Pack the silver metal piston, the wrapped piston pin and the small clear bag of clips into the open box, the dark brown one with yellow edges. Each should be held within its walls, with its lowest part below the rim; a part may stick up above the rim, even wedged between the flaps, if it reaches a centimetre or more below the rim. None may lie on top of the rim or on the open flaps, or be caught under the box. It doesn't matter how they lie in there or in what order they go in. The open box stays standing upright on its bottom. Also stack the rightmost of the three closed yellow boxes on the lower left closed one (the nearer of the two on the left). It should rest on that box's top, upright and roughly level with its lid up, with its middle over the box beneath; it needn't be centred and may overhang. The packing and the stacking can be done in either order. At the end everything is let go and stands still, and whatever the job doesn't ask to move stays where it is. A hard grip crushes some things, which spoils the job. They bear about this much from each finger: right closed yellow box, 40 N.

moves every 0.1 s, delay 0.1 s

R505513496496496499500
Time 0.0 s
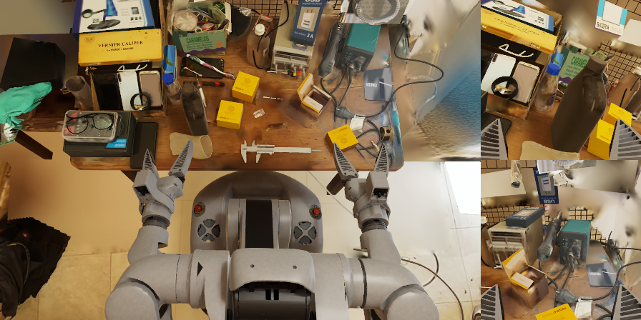C573 R575765340504535594600501495119e549726179 L446770344504538592595469509119e454725181

R509526492493492498500
R510533491491489498500
R510534491491488498500
R507524494494491499500
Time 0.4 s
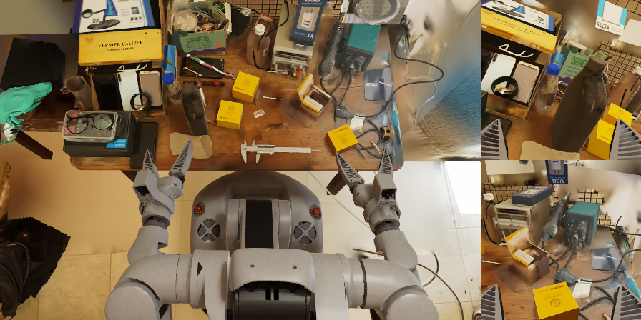C573 R579775337495544590600498507119e554730181 L446770344504538592595469509119e454725181

R507524494495491499500
R509527493494490499500
R509527493494490499500e534507507
R505516496497494500500e523502504
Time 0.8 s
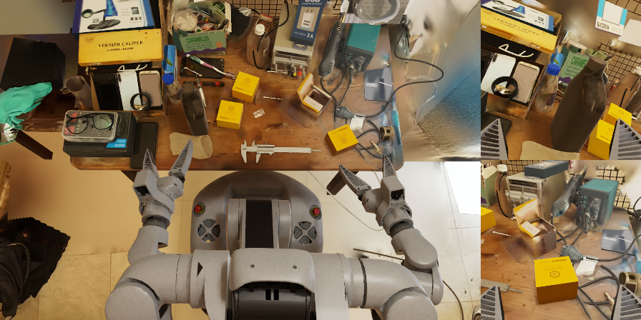C573 R583787333482552583598498522119e566735183 L446770344504538592595469509119e454725181

R504512497498495500500
R504512497498494500500
R504512497498494499500
R504509498499496500500
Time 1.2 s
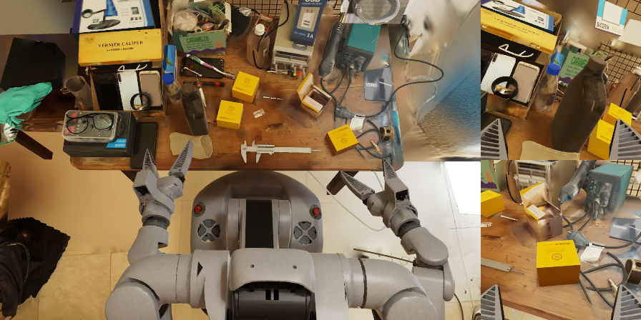C573 R584791332477555580596499528119e573736185 L446770344504538592595469509119e454725181

R504507499499497500500
R503505499499497500500
R502504500
R502504500500498500500
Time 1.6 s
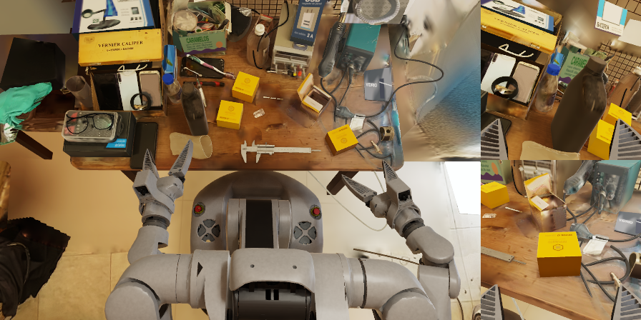C573 R585795331474556578595499533119e577737186 L446770344504538592595469509119e454725181

R502504499499497500500
R502504499
R501502500
hold
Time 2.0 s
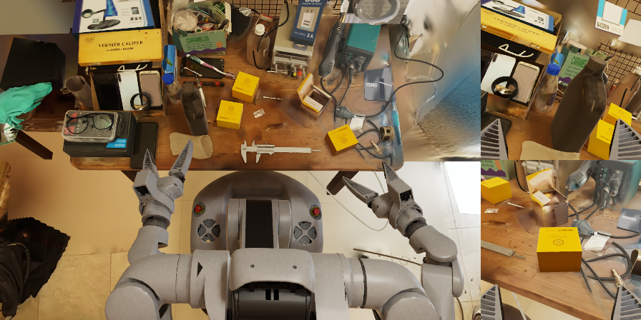C573 R586796330472557577594499535119e578737187 L446770344504538592595469509119e454725181

hold
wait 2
R495507511500499500487
R491515522500499500487
R491520529
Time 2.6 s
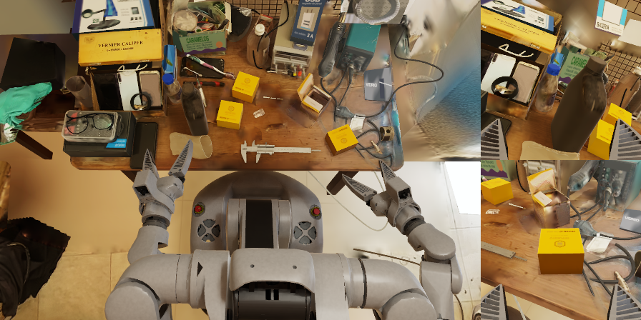C573 R584799334470557577593500536104e580740190 L446770344504538592595469509119e454725181

R492520530500499499500
R495514523
R496512519
R495513517
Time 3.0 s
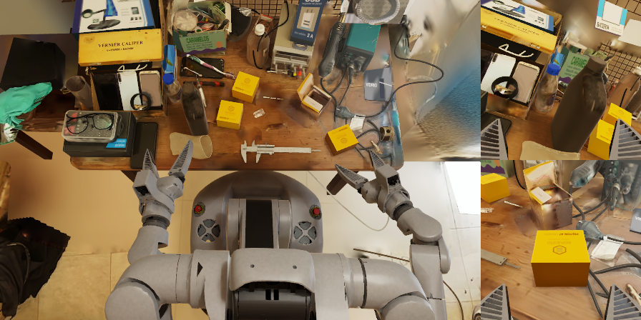C573 R581805344470557577593500537105e583747198 L446770344504538592595469509119e454725181

R496512516
R498509512
R498508509
R498508508
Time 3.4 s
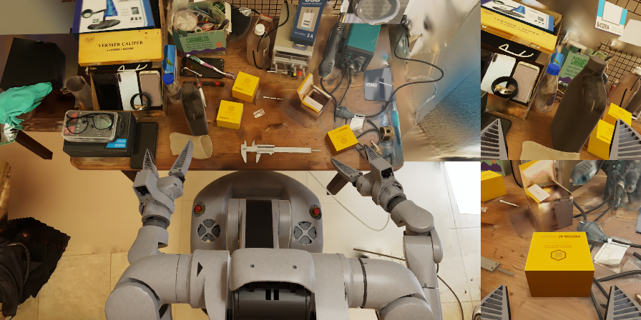C573 R579808349470556577593500537105e583750202 L446770344504538592595469509119e454725181

R499507507
R500506505
R500506504
R499506504
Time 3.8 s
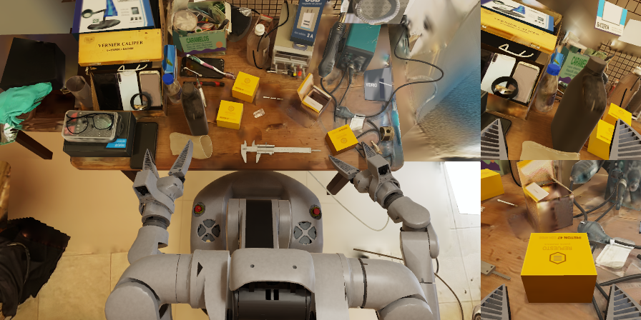C573 R578810351470556577593500537105e583752205 L446770344504538592595469509119e454725181

R499505504
R500506504
R501505502
R501503501
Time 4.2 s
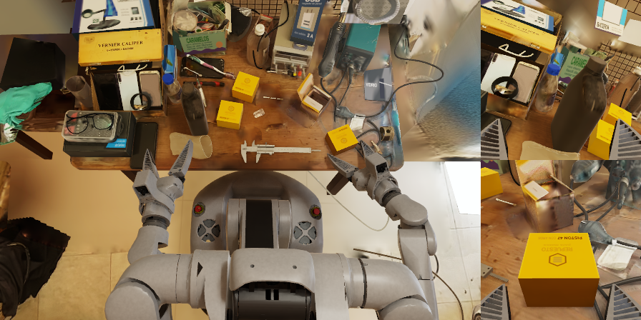C573 R577811353470557577593500537105e583752206 L446770344504538592595469509119e454725181

R501502500
R501503499
R501503499
R501503499
R500502499
hold
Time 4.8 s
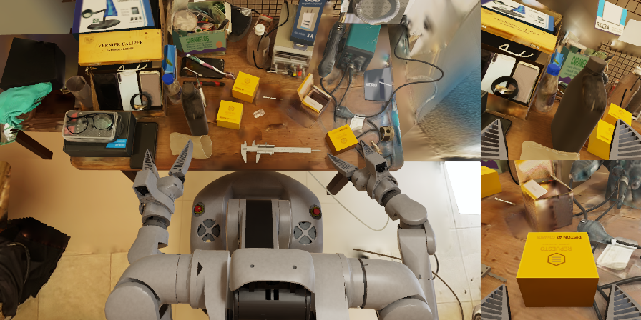C573 R578812353470557577593499537105e583753206 L446770344504538592595469509119e454725181

hold
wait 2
R500500500500500500495
R500500500500500500495
R500500500500500500492
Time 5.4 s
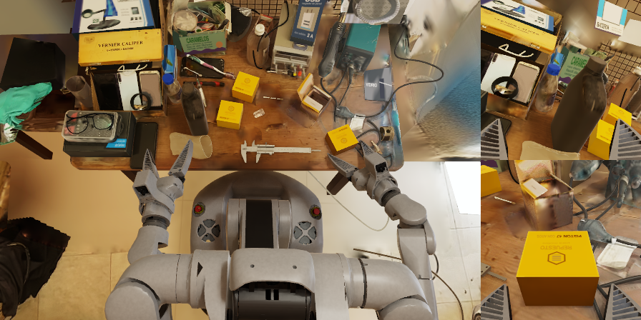C573 R578812353470557577593499537101e583753206 L446770344504538592595469509119e454725181

R500500500500500500492
R500500500500500500492
R500500500500500500492
R500500500500500500492
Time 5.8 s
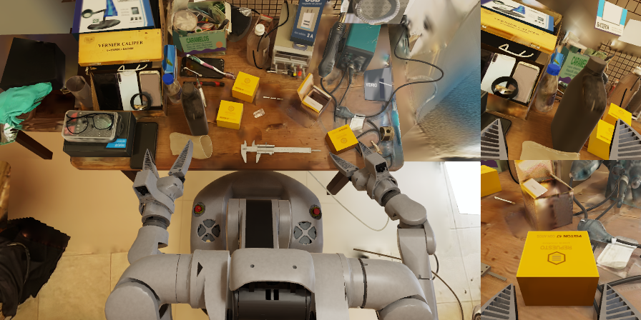C573 R578812353470557577593499537088e583753206 L446770344504538592595469509119e454725181

R500500500500500500492
R500500500500500500492
R500500500500500500492
R500500500500500500492
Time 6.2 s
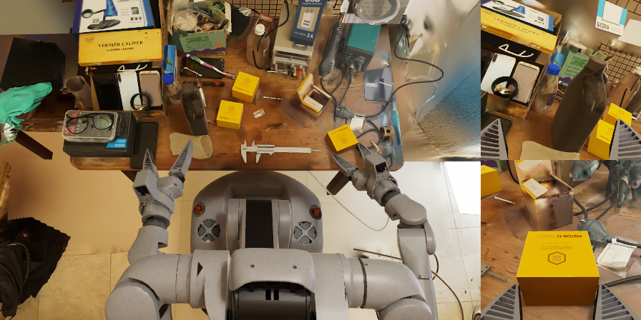C573 R578812353470557577593499537080e583753206 L446770344504538592595469509119e454725181

R500500500500500500495
R500500500500500500495
R500489500500499500506
R500479500
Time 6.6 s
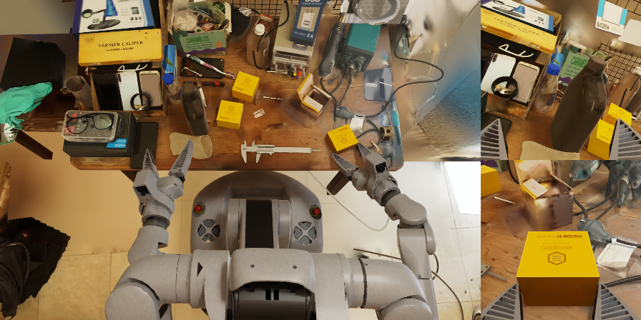C573 R577812353470557576593499537079e584753207 L446770344504538592595469509119e454725181

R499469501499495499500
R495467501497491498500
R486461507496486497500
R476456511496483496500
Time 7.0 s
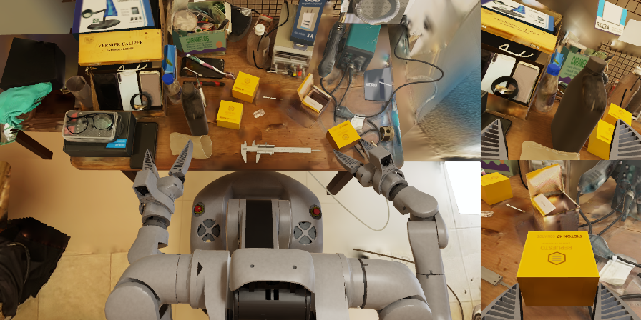C573 R575800353463562569588499547079e594752214 L446770344504538592595469509119e454725181

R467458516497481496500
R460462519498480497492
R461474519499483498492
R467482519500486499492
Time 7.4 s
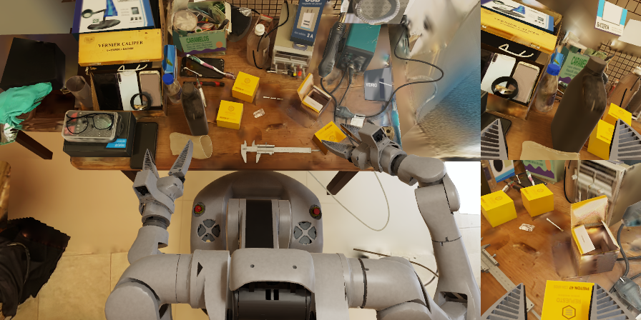C573 R560787359449566555573499568064e608750231 L446770344504538592595469509119e454725181

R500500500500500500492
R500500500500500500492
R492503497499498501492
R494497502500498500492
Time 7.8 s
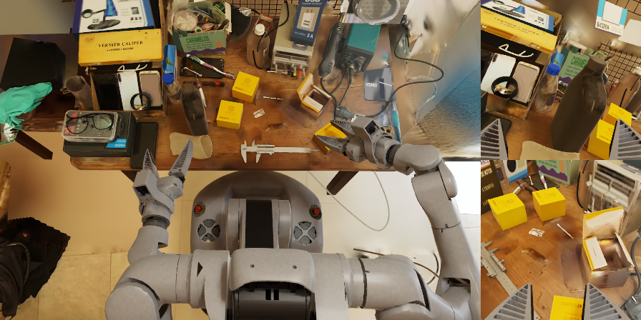C573 R557787360448567553571499571053e610749237 L446770344504538592595469509119e454725181

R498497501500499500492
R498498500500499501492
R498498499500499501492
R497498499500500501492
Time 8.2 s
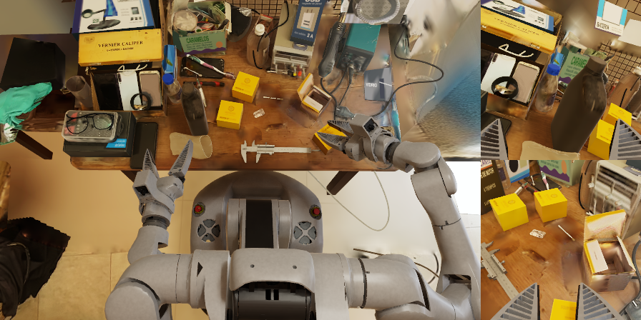C573 R557787360447567552570499572039e611749239 L446770344504538592595469509119e454725181

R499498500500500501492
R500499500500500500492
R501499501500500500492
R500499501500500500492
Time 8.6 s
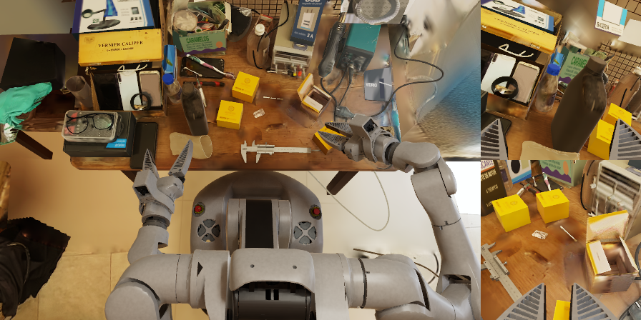C573 R556787360447567552570499572024e611749239 L446770344504538592595469509119e454725181

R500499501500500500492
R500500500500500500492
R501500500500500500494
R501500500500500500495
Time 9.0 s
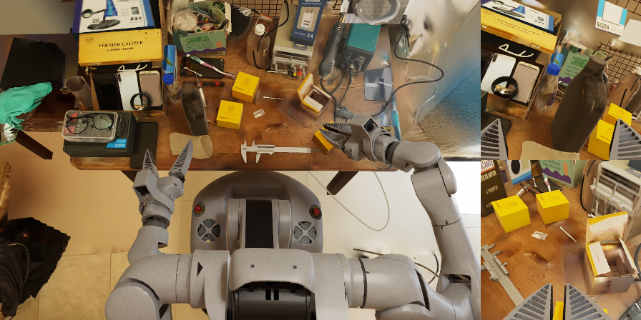C573 R556786360447567552570499572009e611749239 L446770344504538592595469509119e454725181

R500500500500500500495
R500500500500500500495
hold
hold
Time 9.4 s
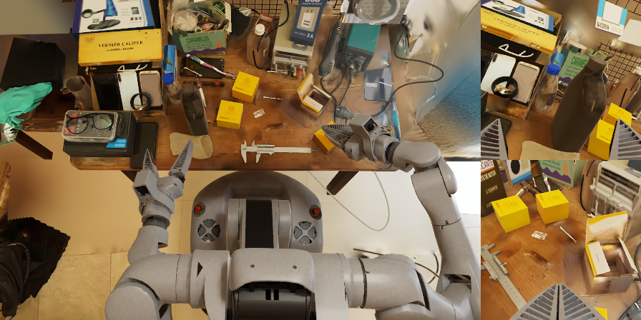C573 R556786360447567552570499572000e610749236 L446770344504538592595469509119e454725181

hold
R511504491501502501540
R521508482502505501540
R524513474502506502540
R525514472501506502540
R520513477500504502540
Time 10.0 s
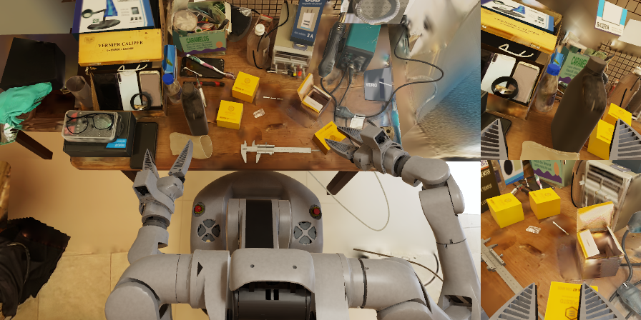C573 R566788353449563559575498566062e607748224 L446770344504538592595469509119e454725181

R520512479501504502540
R524511479502505502528
R523512478502506502515
R517510483501504501500
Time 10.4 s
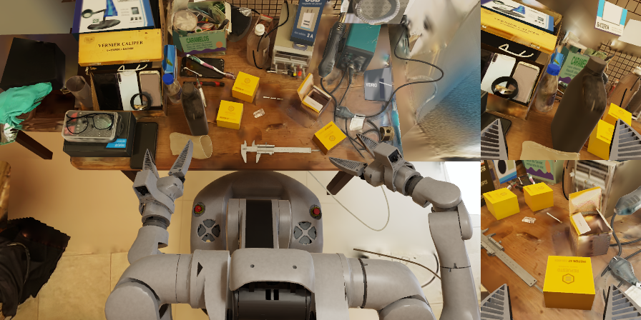C573 R574792345451560563579499562105e601746211 L446770344504538592595469509119e454725181

R515508486501503501500
R514506489501503501500
R513506490
R511505492501502500500
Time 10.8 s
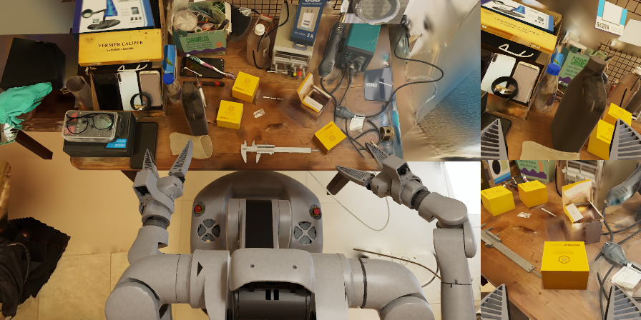C573 R578794340452558566581500559106e596744203 L446770344504538592595469509119e454725181

R509504494
R507504494500502500500
R507503495
R507503496
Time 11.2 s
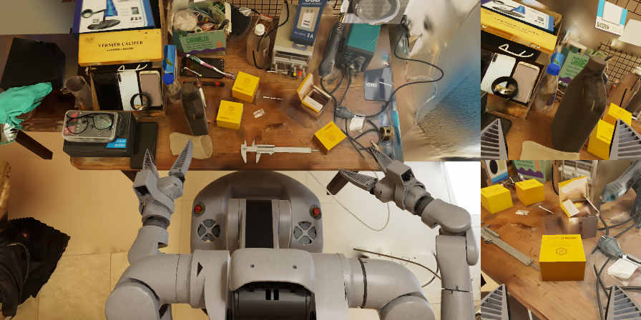C573 R580795338453558567582500558106e594744201 L446770344504538592595469509119e454725181

R506503496501501500500
R506502496
R505502497
R504502499
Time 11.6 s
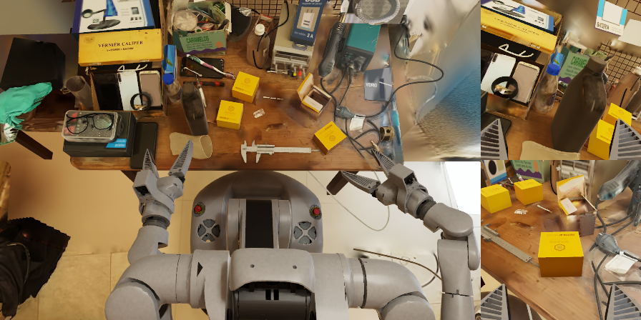C573 R582795337453557568582500557106e593743199 L446770344504538592595469509119e454725181

R502502499
R502501500
R502501500
R502501500
hold
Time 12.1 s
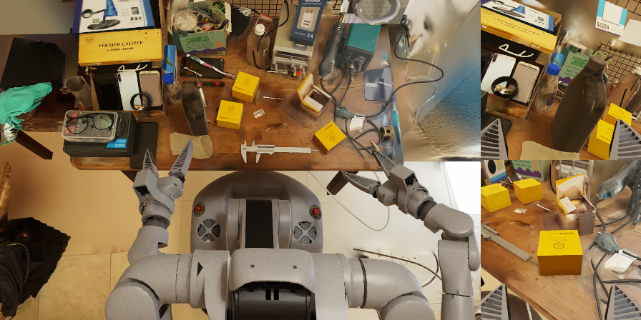C573 R582795336453557568582500557106e593743199 L446770344504538592595469509119e454725181

hold
hold
R494508509
R487516519
R482520525500499500500
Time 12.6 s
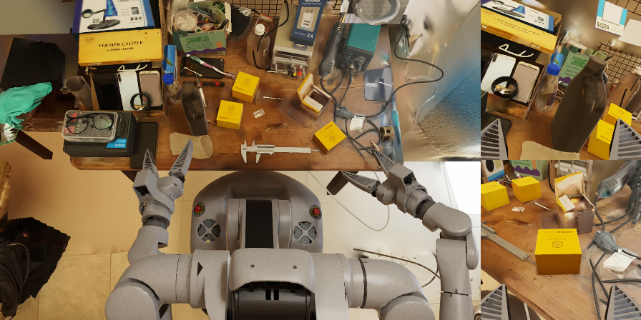C573 R581798338454557568582499557106e593744201 L446770344504538592595469509119e454725181

R484520526500498500500
R488514520
R490511517
R489512515
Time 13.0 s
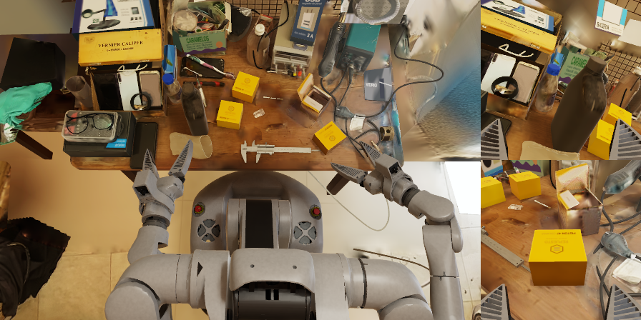C573 R576805347453557567581499558106e594749208 L446770344504538592595469509119e454725181

R490512514
R493509511
R494507508
R494507507
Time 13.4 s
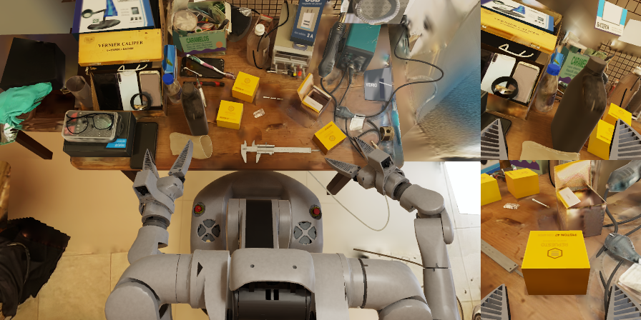C573 R573809352453557567581499558106e594752213 L446770344504538592595469509119e454725181

R494507506
R495506505
R495505504
R495505504
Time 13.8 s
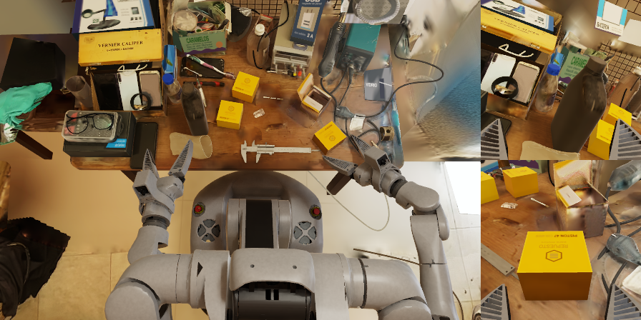C573 R571810354453557567581499558106e593753215 L446770344504538592595469509119e454725181

R495505504
R496505503
R497504502
R498503501
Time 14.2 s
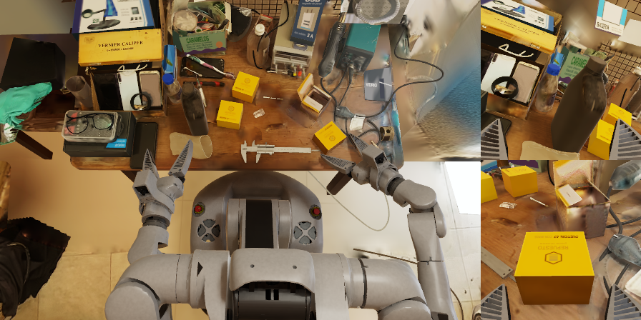C573 R570811356453557567581499558106e593754216 L446770344504538592595469509119e454725181

R498502500
R498502499
R497502499
R497502499
R498501499
R499501500
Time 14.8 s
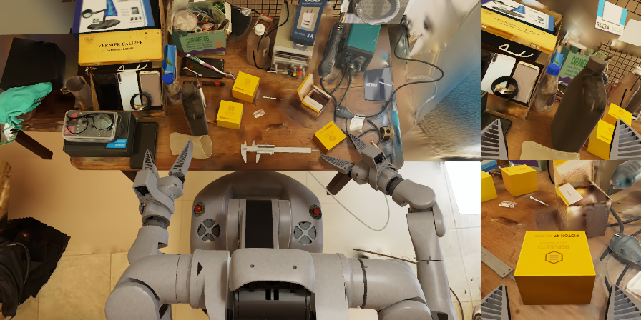C573 R570812356453557567581499558106e593754216 L446770344504538592595469509119e454725181

hold
hold
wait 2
R500500500500499500495
R500500500500499500495
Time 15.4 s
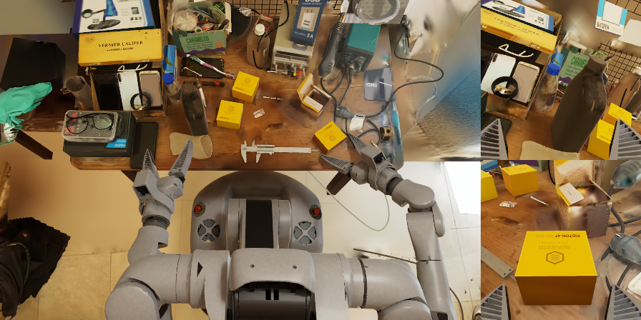C573 R570812356453557567581499558105e593754216 L446770344504538592595469509119e454725181

R499499500500499500492
R499499500500500500492
R499499500500500500492
R500500500500500500492
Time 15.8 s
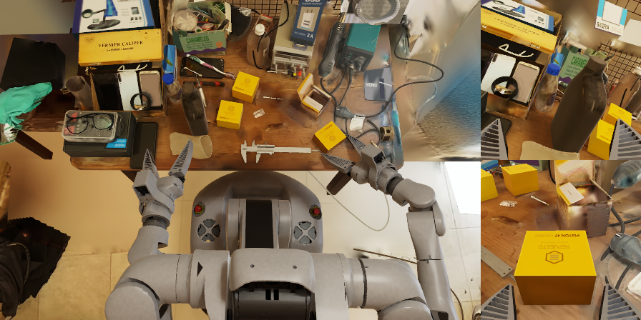C573 R570812356452557567581499559092e594754216 L446770344504538592595469509119e454725181

R500500499500500500492
R500500500500500500492
R501500500500500500492
R501500500500500500492
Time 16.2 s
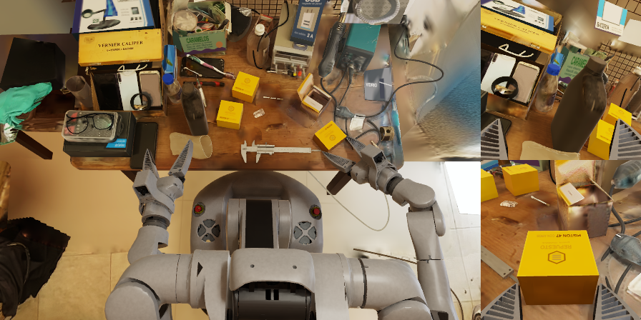C573 R570812356452557567581499559079e594754216 L446770344504538592595469509119e454725181

R500500500500500500492
R500500500500500500492
R500500500500500500495
R500500500500500500495
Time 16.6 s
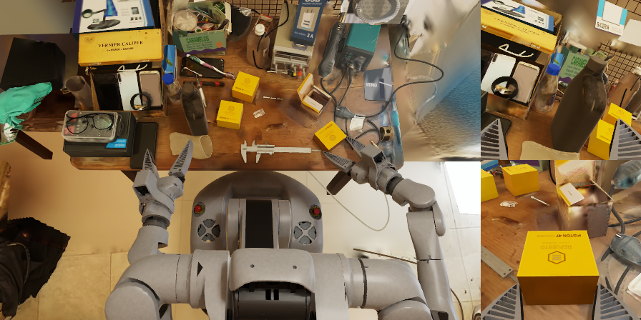C573 R570812356452557567581499559077e594754216 L446770344504538592595469509119e454725181

R500489500500500500506
R500478500
R498469501500496499500
R495466501498491498500
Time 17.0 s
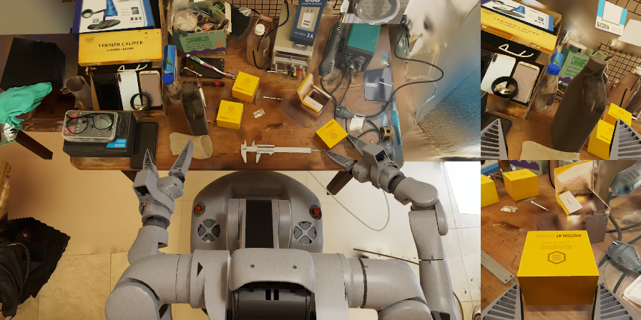C573 R570807356452558566580499559077e596753218 L446770344504538592595469509119e454725181

R486459506498487498500
R477453511499485497500
R466456517499484497500
R458462521499483498500
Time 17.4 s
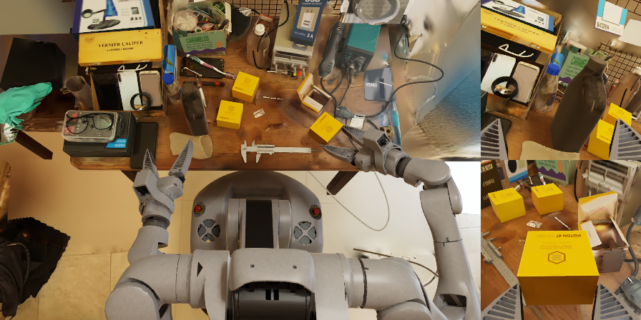C573 R561791358441562552566500575077e607750232 L446770344504538592595469509119e454725181

R460474520500485499500
R468482521502488499500
R468487519501489500500
R479488514501493500500
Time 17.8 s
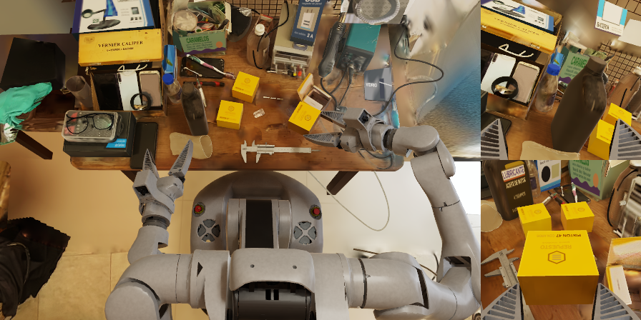C573 R547786364434563540552501585077e613748249 L446770344504538592595469509119e454725181

R479489515502493501500
R469496513501491502500
R466495518502490501500
R479492516503493501500
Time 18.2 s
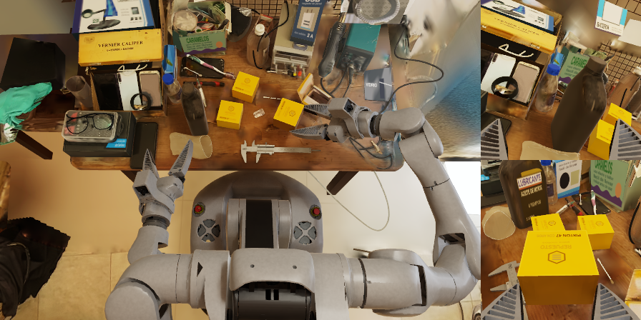C573 R536786368429563532542502591077e612748261 L446770344504538592595469509119e454725181

R479493516503493502500
R472501514502491502500e491497529
R470499516502491502500e490495531
R479494516502494502500
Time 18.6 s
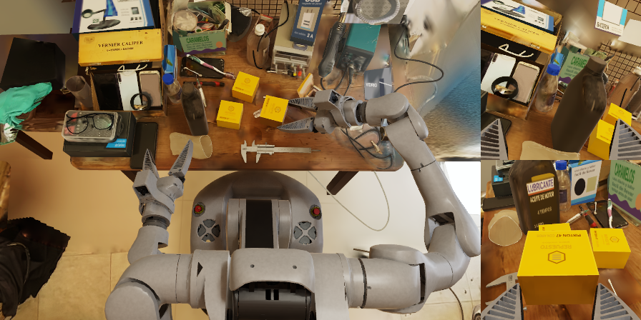C573 R526787373425561524531501595077e609748272 L446770344504538592595469509119e454725181

R482495512502495502500
R484499509502495502500
R485500507501495502500
R487500506501496502500e499494513
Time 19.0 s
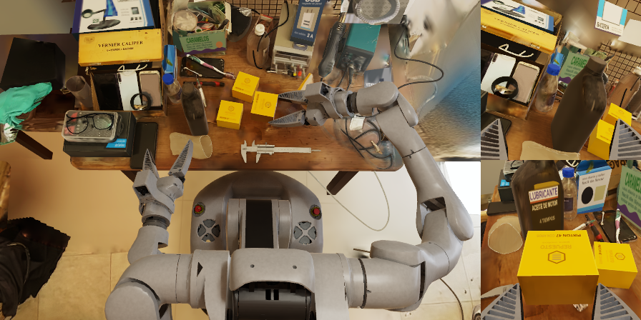C573 R519788377421559518523500597077e605747280 L446770344504538592595469509119e454725181

R489499506501497501500e502493511
R495496507
R494496506501499501500
R492499503501498502500
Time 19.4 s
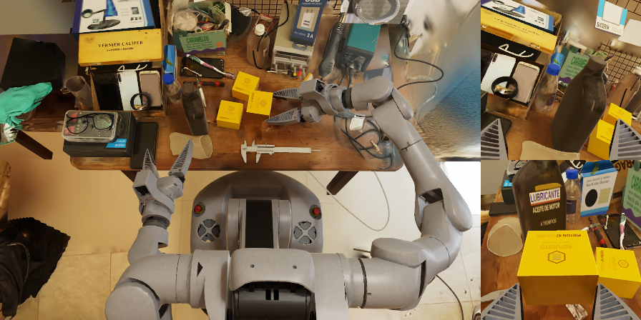C573 R516788379421558517520500598077e605745284 L446770344504538592595469509119e454725181

R492499502501497502500
R493500502e502494507
R495500502e504493506
R499496504
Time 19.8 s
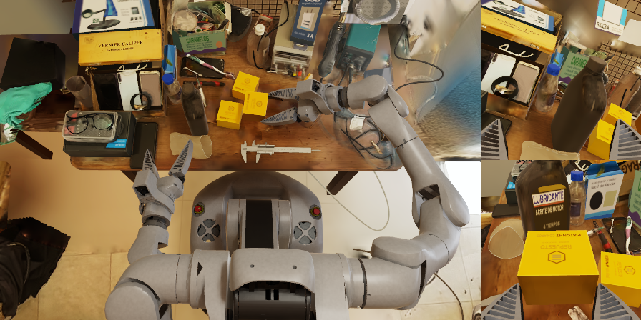C573 R514789379419557515518500598077e604745285 L446770344504538592595469509119e454725181

R499496502
R498498500
R498498500
R498498500
R499498500
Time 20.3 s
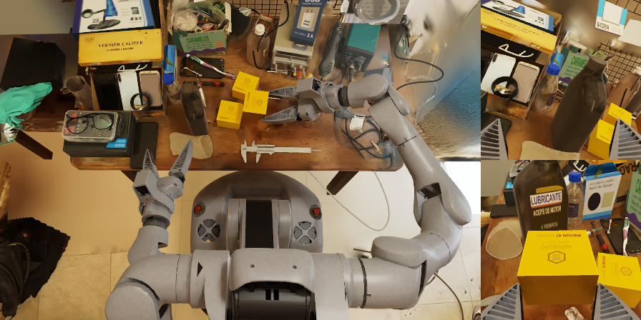C573 R514789380419557515518499598077e605744285 L446770344504538592595469509119e454725181

hold
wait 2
R487500497500503500500
R474501494500506500500
R466503494499505500500
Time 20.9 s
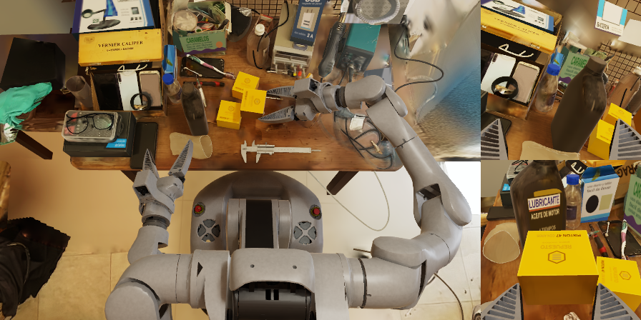C573 R510789379420557518520498598077e604745285 L446770344504538592595469509119e454725181

R466502499499503500500
R476503500
R482506503
R485510505
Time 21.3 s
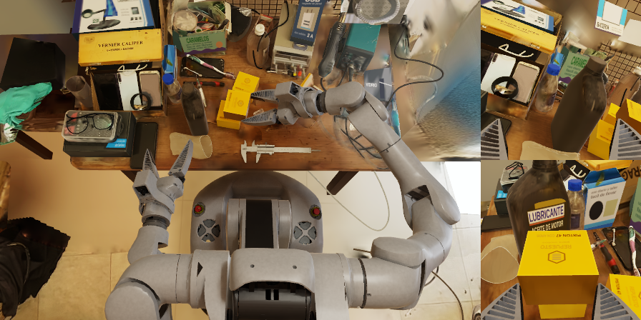C573 R498790379420557520524499597077e599748286 L446770344504538592595469509119e454725181

R486511505
R491507504
R495507503
R498509502
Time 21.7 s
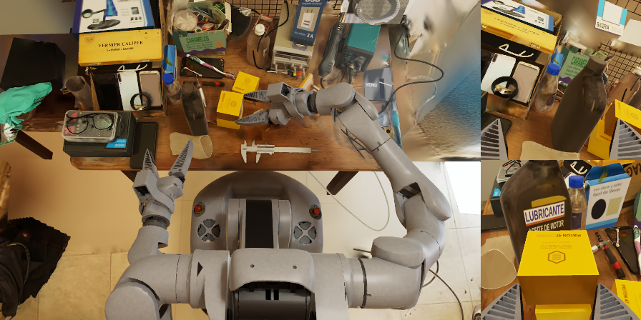C573 R494793380420557520524500597077e596750287 L446770344504538592595469509119e454725181

R499510502
R499509501
R500508501
R500508501
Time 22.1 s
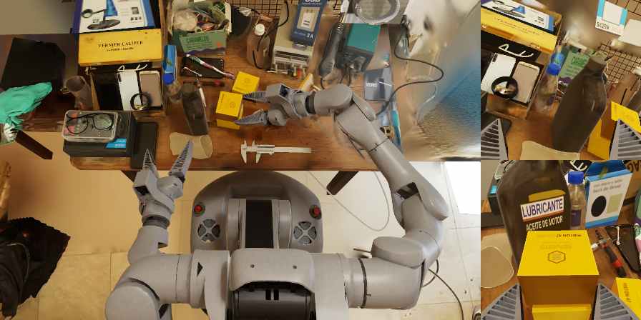C573 R493795381420557520524500597077e595750287 L446770344504538592595469509119e454725181

R500508500
R499508500
R500506500
R500504500
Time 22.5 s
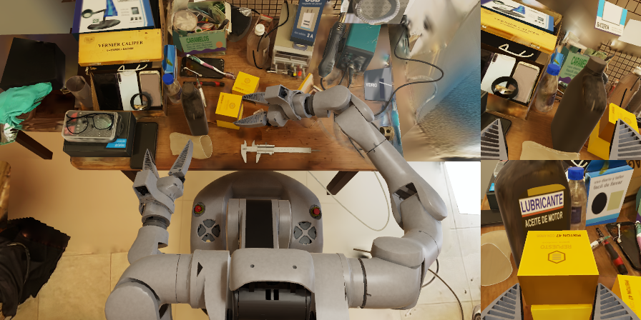C573 R493798381420557520524500597077e594751286 L446770344504538592595469509119e454725181

R501503500
R501503500
R501503501
R501503501
hold
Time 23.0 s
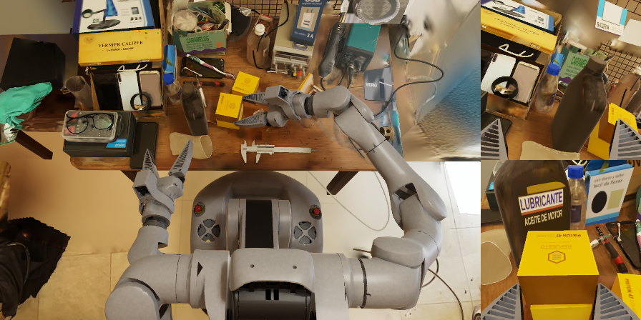C573 R493798381421557520524499597077e594751286 L446770344504538592595469509119e454725181

hold
hold
hold
R500500500500500500517
R500500500500500500517
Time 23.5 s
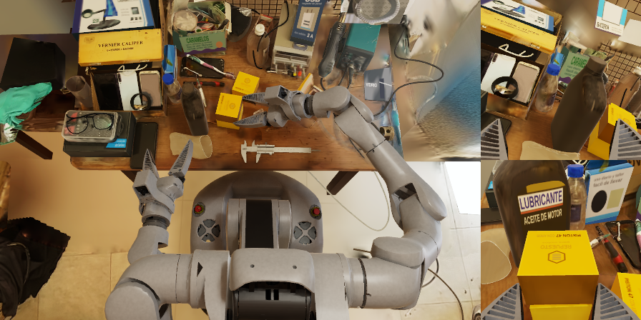C573 R493798381421557520524499597083e594751286 L446770344504538592595469509119e454725181

R500500500500500500511
hold
hold
hold
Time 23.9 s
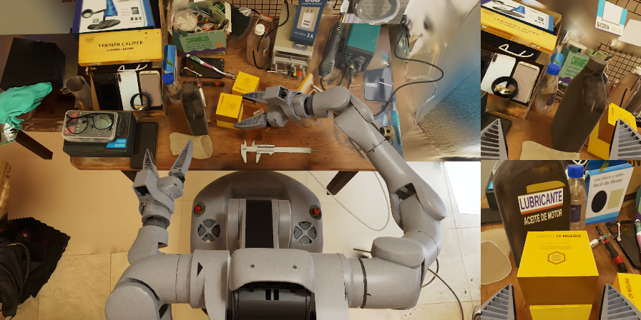C573 R493798381421557520524499597093e594751286 L446770344504538592595469509119e454725181

hold
R508495498
R515489497
R518487498501499496500
R516490497502497491500
R513491499504495486500
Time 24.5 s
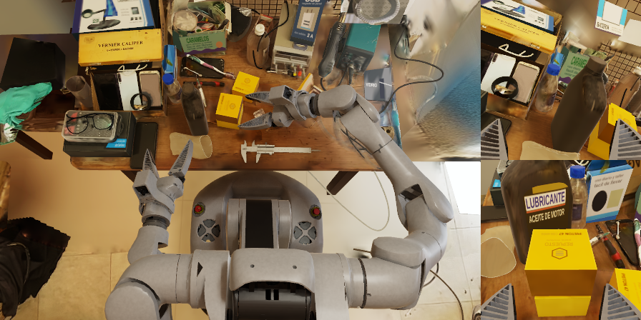C573 R498795379423561519522497598093e598748288 L446770344504538592595469509119e454725181

R511492501505493484500
R511490503506492484500
R511488504505493484500
R511488504504492484500
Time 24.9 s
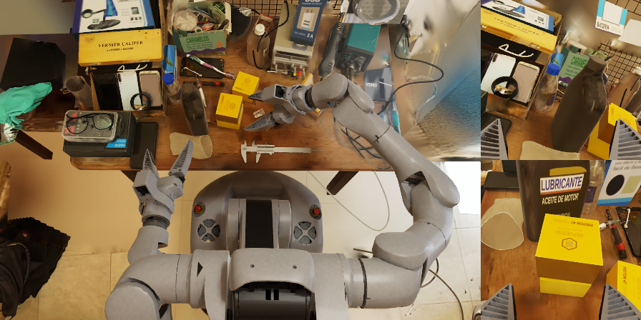C573 R502795377438577515509488599093e599740296 L446770344504538592595469509119e454725181

R510487505504492484500
R509486506504491484500
R508486506504491484500
R505489511503491485500e489460534
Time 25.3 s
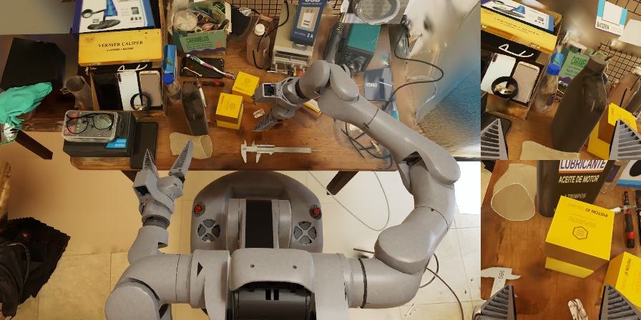C573 R506793376454588510494486599093e597732306 L446770344504538592595469509119e454725181

R502493514503491485500e483457535
R500489520503490485500
R496491517502489485500
R495492511501493492500
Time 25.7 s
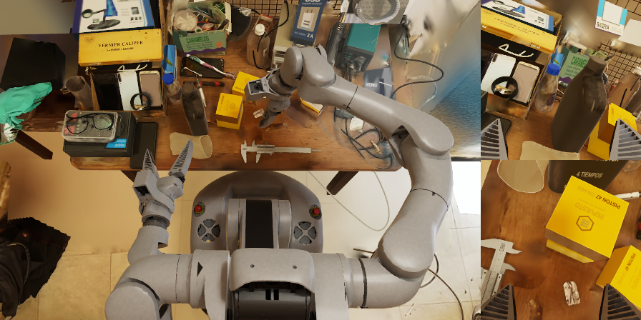C573 R508794379474596506478488597093e590718318 L446770344504538592595469509119e454725181

R495494508501494493500e482473515
R499499507500494491500e479470515
R496492512501493491500
R496493509500493492500
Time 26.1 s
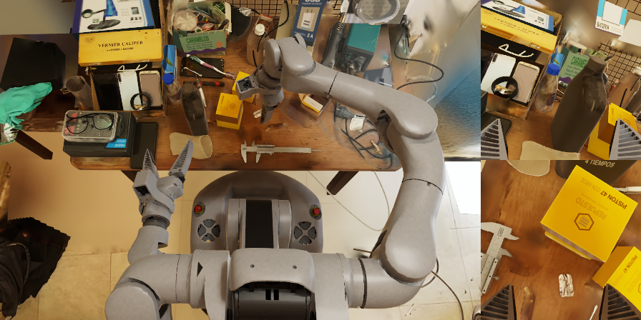C573 R508794383488599503466493594093e580709325 L446770344504538592595469509119e454725181

R497497506499494492500
R497499507499494492500e471479507
R497499506499495493500e475478506
R495492507501497497500
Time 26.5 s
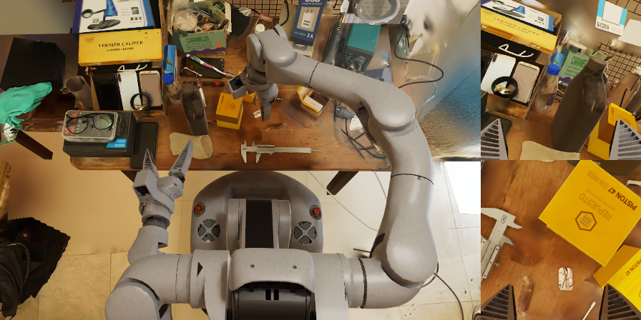C573 R509795384498600500459500591093e571704327 L446770344504538592595469509119e454725181

R496494503
R498498499
R498499498
R499499498
hold
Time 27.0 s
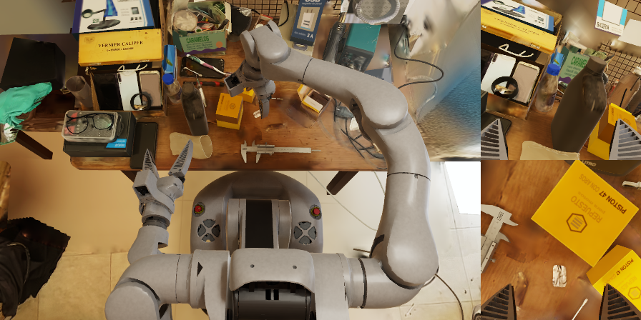C573 R508794385500600501457499590093e568701328 L446770344504538592595469509119e454725181

hold
hold
hold
R501508501500501500460
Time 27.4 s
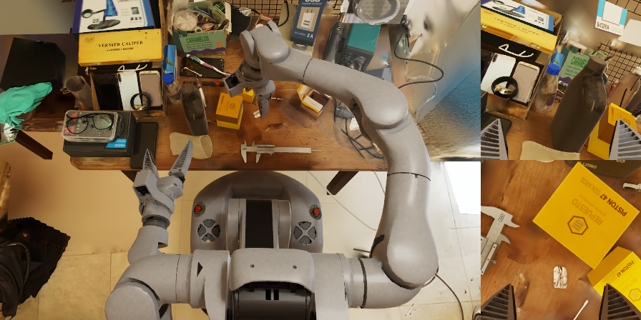C573 R508793385500600500457500590093e568702328 L446770344504538592595469509119e454725181

R501516502500501500460
R500523501499502500465
R499525500499501500491e495503499
R499527500500501500500e495501500
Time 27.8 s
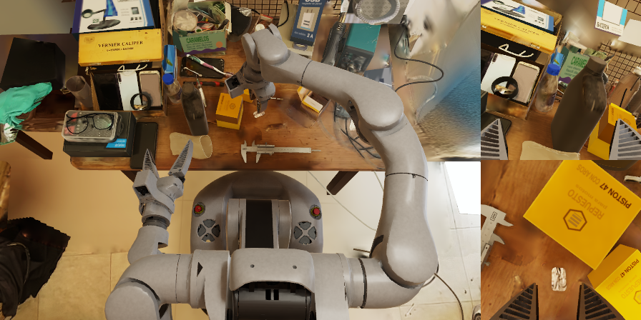C573 R509802385500600499460501592037e567704328 L446770344504538592595469509119e454725181

R498519503
R498515501
R498515498
R498514499
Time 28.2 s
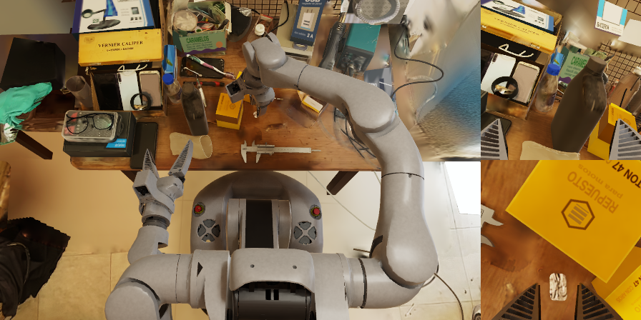C573 R508808386500600500461500592038e565705327 L446770344504538592595469509119e454725181

R499512499e496498500
R500509500e497495501
R497502503
R497503502
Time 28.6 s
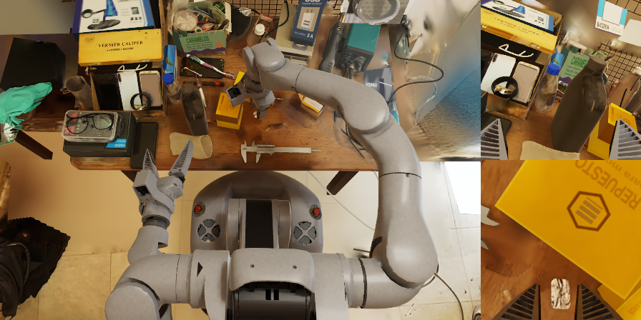C573 R509812386500600500460500592038e564706327 L446770344504538592595469509119e454725181

R498506500
R499507498
R499507498
R499506499e497496501
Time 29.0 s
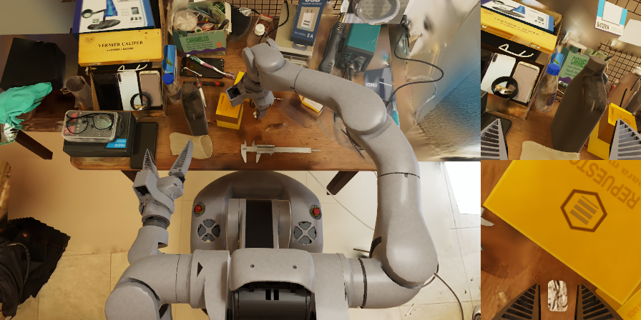C573 R508814386500600500460500592038e564706327 L446770344504538592595469509119e454725181

R499504500e497495501
R497497503
R498499501
hold
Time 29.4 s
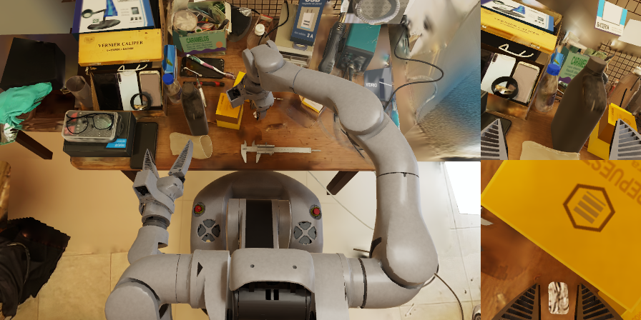C573 R509815386500600500460500592038e563705327 L446770344504538592595469509119e454725181

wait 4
R499501500500501500495
R500503500500501500495
R500504499500501500495
R500503499500500500495
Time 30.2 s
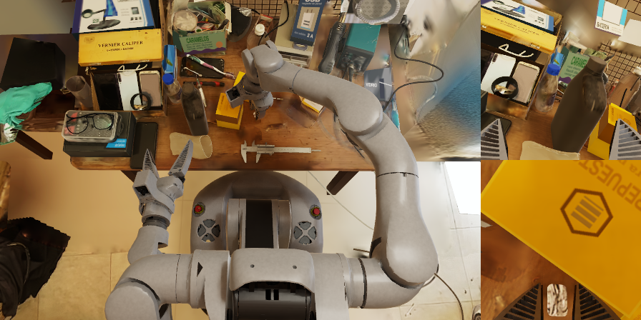C573 R508815386500600500460500592032e563705327 L446770344504538592595469509119e454725181

R501502500500500500495
R500501500500500500495
R500501500500500500495
R501501500500500500495
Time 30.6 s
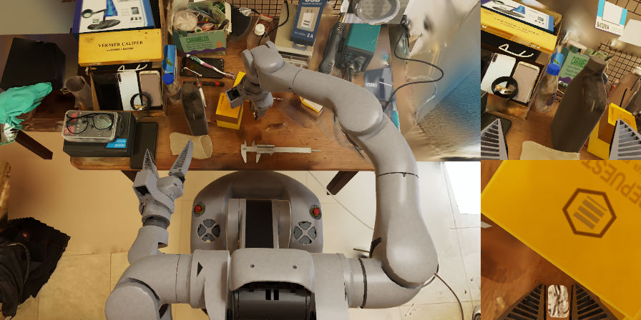C573 R508816386500600500461500592025e563706327 L446770344504538592595469509119e454725181

R500501501500500500495
R500501501500500500495
hold
hold
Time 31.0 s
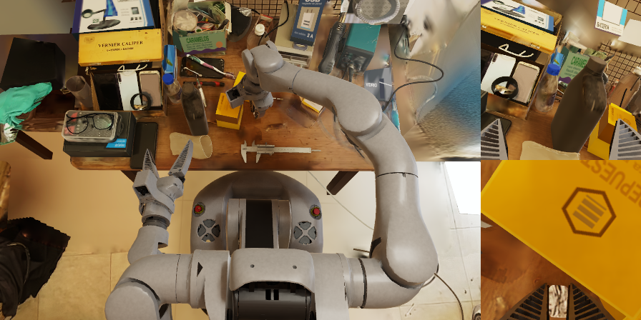C573 R508816386500600500461500592020e563706327 L446770344504538592595469509119e454725181

hold
R500490501500500500495
R500480501500500500495
R502471501500498500495
R502466502501496500509
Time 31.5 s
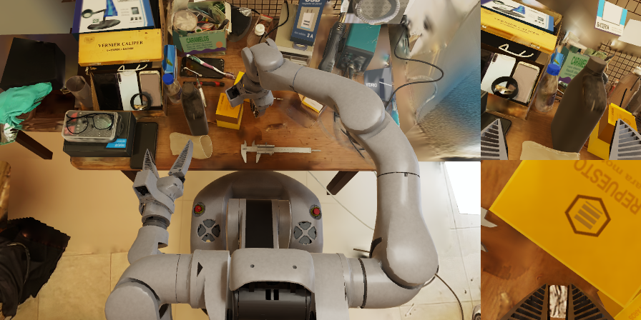C573 R509810386500600500459500591018e565701328 L446770344504538592595469509119e454725181

R506458503501493501500
R510451503500491501500
R519447506500490501500e523458502
R524447507501489500500e525456499
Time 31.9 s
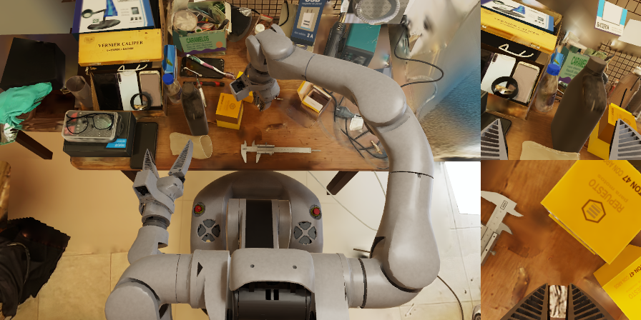C573 R512794385499600499448500586018e573690329 L446770344504538592595469509119e454725181

R536454509501489500500
R543462509501489500500
R546478510501491500500
R541490508501492500500
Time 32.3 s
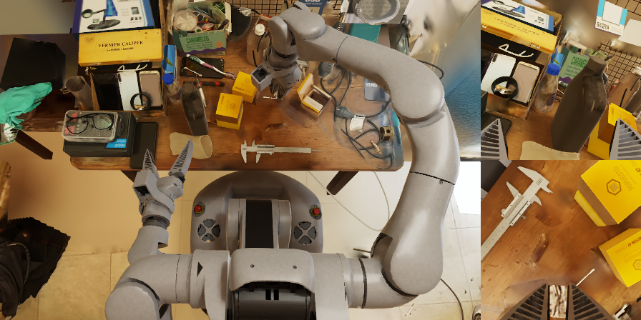C573 R525781387499600500437500578018e583680327 L446770344504538592595469509119e454725181

R540497506500493499500e521487492
R539502506500493499500e518488493
R532501508501493500500
R529504506501494500500
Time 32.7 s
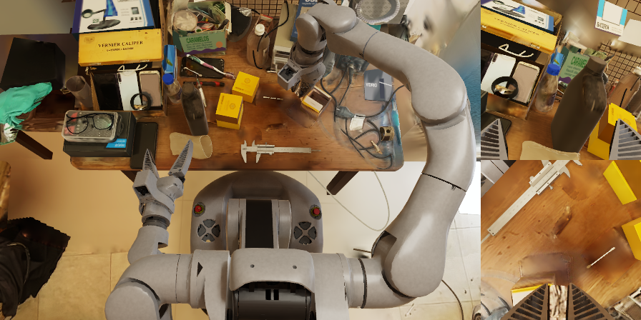C573 R542781389500600499428500570018e591677324 L446770344504538592595469509119e454725181

R522504505501496500500
R518505504500497500500
R516507503500497500500e503495498
R516508502500497499500e502493498
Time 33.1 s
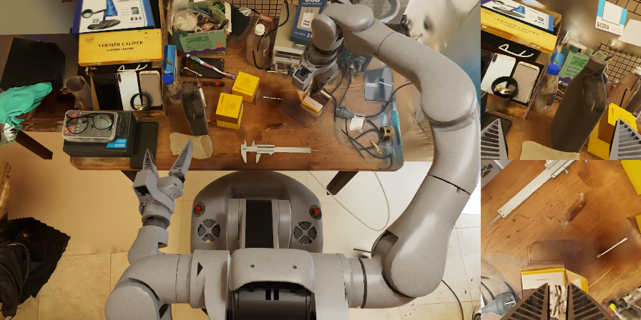C573 R549784389499600499425500566018e595677322 L446770344504538592595469509119e454725181

R508501504501497500500
R506501503
R508502502501498500500
R509502502
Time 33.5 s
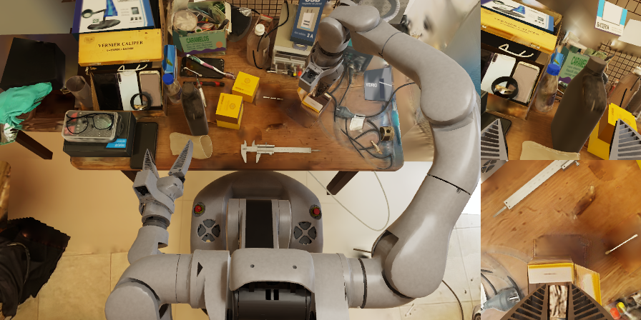C573 R552785390499600500423499564018e596676322 L446770344504538592595469509119e454725181

R508503501e498495500
R508503502500499499500e496494501
R503499503
R501499502500498500500
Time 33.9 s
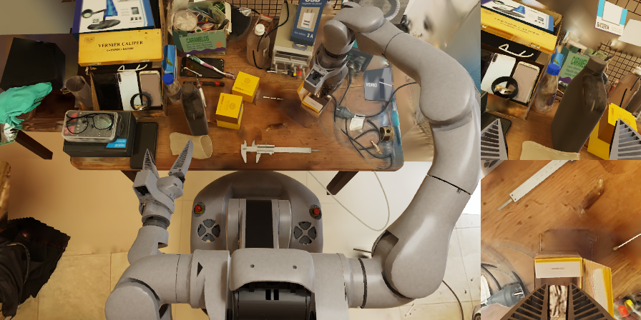C573 R555787390500600500422500563018e596675321 L446770344504538592595469509119e454725181

hold
hold
hold
hold
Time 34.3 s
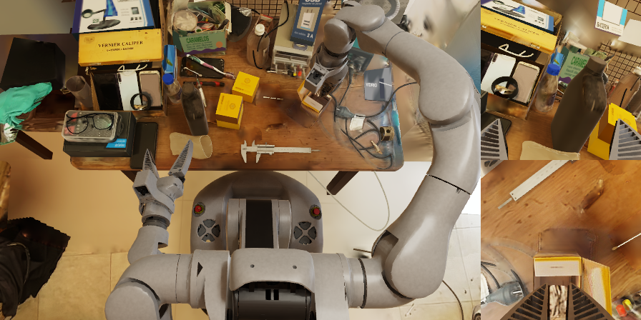C573 R555787390499600500421499562018e596675322 L446770344504538592595469509119e454725181

R501505499
R500511498
R500515497
R500516496
R500516497
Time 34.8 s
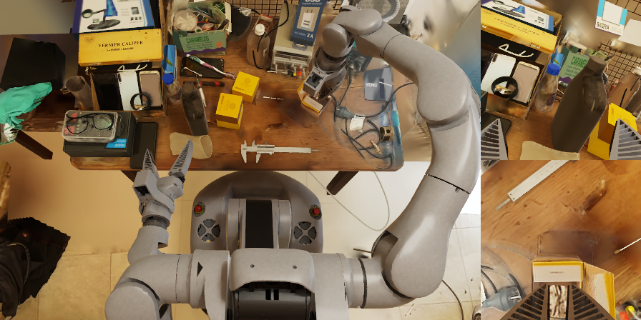C573 R555791389499600500421499562018e596677322 L446770344504538592595469509119e454725181

R501515498
R502516500
R502516501
R504515504
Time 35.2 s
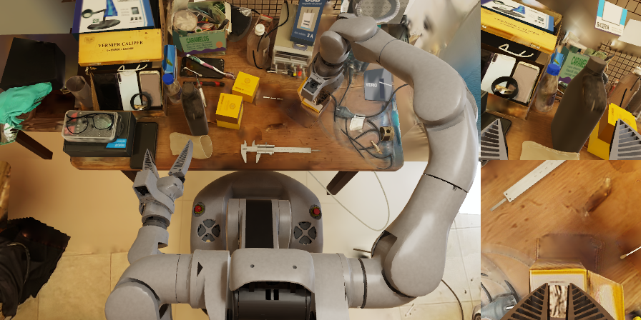C573 R554797389499600499421499561018e595679322 L446770344504538592595469509119e454725181

R506514505
R504509503
R503508502
R503508503
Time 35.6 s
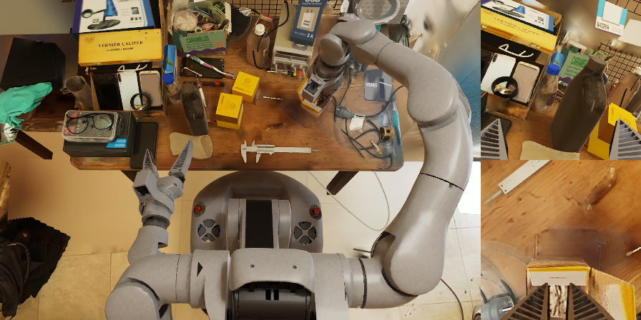C573 R556801390499600500421500562018e594683323 L446770344504538592595469509119e454725181

R503508503
R502505502
R501504502
R500505501
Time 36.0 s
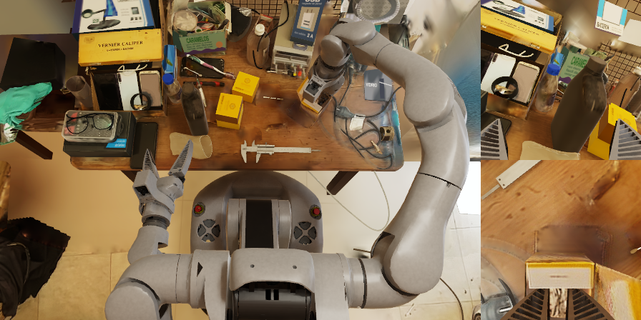C573 R557804391499600499422500562018e593685323 L446770344504538592595469509119e454725181

R499506501
R500506501
R500505501
R500502501
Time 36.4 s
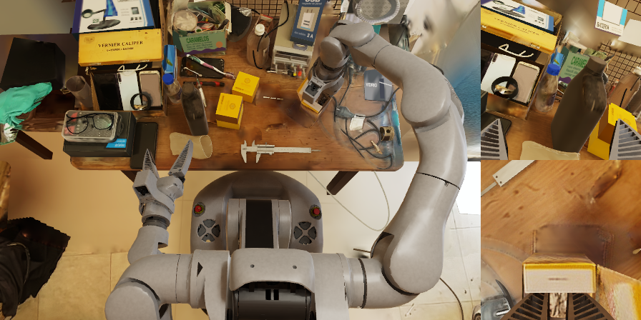C573 R557806391499600499421500562018e593686324 L446770344504538592595469509119e454725181

hold
hold
hold
hold
R500500500500500500514
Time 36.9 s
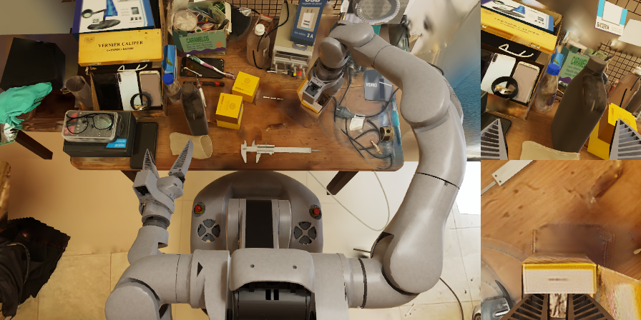C573 R557806391499600499421500562018e593687324 L446770344504538592595469509119e454725181

R500500500500501500508
hold
hold
hold
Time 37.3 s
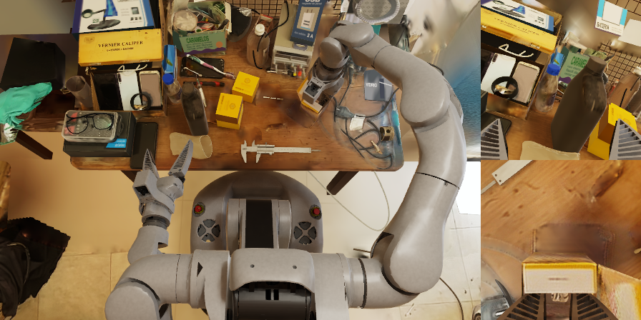C573 R557806391500600500421500562026e593686324 L446770344504538592595469509119e454725181

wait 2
R500490501
R501481503
R501473505
R501471505
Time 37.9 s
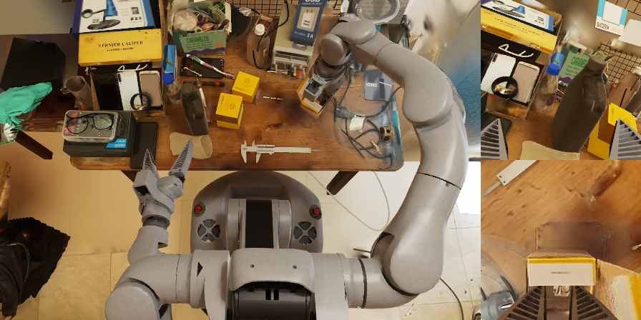C573 R558802392500600499422501562026e593684323 L446770344504538592595469509119e454725181

R502463506
R503456507
R501470506
R500488504
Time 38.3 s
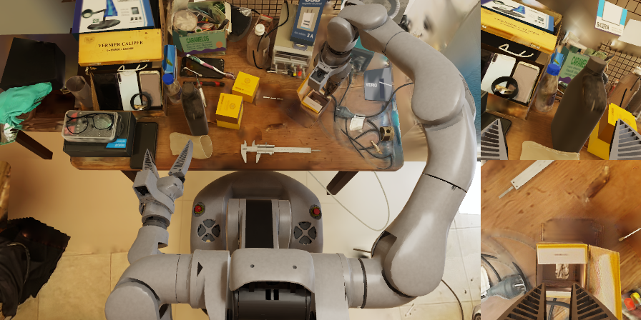C573 R559787394500600499422500562026e594679323 L446770344504538592595469509119e454725181

R499497500
R499498500
R499498500
R499498500
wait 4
Re506513498
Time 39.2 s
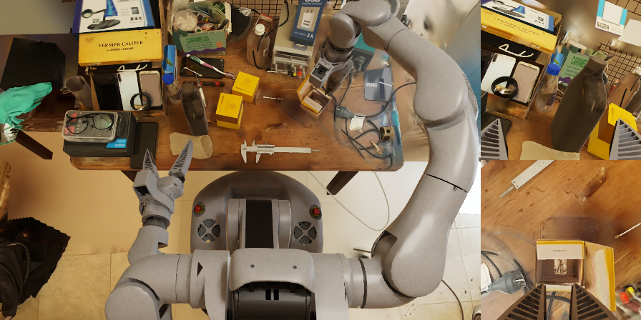C573 R559787394500600499422500562026e595679322 L446770344504538592595469509119e454725181

Re511527497
R506507497e512536496
R505506497e509539496
R511507497e507542495
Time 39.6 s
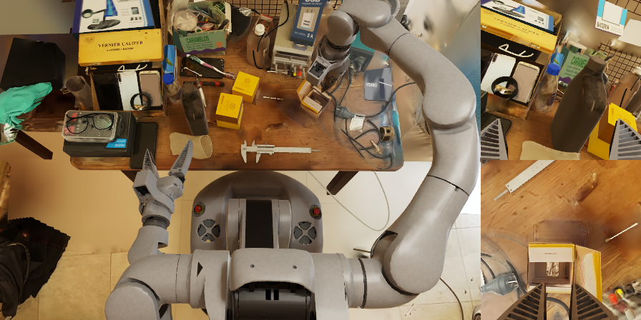C573 R554784395497600501421497561026e597687322 L446770344504538592595469509119e454725181

R519509497499502497500
R520508497500502497500
R515500503501501497500
R508496504
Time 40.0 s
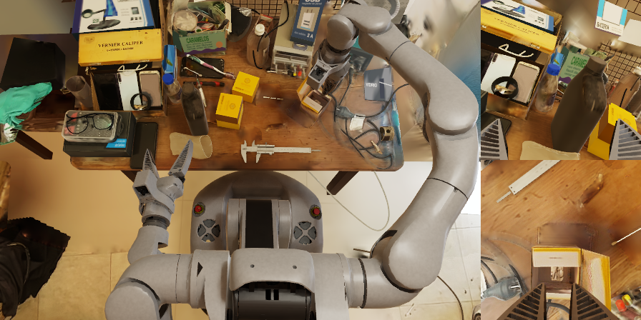C573 R558788393499600499421500562026e598693321 L446770344504538592595469509119e454725181

R503496504
R499495504
R499496503
R499497502
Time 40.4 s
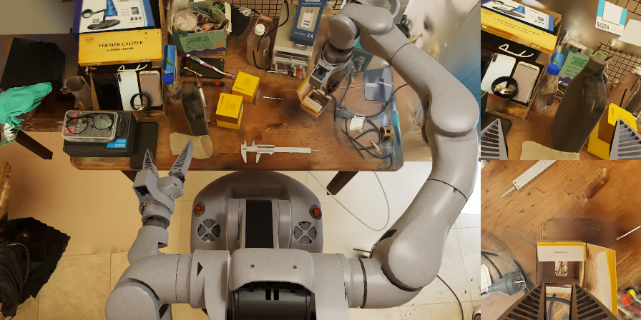C573 R559787393500600499421500562026e598695321 L446770344504538592595469509119e454725181

R499498502
R499498501
hold
hold
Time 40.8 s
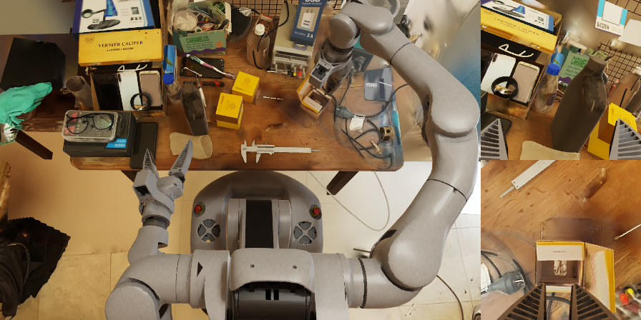C573 R559787394500600500421500562026e599695320 L446770344504538592595469509119e454725181

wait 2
R504500498507505499500
R507501495514509499500
R510501492516511500500
R511500493516511500500e537482472
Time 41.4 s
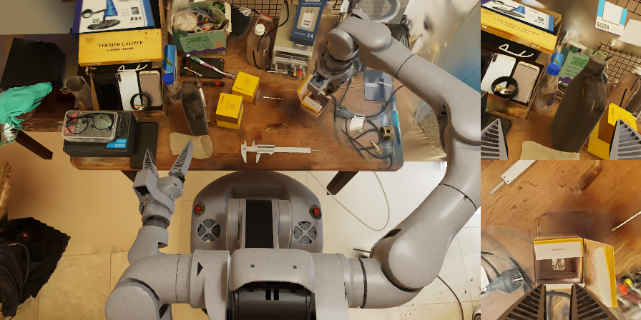C573 R560787393502599515428491568026e609693313 L446770344504538592595469509119e454725181

R510500493516511501500e529484475
R507493499518511501500
R506496497517512502500
R506501494516512503500
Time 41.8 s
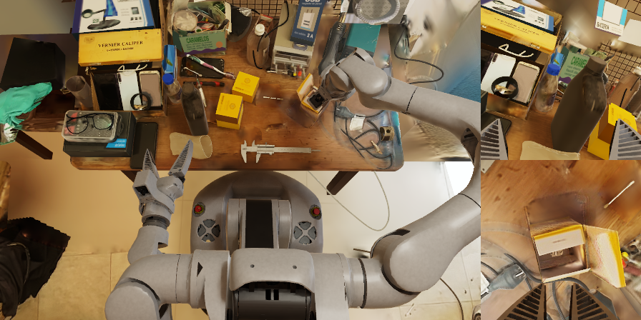C573 R563787391505593535437476574026e619690304 L446770344504538592595469509119e454725181

R506503493515511505500
R506504491514511505500
R507505492513512506500
R505506492513512508500
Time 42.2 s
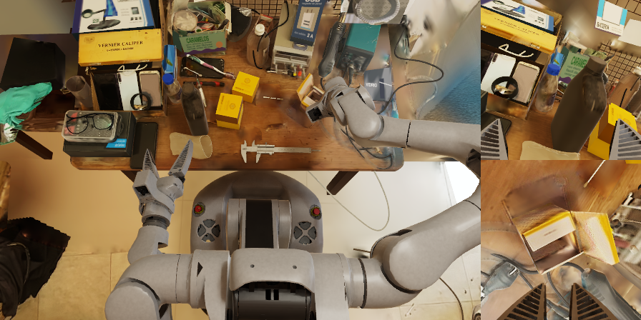C573 R565785390508583555452455575026e623696298 L446770344504538592595469509119e454725181

R505507491511513509500
R506508489508513510500
R505505492506513512500
R507510489503514513500
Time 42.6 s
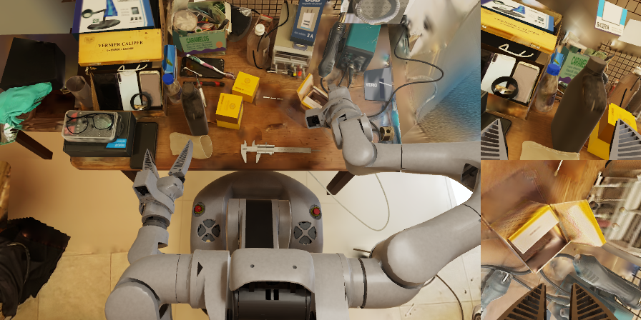C573 R566784390508572568476435572026e624707292 L446770344504538592595469509119e454725181

R508513486500514514500
R508515484497513514500
R511520480493513514500
R510522478491512514500
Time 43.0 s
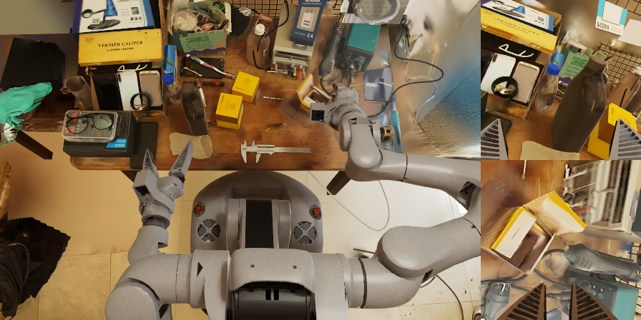C573 R569783389505572569504431572026e625717284 L446770344504538592595469509119e454725181

R510520478491512514500
R511518479490512514500
R514518478489512513500
R514516478490511513500
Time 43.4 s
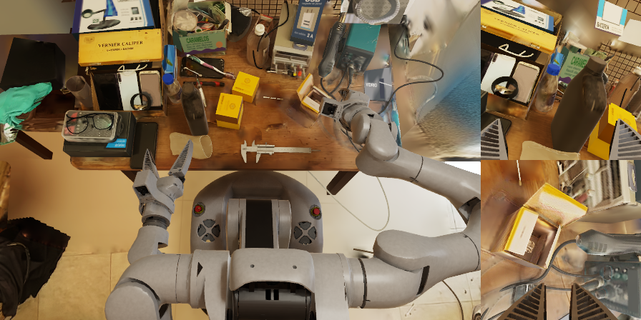C573 R572785384501578562527440575026e626723278 L446770344504538592595469509119e454725181

R516515477490512513500
R517518474489512514500
R520517472490512514500
R522518469490512513500
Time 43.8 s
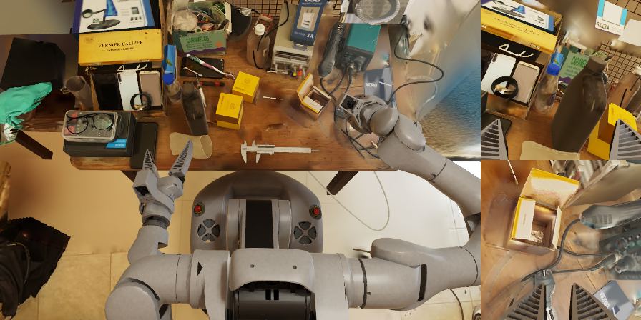C573 R580785377493584554553457573026e627725269 L446770344504538592595469509119e454725181

R523522464490511512500
R524520465491511512500
R516521469492507509500
R514521468493506509500
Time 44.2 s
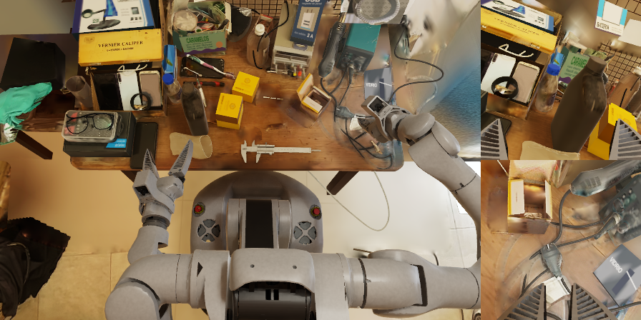C573 R589787369489586549568471567026e629725258 L446770344504538592595469509119e454725181

R518514470494508510500
R522518466494509510500
R523517467495508509500
R522516468495507509500
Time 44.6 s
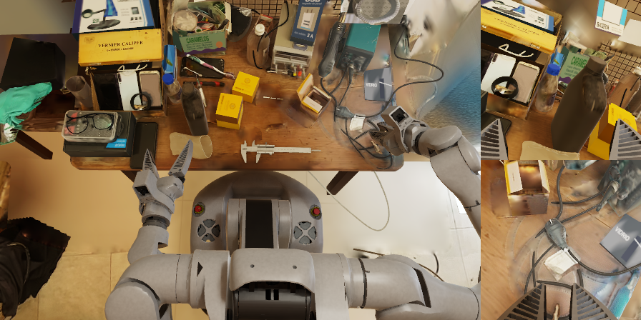C573 R599790357482587547579484559026e628728244 L446770344504538592595469509119e454725181

R520514472495507508500e498499470
R514510479497505505500e500496478
R510508483497503504500
R509507485498503504500
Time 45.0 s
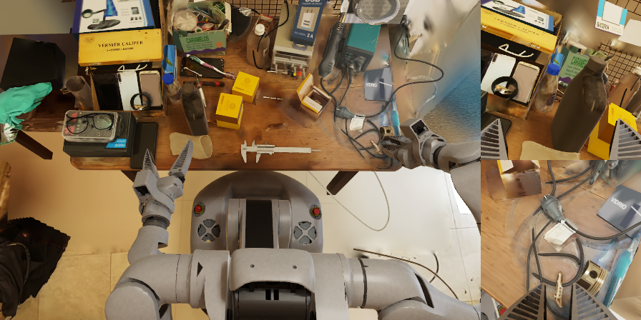C573 R605793350480587545584492554026e627728235 L446770344504538592595469509119e454725181

R508505488499503504500
R507504490499502503500
R506503492499502502500
R505502494
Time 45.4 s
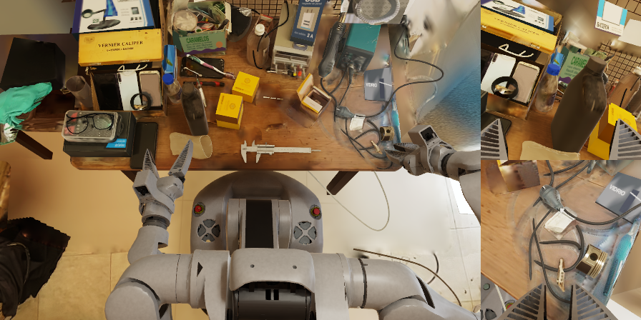C573 R609794345477587544586497551026e626728230 L446770344504538592595469509119e454725181

R504502495500501502500e501494493
R504502496500501502500e502494494
R503503495
R502501496499501502500
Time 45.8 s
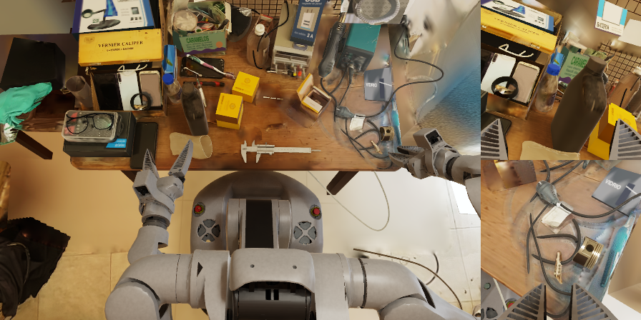C573 R611795343477587544587498550026e626727228 L446770344504538592595469509119e454725181

R501501497
R499501498
R497500499
R497500500
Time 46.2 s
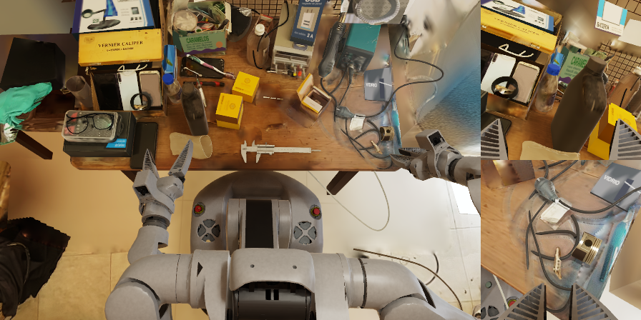C573 R612795342476587544587499549026e626726227 L446770344504538592595469509119e454725181

R497500500
R498500500
R498500500
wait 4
R496510506500502500500
R492520511
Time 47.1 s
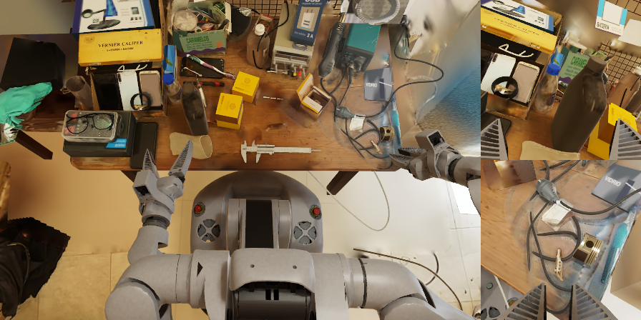C573 R611796343476586544587499549026e625727227 L446770344504538592595469509119e454725181

R490524514500503500500
R492521517501503500500
R496512512
R497510510501502500500
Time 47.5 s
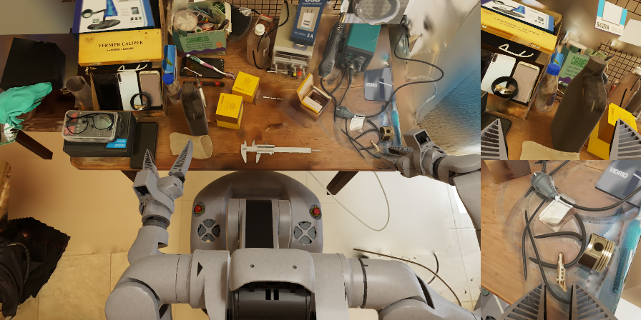C573 R608805347477586545589500546026e624731231 L446770344504538592595469509119e454725181

R495513509
R496511508e502500507
R498508508e503497507
R499509505
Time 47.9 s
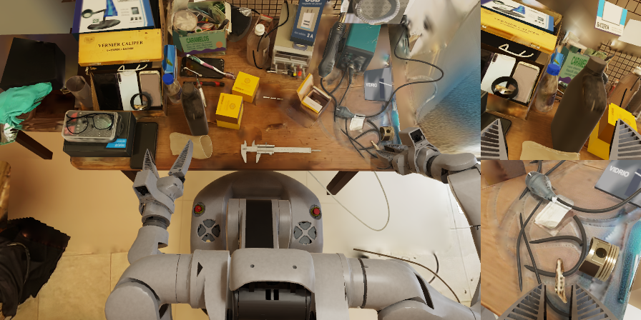C573 R606809350477586546590500544026e623733233 L446770344504538592595469509119e454725181

R498509504
R498505504
R499504504
R499504503
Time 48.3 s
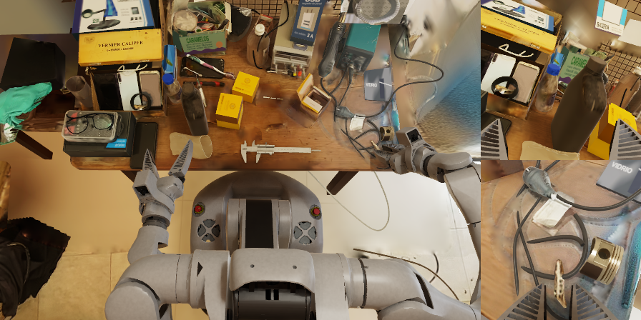C573 R605812352478586546590500544026e624733234 L446770344504538592595469509119e454725181

R499505503
R498505503
R499505504
R500503503e503496504
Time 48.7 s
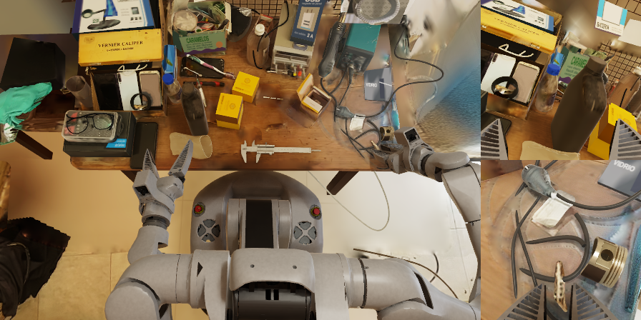C573 R605814352477586546590500544026e623734235 L446770344504538592595469509119e454725181

Re503496503
hold
hold
hold
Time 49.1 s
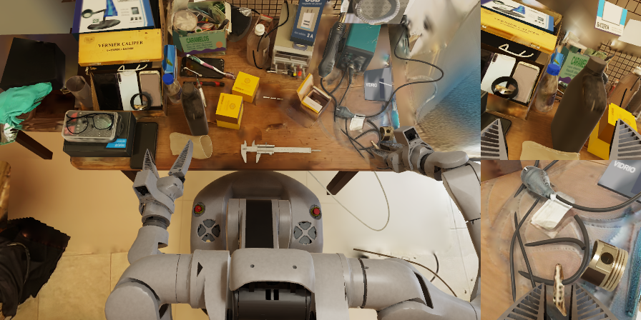C573 R605814353477586546590500544026e624733235 L446770344504538592595469509119e454725181

R501502499499500499495
R500503499499500499495
R500502499500500500494
R500501499500500500494
R500501499500500500494
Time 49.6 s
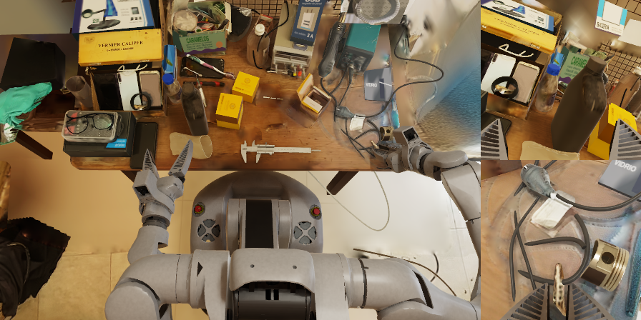C573 R605814353478586546590500545015e624733236 L446770344504538592595469509119e454725181

R501501500500500500495
hold
hold
R501500499
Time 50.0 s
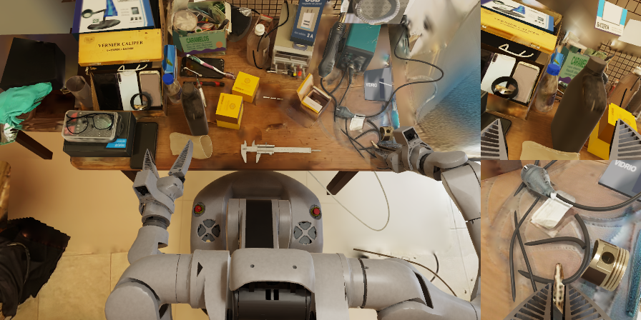C573 R605814353478586546590500545011e624732235 L446770344504538592595469509119e454725181

R502489497500500499495
R503479494500499499495
R499471495501496497495
R496470495503494495508
R487475506505493494500
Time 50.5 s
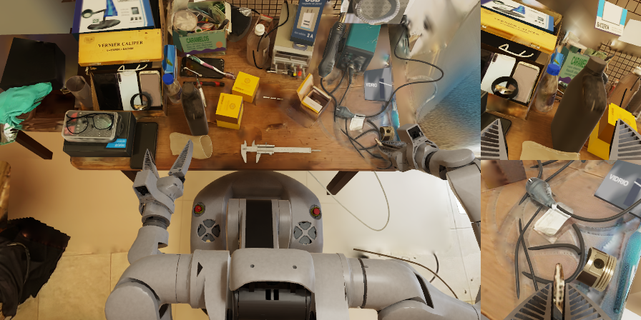C573 R605805353479586547588496547010e625730235 L446770344504538592595469509119e454725181

R479483514505493493500
R477484520505493493500
R475484523506492493500
R475486526507491492500
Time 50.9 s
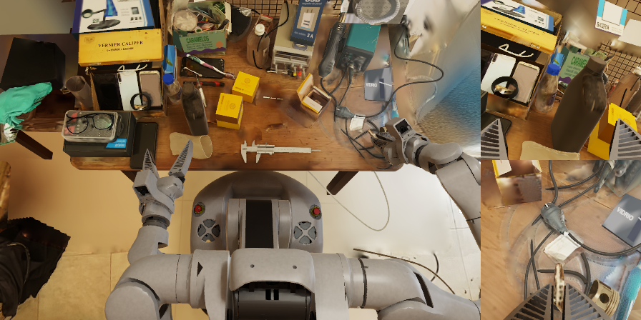C573 R597798359483584551581483556011e627728239 L446770344504538592595469509119e454725181

R473486527507491491500
R484488519505494495500
R486485521505493494500
R480488524505491491500
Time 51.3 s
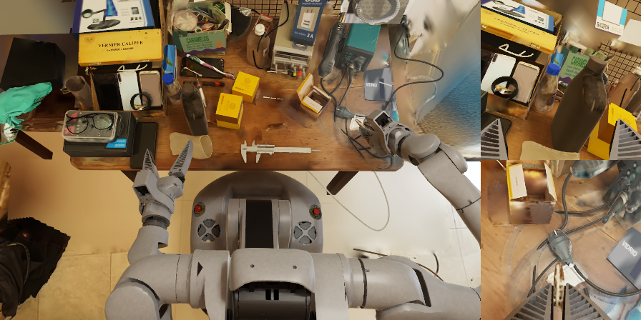C573 R589796365485583554574474562011e629726247 L446770344504538592595469509119e454725181

R480484525506492491500
R482477531507490489500e499496535
R478481530506488486500e494502541
R478473536507486485500
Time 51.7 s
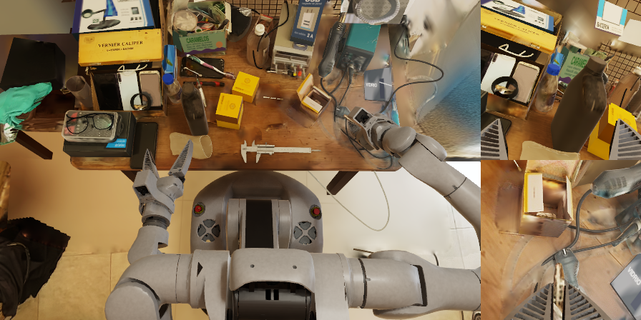C573 R581797371489584554561463570011e630723258 L446770344504538592595469509119e454725181

R479468538508485485500
R482468535506486486500
R483473529503487486500
R486476526501486487500
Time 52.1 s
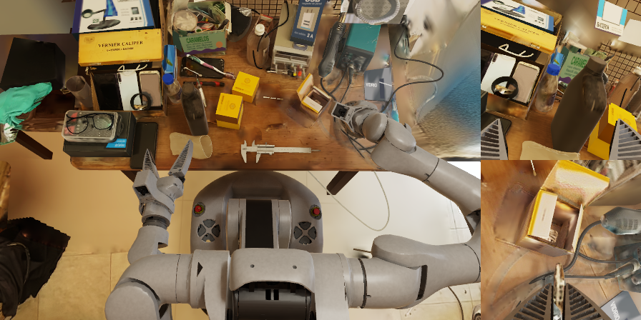C573 R574794379496584553535451580011e627722274 L446770344504538592595469509119e454725181

R487475525500486487500
R491478523499486487500
R490480520498485488500
R492482517497485489500
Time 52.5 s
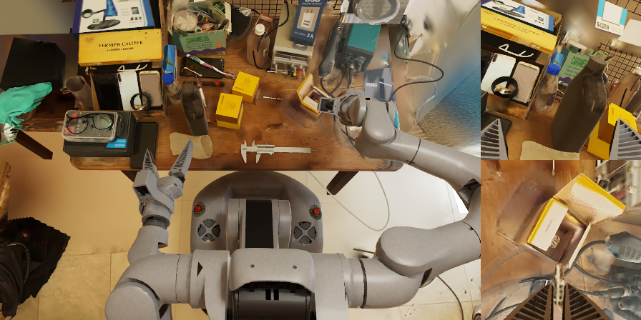C573 R571790384502588547506453588011e624715289 L446770344504538592595469509119e454725181

R493485514495485489500
R494488512494485489500
R494490511494485489500
R494492509494484490500
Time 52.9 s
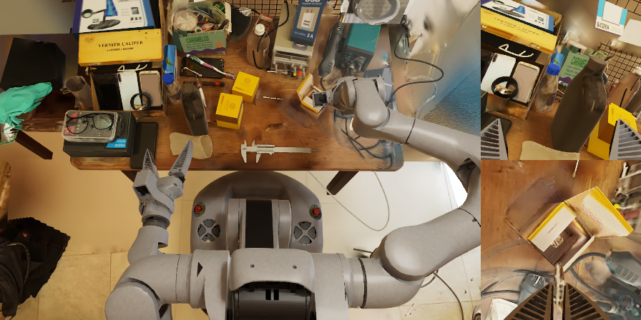C573 R569788387507592538481464591011e621707298 L446770344504538592595469509119e454725181

R494493508493483491500e491472520
R495494508493483491500e490469520
R493486514494483492500
R492488511493483493500
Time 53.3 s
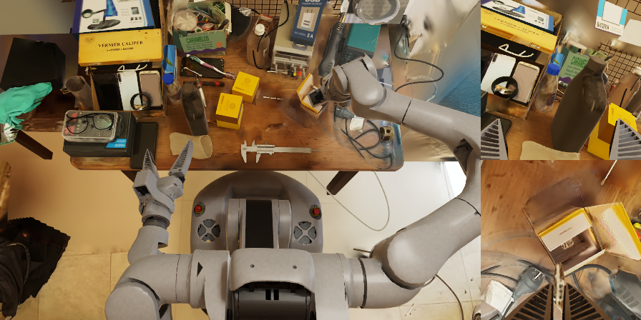C573 R567787389511595529456478587011e617699305 L446770344504538592595469509119e454725181

R492494507492482493500
R491496508493482494500e483475518
R490496508493484495500e482473518
R491487513498489497500
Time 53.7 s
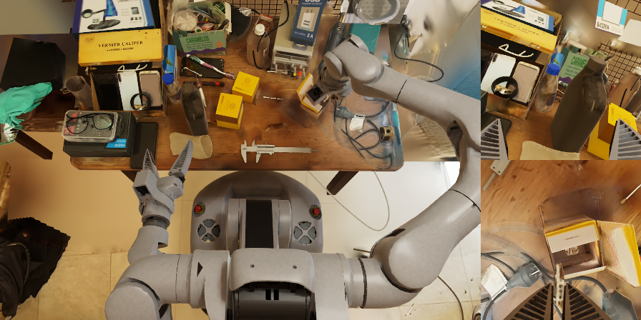C573 R565787391512597520435493576011e612693311 L446770344504538592595469509119e454725181

R492492509499492498500
R495498504497493498500e488484509
R495498504497494498500e487481509
R493491509500494498500
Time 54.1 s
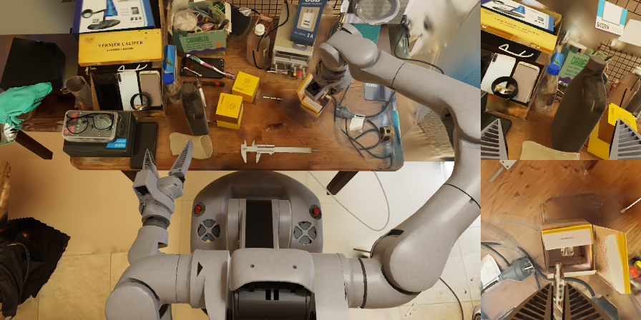C573 R563785393513598518428497570011e607687315 L446770344504538592595469509119e454725181

R493494507499494498500
R496498504498495498500
R496499502498495499500e489483506
R497500500498497500500e492483504
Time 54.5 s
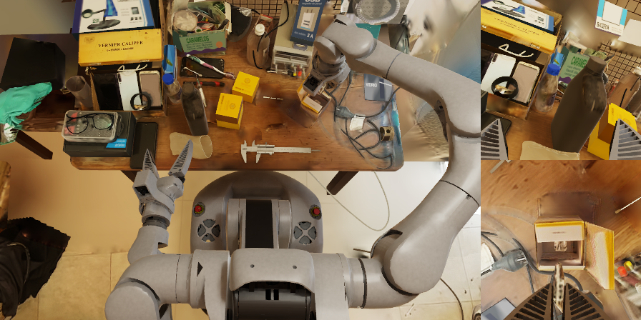C573 R561786394514598516424500564011e604684318 L446770344504538592595469509119e454725181

R497492506
R498496503
hold
hold
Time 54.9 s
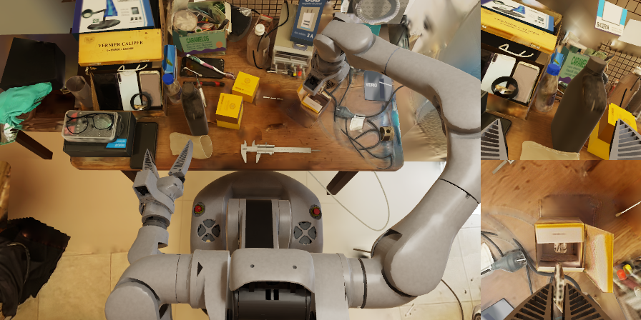C573 R561784396513598516423500564011e602681319 L446770344504538592595469509119e454725181

R499506499
R498512499
R499517497
R499517497e495495502
R498516496e494492503
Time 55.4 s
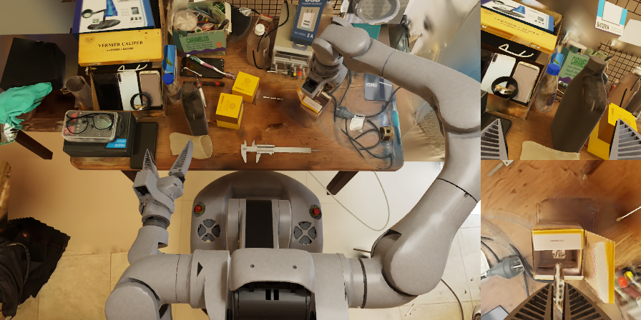C573 R560790394513598515423500564011e602682319 L446770344504538592595469509119e454725181

R494510498
R494511496
R495513493
R495514492
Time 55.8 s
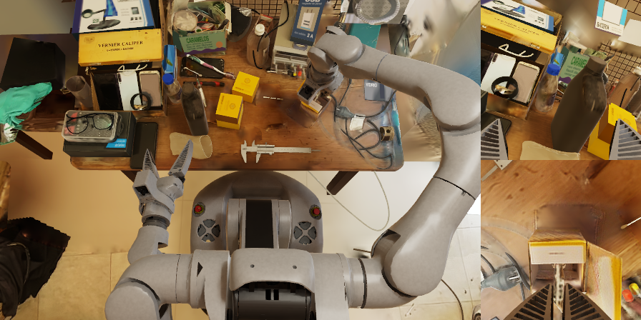C573 R558793393513598516423500563011e600681320 L446770344504538592595469509119e454725181

R496515492e496499502
R499516497e495500503
R500513502
R501508503
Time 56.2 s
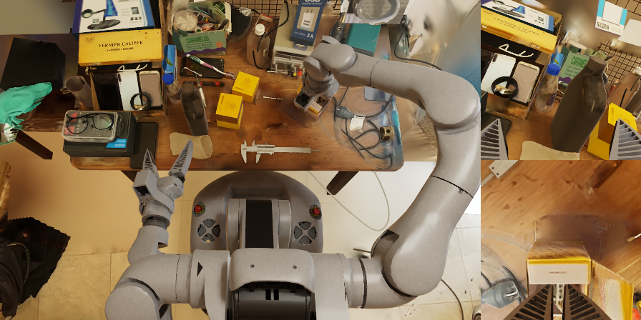C573 R556800392513598517423500563011e599682321 L446770344504538592595469509119e454725181

R503509501
R503510503
R503510502
R503507502
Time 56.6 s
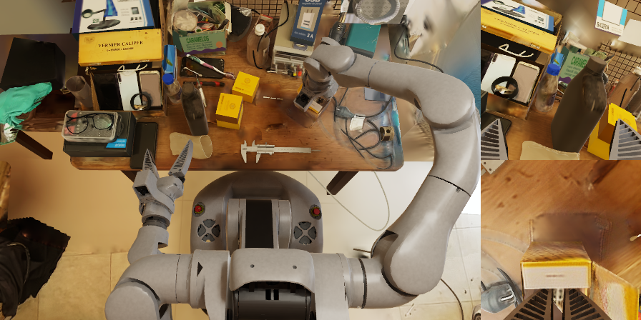C573 R557802392513598516423500564011e598683321 L446770344504538592595469509119e454725181

R503506501
R502506501
R502507501
R502507502
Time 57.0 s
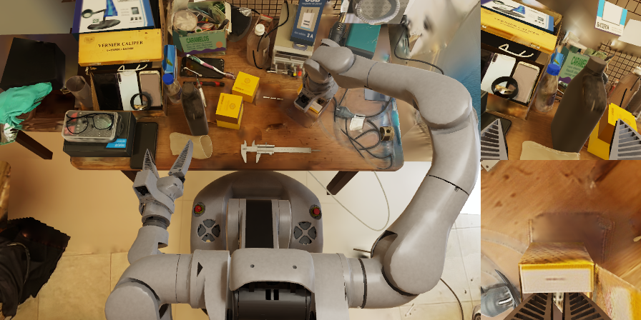C573 R557804392513598516423500564011e598685321 L446770344504538592595469509119e454725181

R502507501
R502504501
R502502500
R502501501
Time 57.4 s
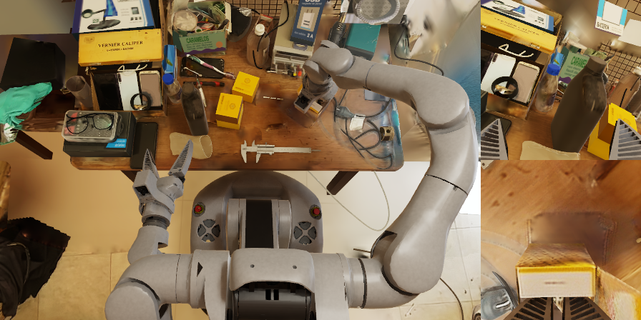C573 R557806393513598516423500564011e598686321 L446770344504538592595469509119e454725181

R502501501
hold
hold
hold
hold
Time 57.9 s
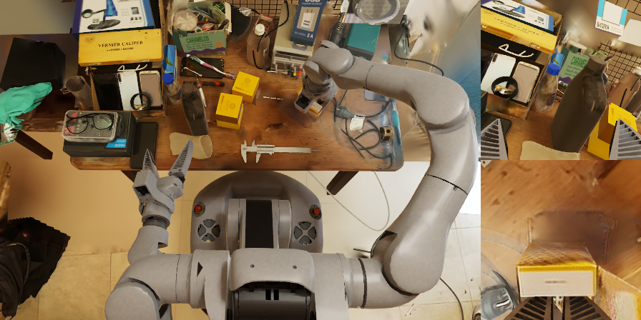C573 R558806393513598516423500564011e598686321 L446770344504538592595469509119e454725181

hold
hold
R500500500500500500514
R500500500500500500507
hold
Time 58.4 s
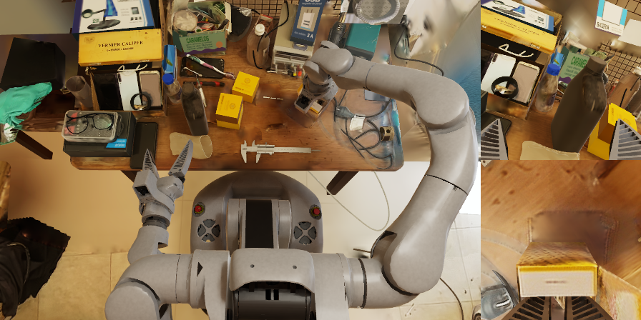C573 R558806393513598516423500564018e598686321 L446770344504538592595469509119e454725181

hold
hold
hold
hold
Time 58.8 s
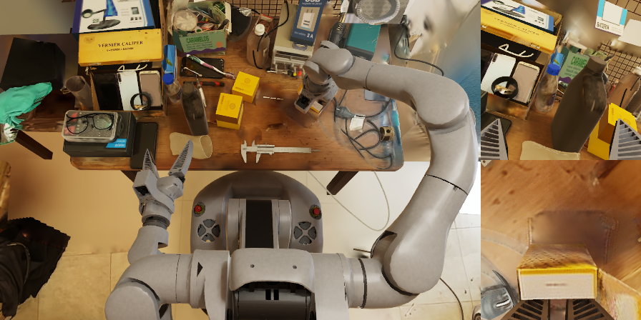C573 R558806393513598516423500564017e598685321 L446770344504538592595469509119e454725181

R499491499
R499482499
R499474499
R498470499
R498462498500497501500
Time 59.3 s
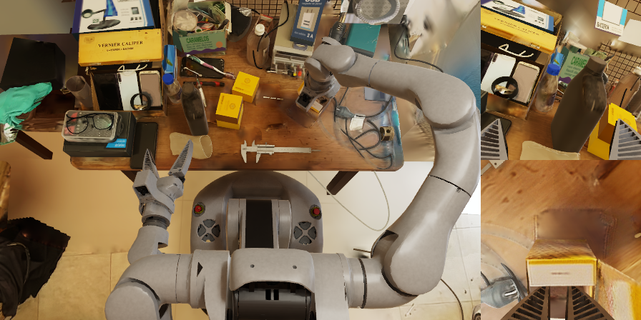C573 R559800392514598516422501563017e599682320 L446770344504538592595469509119e454725181

R500456496500493501500
R513466492499491501500
R525479488499489501500e524478481
R530488486499490500500e525481479
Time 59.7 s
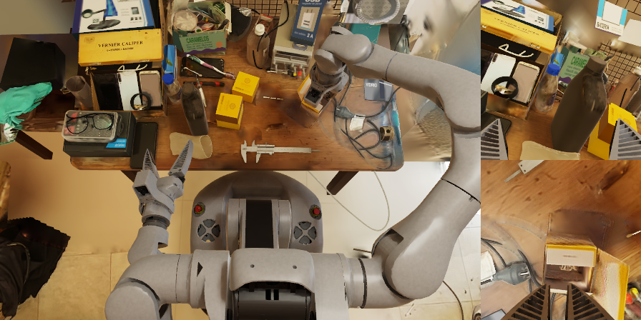C573 R564788387511598516415502553017e606674315 L446770344504538592595469509119e454725181

R527488488500491501500
R529493486500490501500
R530497485500490501500
R530496485500491501500
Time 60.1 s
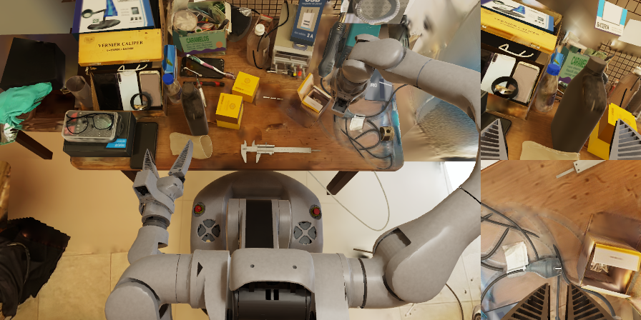C573 R574786382509598517409502541017e614670307 L446770344504538592595469509119e454725181

R531496484499491501500
R530496485499490502500
R530497485500490502500
R531497485500491501500
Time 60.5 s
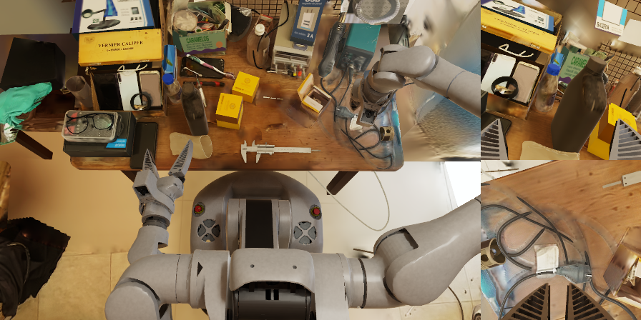C573 R589786374506598517403501526017e623671296 L446770344504538592595469509119e454725181

R529496485500491501500
R529496485500490501500
R529497486500491501500
R525497488500493501500
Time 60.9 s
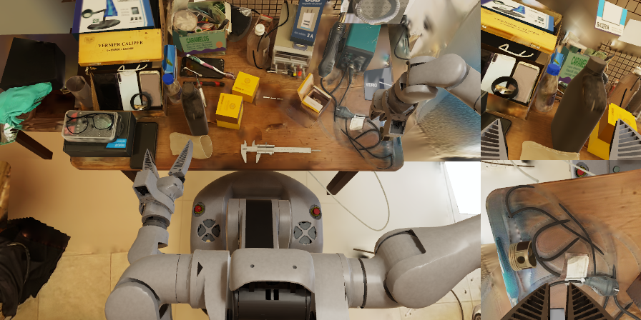C573 R599786368504599516401501513017e629673287 L446770344504538592595469509119e454725181

R516497492500495501500
R512497494501496501500
R512498495501496501500
R510498494500497501500
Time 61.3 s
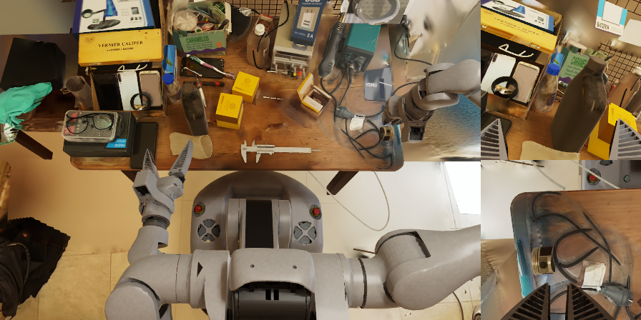C573 R607786364501599517400501504017e631676281 L446770344504538592595469509119e454725181

R509498496500497501500
R508499497
R506499498500499500500
R505498498500498500500e501495497
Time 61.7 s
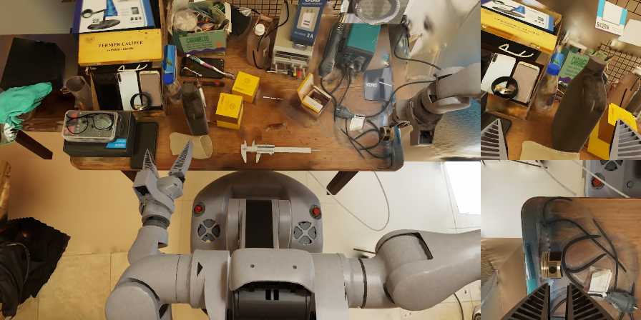C573 R610786362500599517400500501017e632677278 L446770344504538592595469509119e454725181

R505498498e501495496
R504496501
R504497501501498500500
R503499500
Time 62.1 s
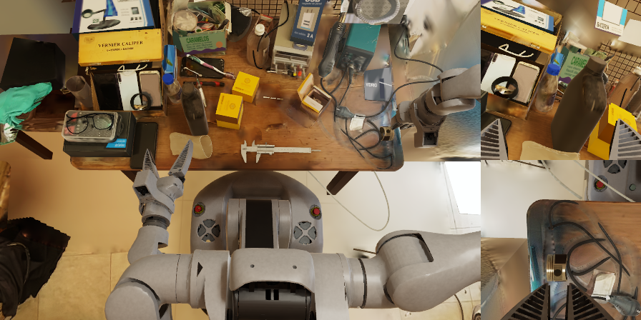C573 R613786361500599516400500498017e633676277 L446770344504538592595469509119e454725181

hold
R500498501
R500498501
R500498501
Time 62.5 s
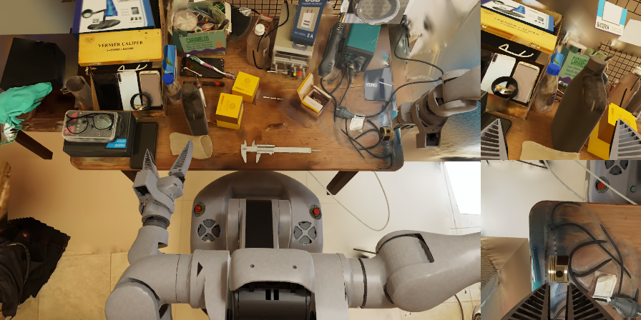C573 R613785361500599517400500498017e633677276 L446770344504538592595469509119e454725181

hold
hold
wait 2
R500511502500500500540
R500523504500500500540
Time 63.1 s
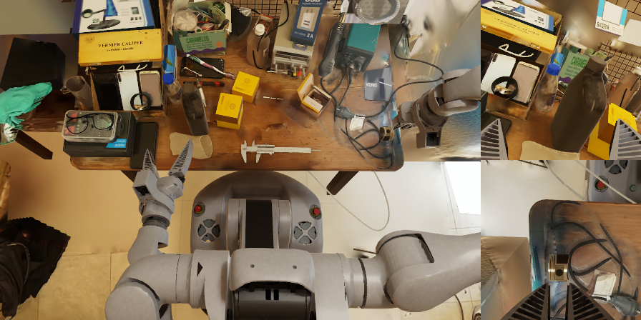C573 R613787361500599517400500498035e633677277 L446770344504538592595469509119e454725181

R498530506500500500524
R498529507500500500505
R499519505
R499516504
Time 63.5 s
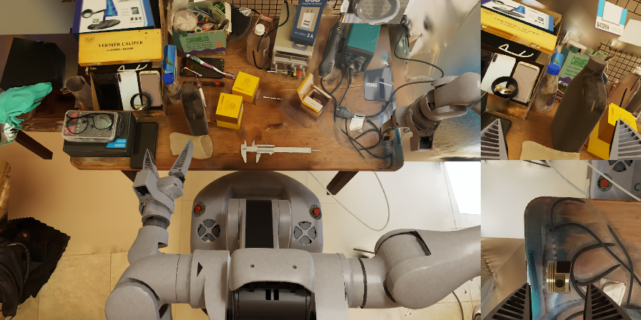C573 R613796362500599516400500498058e632679280 L446770344504538592595469509119e454725181

R498515506
R498515505
R498509505
R499507505
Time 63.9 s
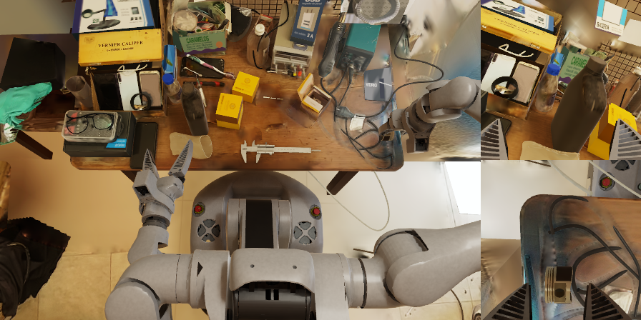C573 R613802363500599516400500498058e631680282 L446770344504538592595469509119e454725181

R499507505
R498507505
R498505505
R498505505
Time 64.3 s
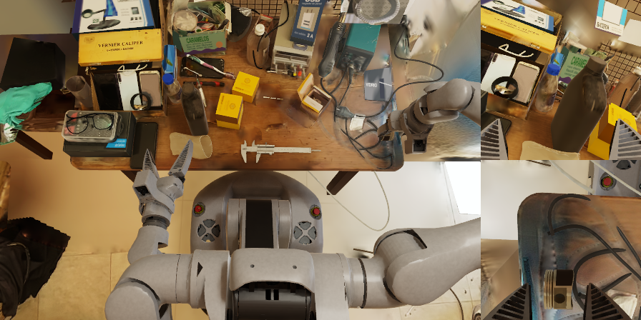C573 R613805363500599516400500498058e631681283 L446770344504538592595469509119e454725181

R498505505
R498504505
R499503505
R498501505
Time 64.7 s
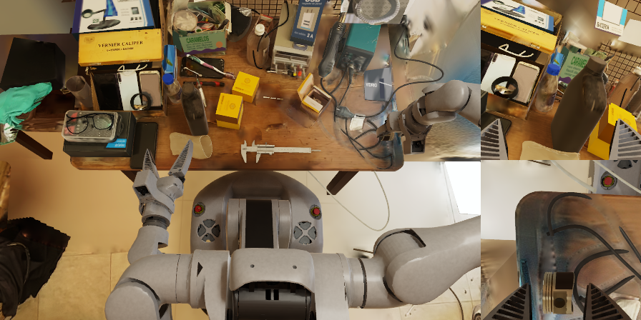C573 R613807363500599516400500498058e631682284 L446770344504538592595469509119e454725181

R498499504
R498498504
R498498504
R498498504
R498499503
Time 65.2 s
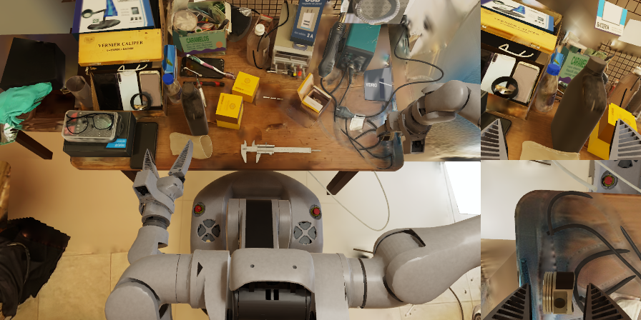C573 R613808364500599516400500498058e631682284 L446770344504538592595469509119e454725181

R499499502
hold
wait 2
R500500500500500501495
R500500500500500501495
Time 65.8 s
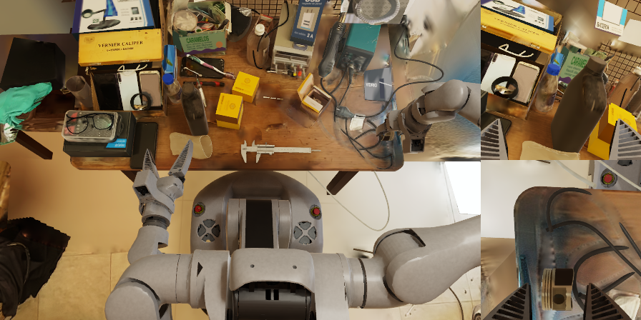C573 R612807365499599517400500498056e631682284 L446770344504538592595469509119e454725181

R501500500500500500492
R501500499500500500492
R501500499500500500492
R501500499500500500492
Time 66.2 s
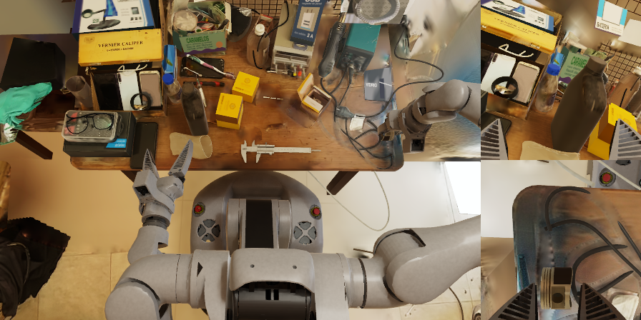C573 R613807365499599517400499498043e631682284 L446770344504538592595469509119e454725181

R500500499500500500492
R500501499500500500492
R500501500500500500492
R500500500500500500495
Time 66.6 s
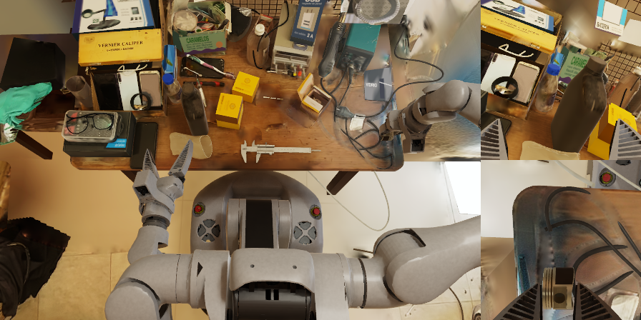C573 R613807365499599517400499498034e631682284 L446770344504538592595469509119e454725181

R500500500500500500495
R500490499500501500506
R500480498
R497472498500504500500
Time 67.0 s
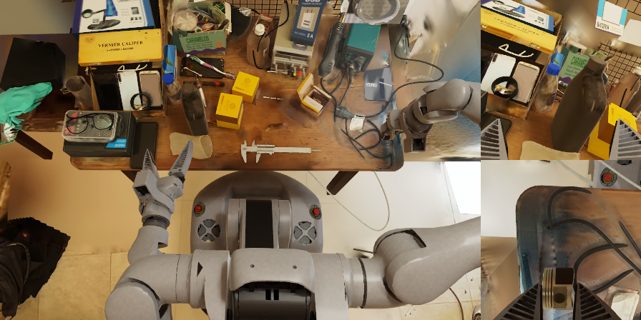C573 R613805365500599517400500498034e631681283 L446770344504538592595469509119e454725181

R495469498499508500500
R480470505499511501500
R467473512500513501500
R463481517501512500500
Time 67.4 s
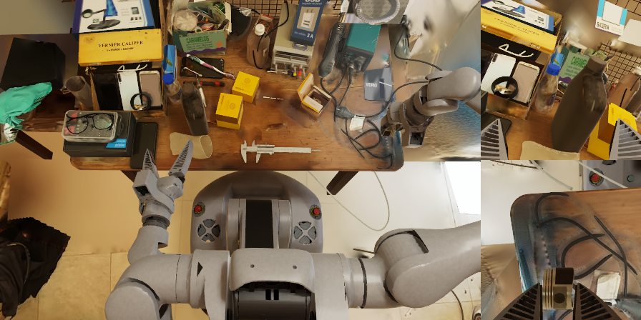C573 R608794365501599515401500511034e631677283 L446770344504538592595469509119e454725181

R465488518500510499500
R466493515500509499500
R479497509500506500500
R479497508500506500500
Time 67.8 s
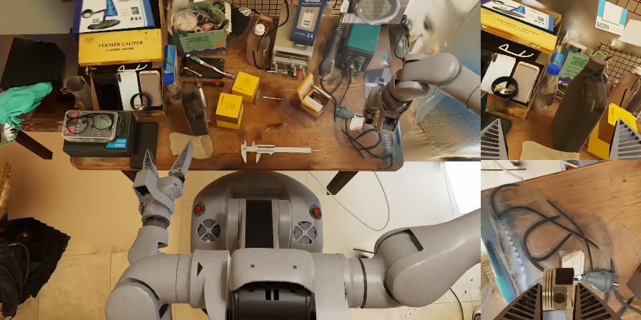C573 R594789372504599516403500525034e626672293 L446770344504538592595469509119e454725181

R472495512500509500500
R465494515500510500500
R478498508499506500500
R479498508500506500500
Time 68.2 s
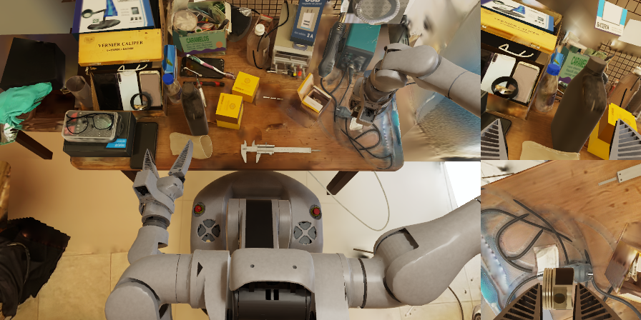C573 R584786377506599515407500536034e621670300 L446770344504538592595469509119e454725181

R472495511500509500500
R465494514500510500500
R479498508500506499500
R479498508500506499500
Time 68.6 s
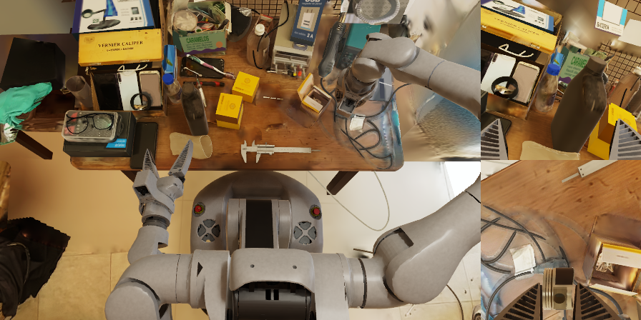C573 R574784382508599515411500546034e614669307 L446770344504538592595469509119e454725181

R472496510499509500500
R470495511500509500500
R480498507500506500500
R483498506500505500500
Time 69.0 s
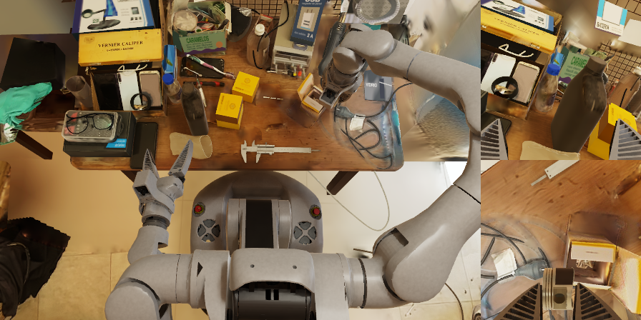C573 R566782386509599514416500554034e609669312 L446770344504538592595469509119e454725181

R484498505500505500500
R485498504500504500500
R488499503500504500500e486493507
R490499503500503500500e487491506
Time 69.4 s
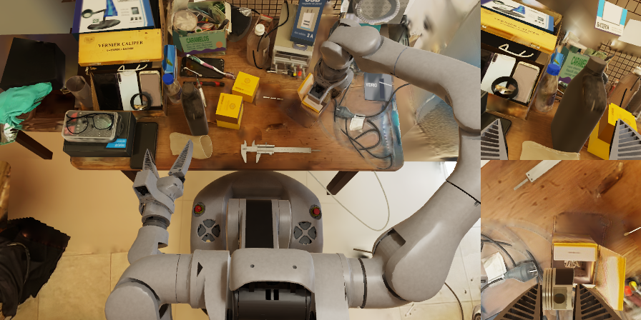C573 R559782388510599514420500560034e604669316 L446770344504538592595469509119e454725181

R493498504500502500500
R494498503
R494500502500502500500
R493500501500503500500
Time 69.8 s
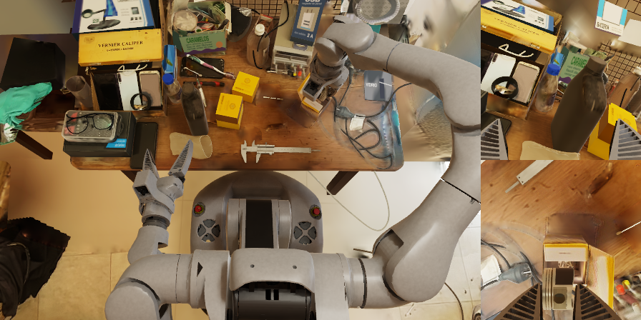C573 R558781389511598514421500561034e601667317 L446770344504538592595469509119e454725181

R493499501
R494499501e492493502
R496500500e493493502
hold
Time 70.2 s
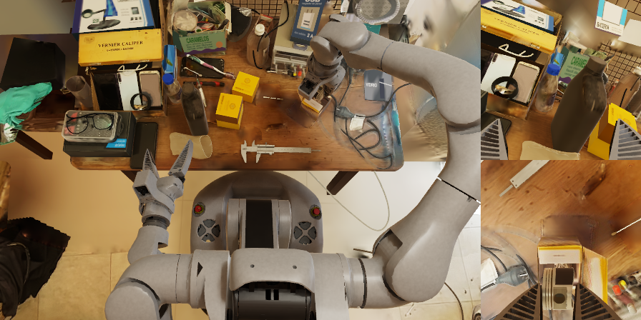C573 R556781390511598514422500563034e599666318 L446770344504538592595469509119e454725181

hold
hold
hold
hold
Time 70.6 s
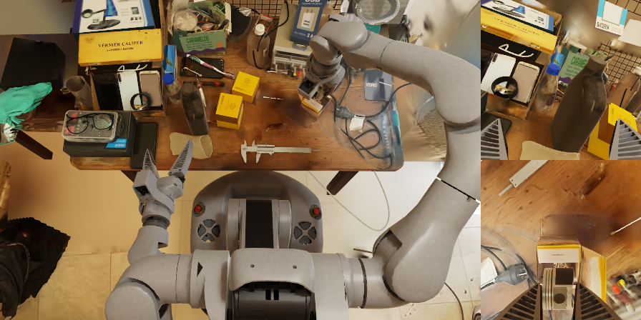C573 R556781390511598514422500563034e598665318 L446770344504538592595469509119e454725181

hold
R501511500
R501522501
R502529500
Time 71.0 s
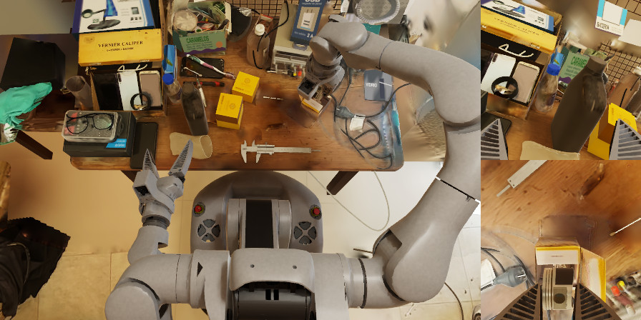C573 R555784390510599513422499563034e598667319 L446770344504538592595469509119e454725181

R503528501
R503518501
R503516501
R503516503
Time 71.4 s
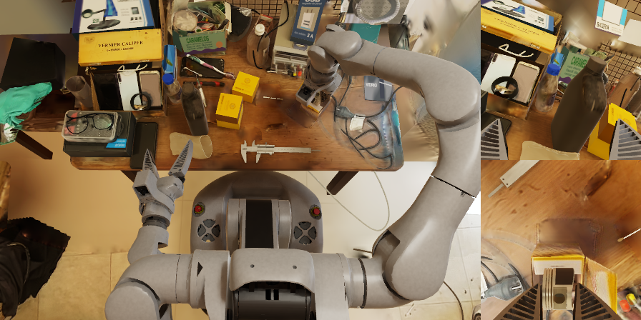C573 R555792390510599513422499563034e597671320 L446770344504538592595469509119e454725181

R503516502
R504513503
R504511503
R504509503
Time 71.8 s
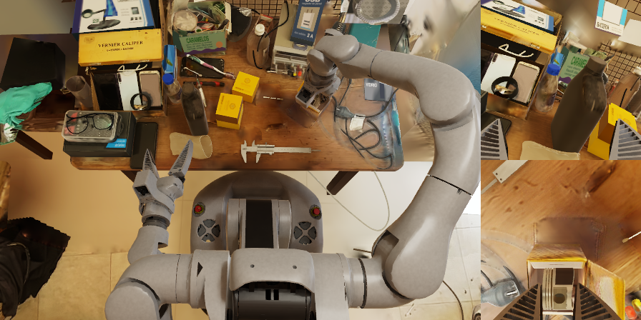C573 R556797391510599513423499563034e596674321 L446770344504538592595469509119e454725181

R503507502
R503507502
R502507501
R502507501
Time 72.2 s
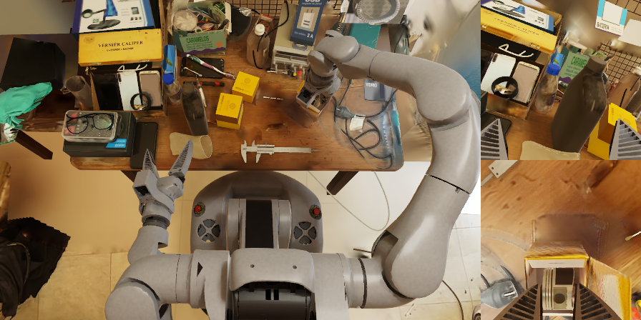C573 R557799392510599513423499563034e596676322 L446770344504538592595469509119e454725181

R502507501
R502505501
R502503500
R502501501
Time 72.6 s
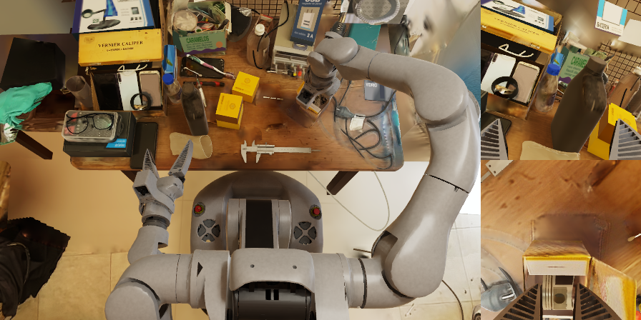C573 R557801392510599513423499563034e595677322 L446770344504538592595469509119e454725181

R502501501
R502501500
hold
hold
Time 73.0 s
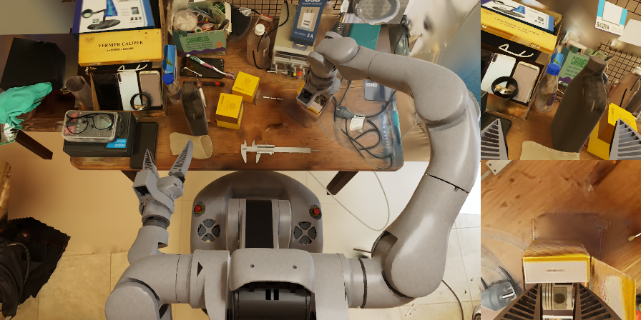C573 R557801392511599513422500563034e595677322 L446770344504538592595469509119e454725181

hold
hold
R500500500500500500514
R500500500500500500509
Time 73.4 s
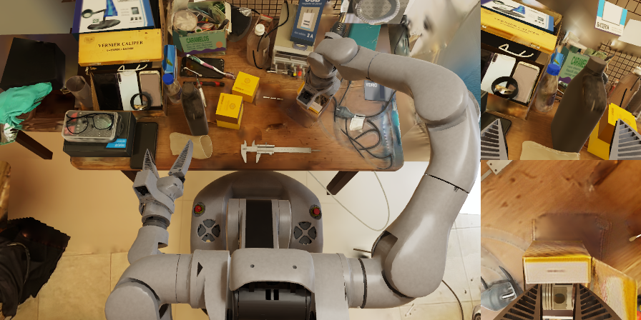C573 R557801392511599513422500563036e595677322 L446770344504538592595469509119e454725181

R500500500500500500505
hold
hold
hold
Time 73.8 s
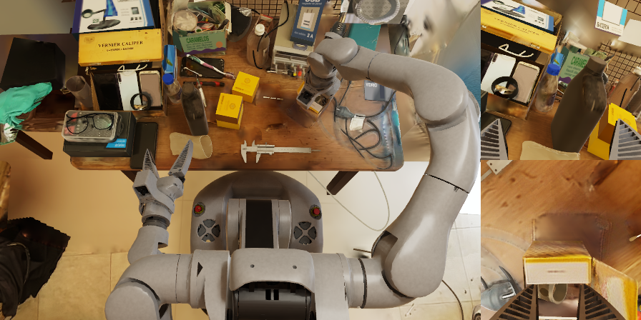C573 R557801392511599514422500563043e596677322 L446770344504538592595469509119e454725181

R499491499
R498482498
R497474498
R495471497
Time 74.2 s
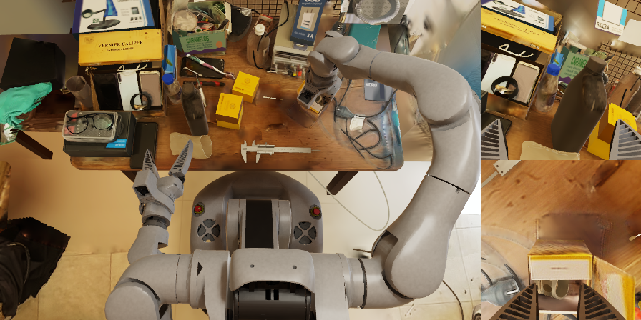C573 R558797391511598513422501562043e596674321 L446770344504538592595469509119e454725181

R493465497
R493460496
R493453493
R494449490
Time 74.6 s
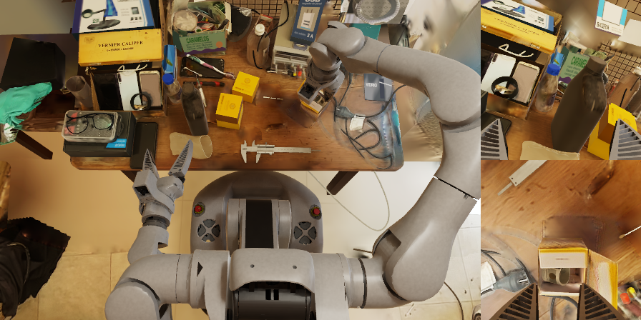C573 R557783388512599513422501563043e598666318 L446770344504538592595469509119e454725181

R495466495
R496485500
R496495500
R496497500
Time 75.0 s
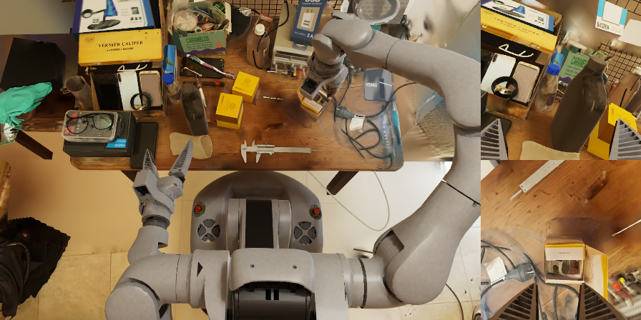C573 R556774387511598514422500563043e600661316 L446770344504538592595469509119e454725181

R498498500
hold
hold
hold
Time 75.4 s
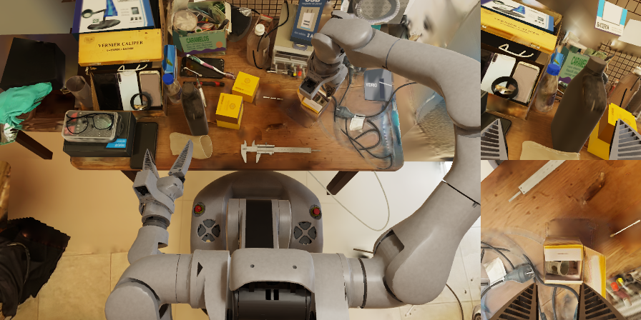C573 R555774387511598514422500563043e600661316 L446770344504538592595469509119e454725181

hold
hold
hold
hold
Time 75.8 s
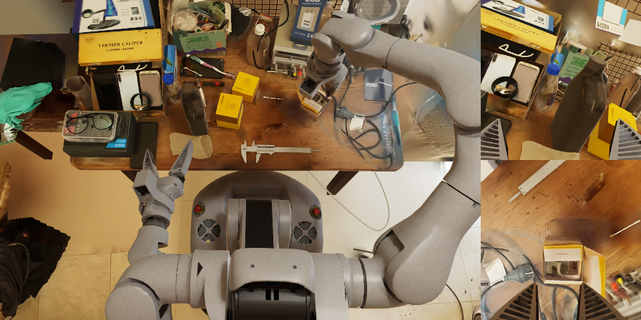C573 R555774387511598514422500563043e600661316 L446770344504538592595469509119e454725181

hold
hold
hold
hold
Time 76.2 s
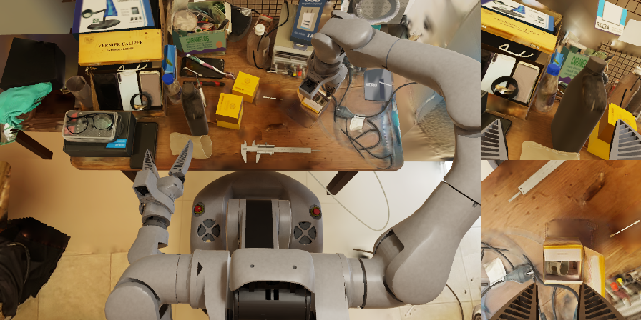C573 R555774387511598514422500563043e600661316 L446770344504538592595469509119e454725181

hold
hold
hold
hold
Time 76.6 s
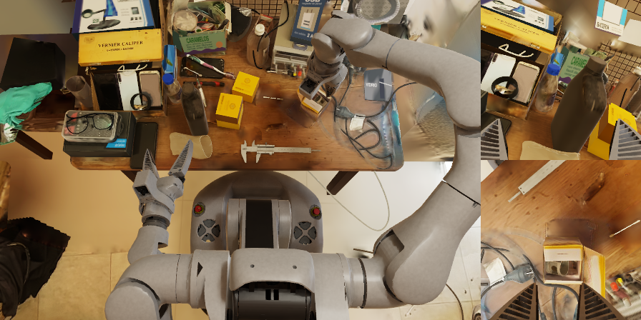C573 R555774387511598514422500563043e600661316 L446770344504538592595469509119e454725181

done
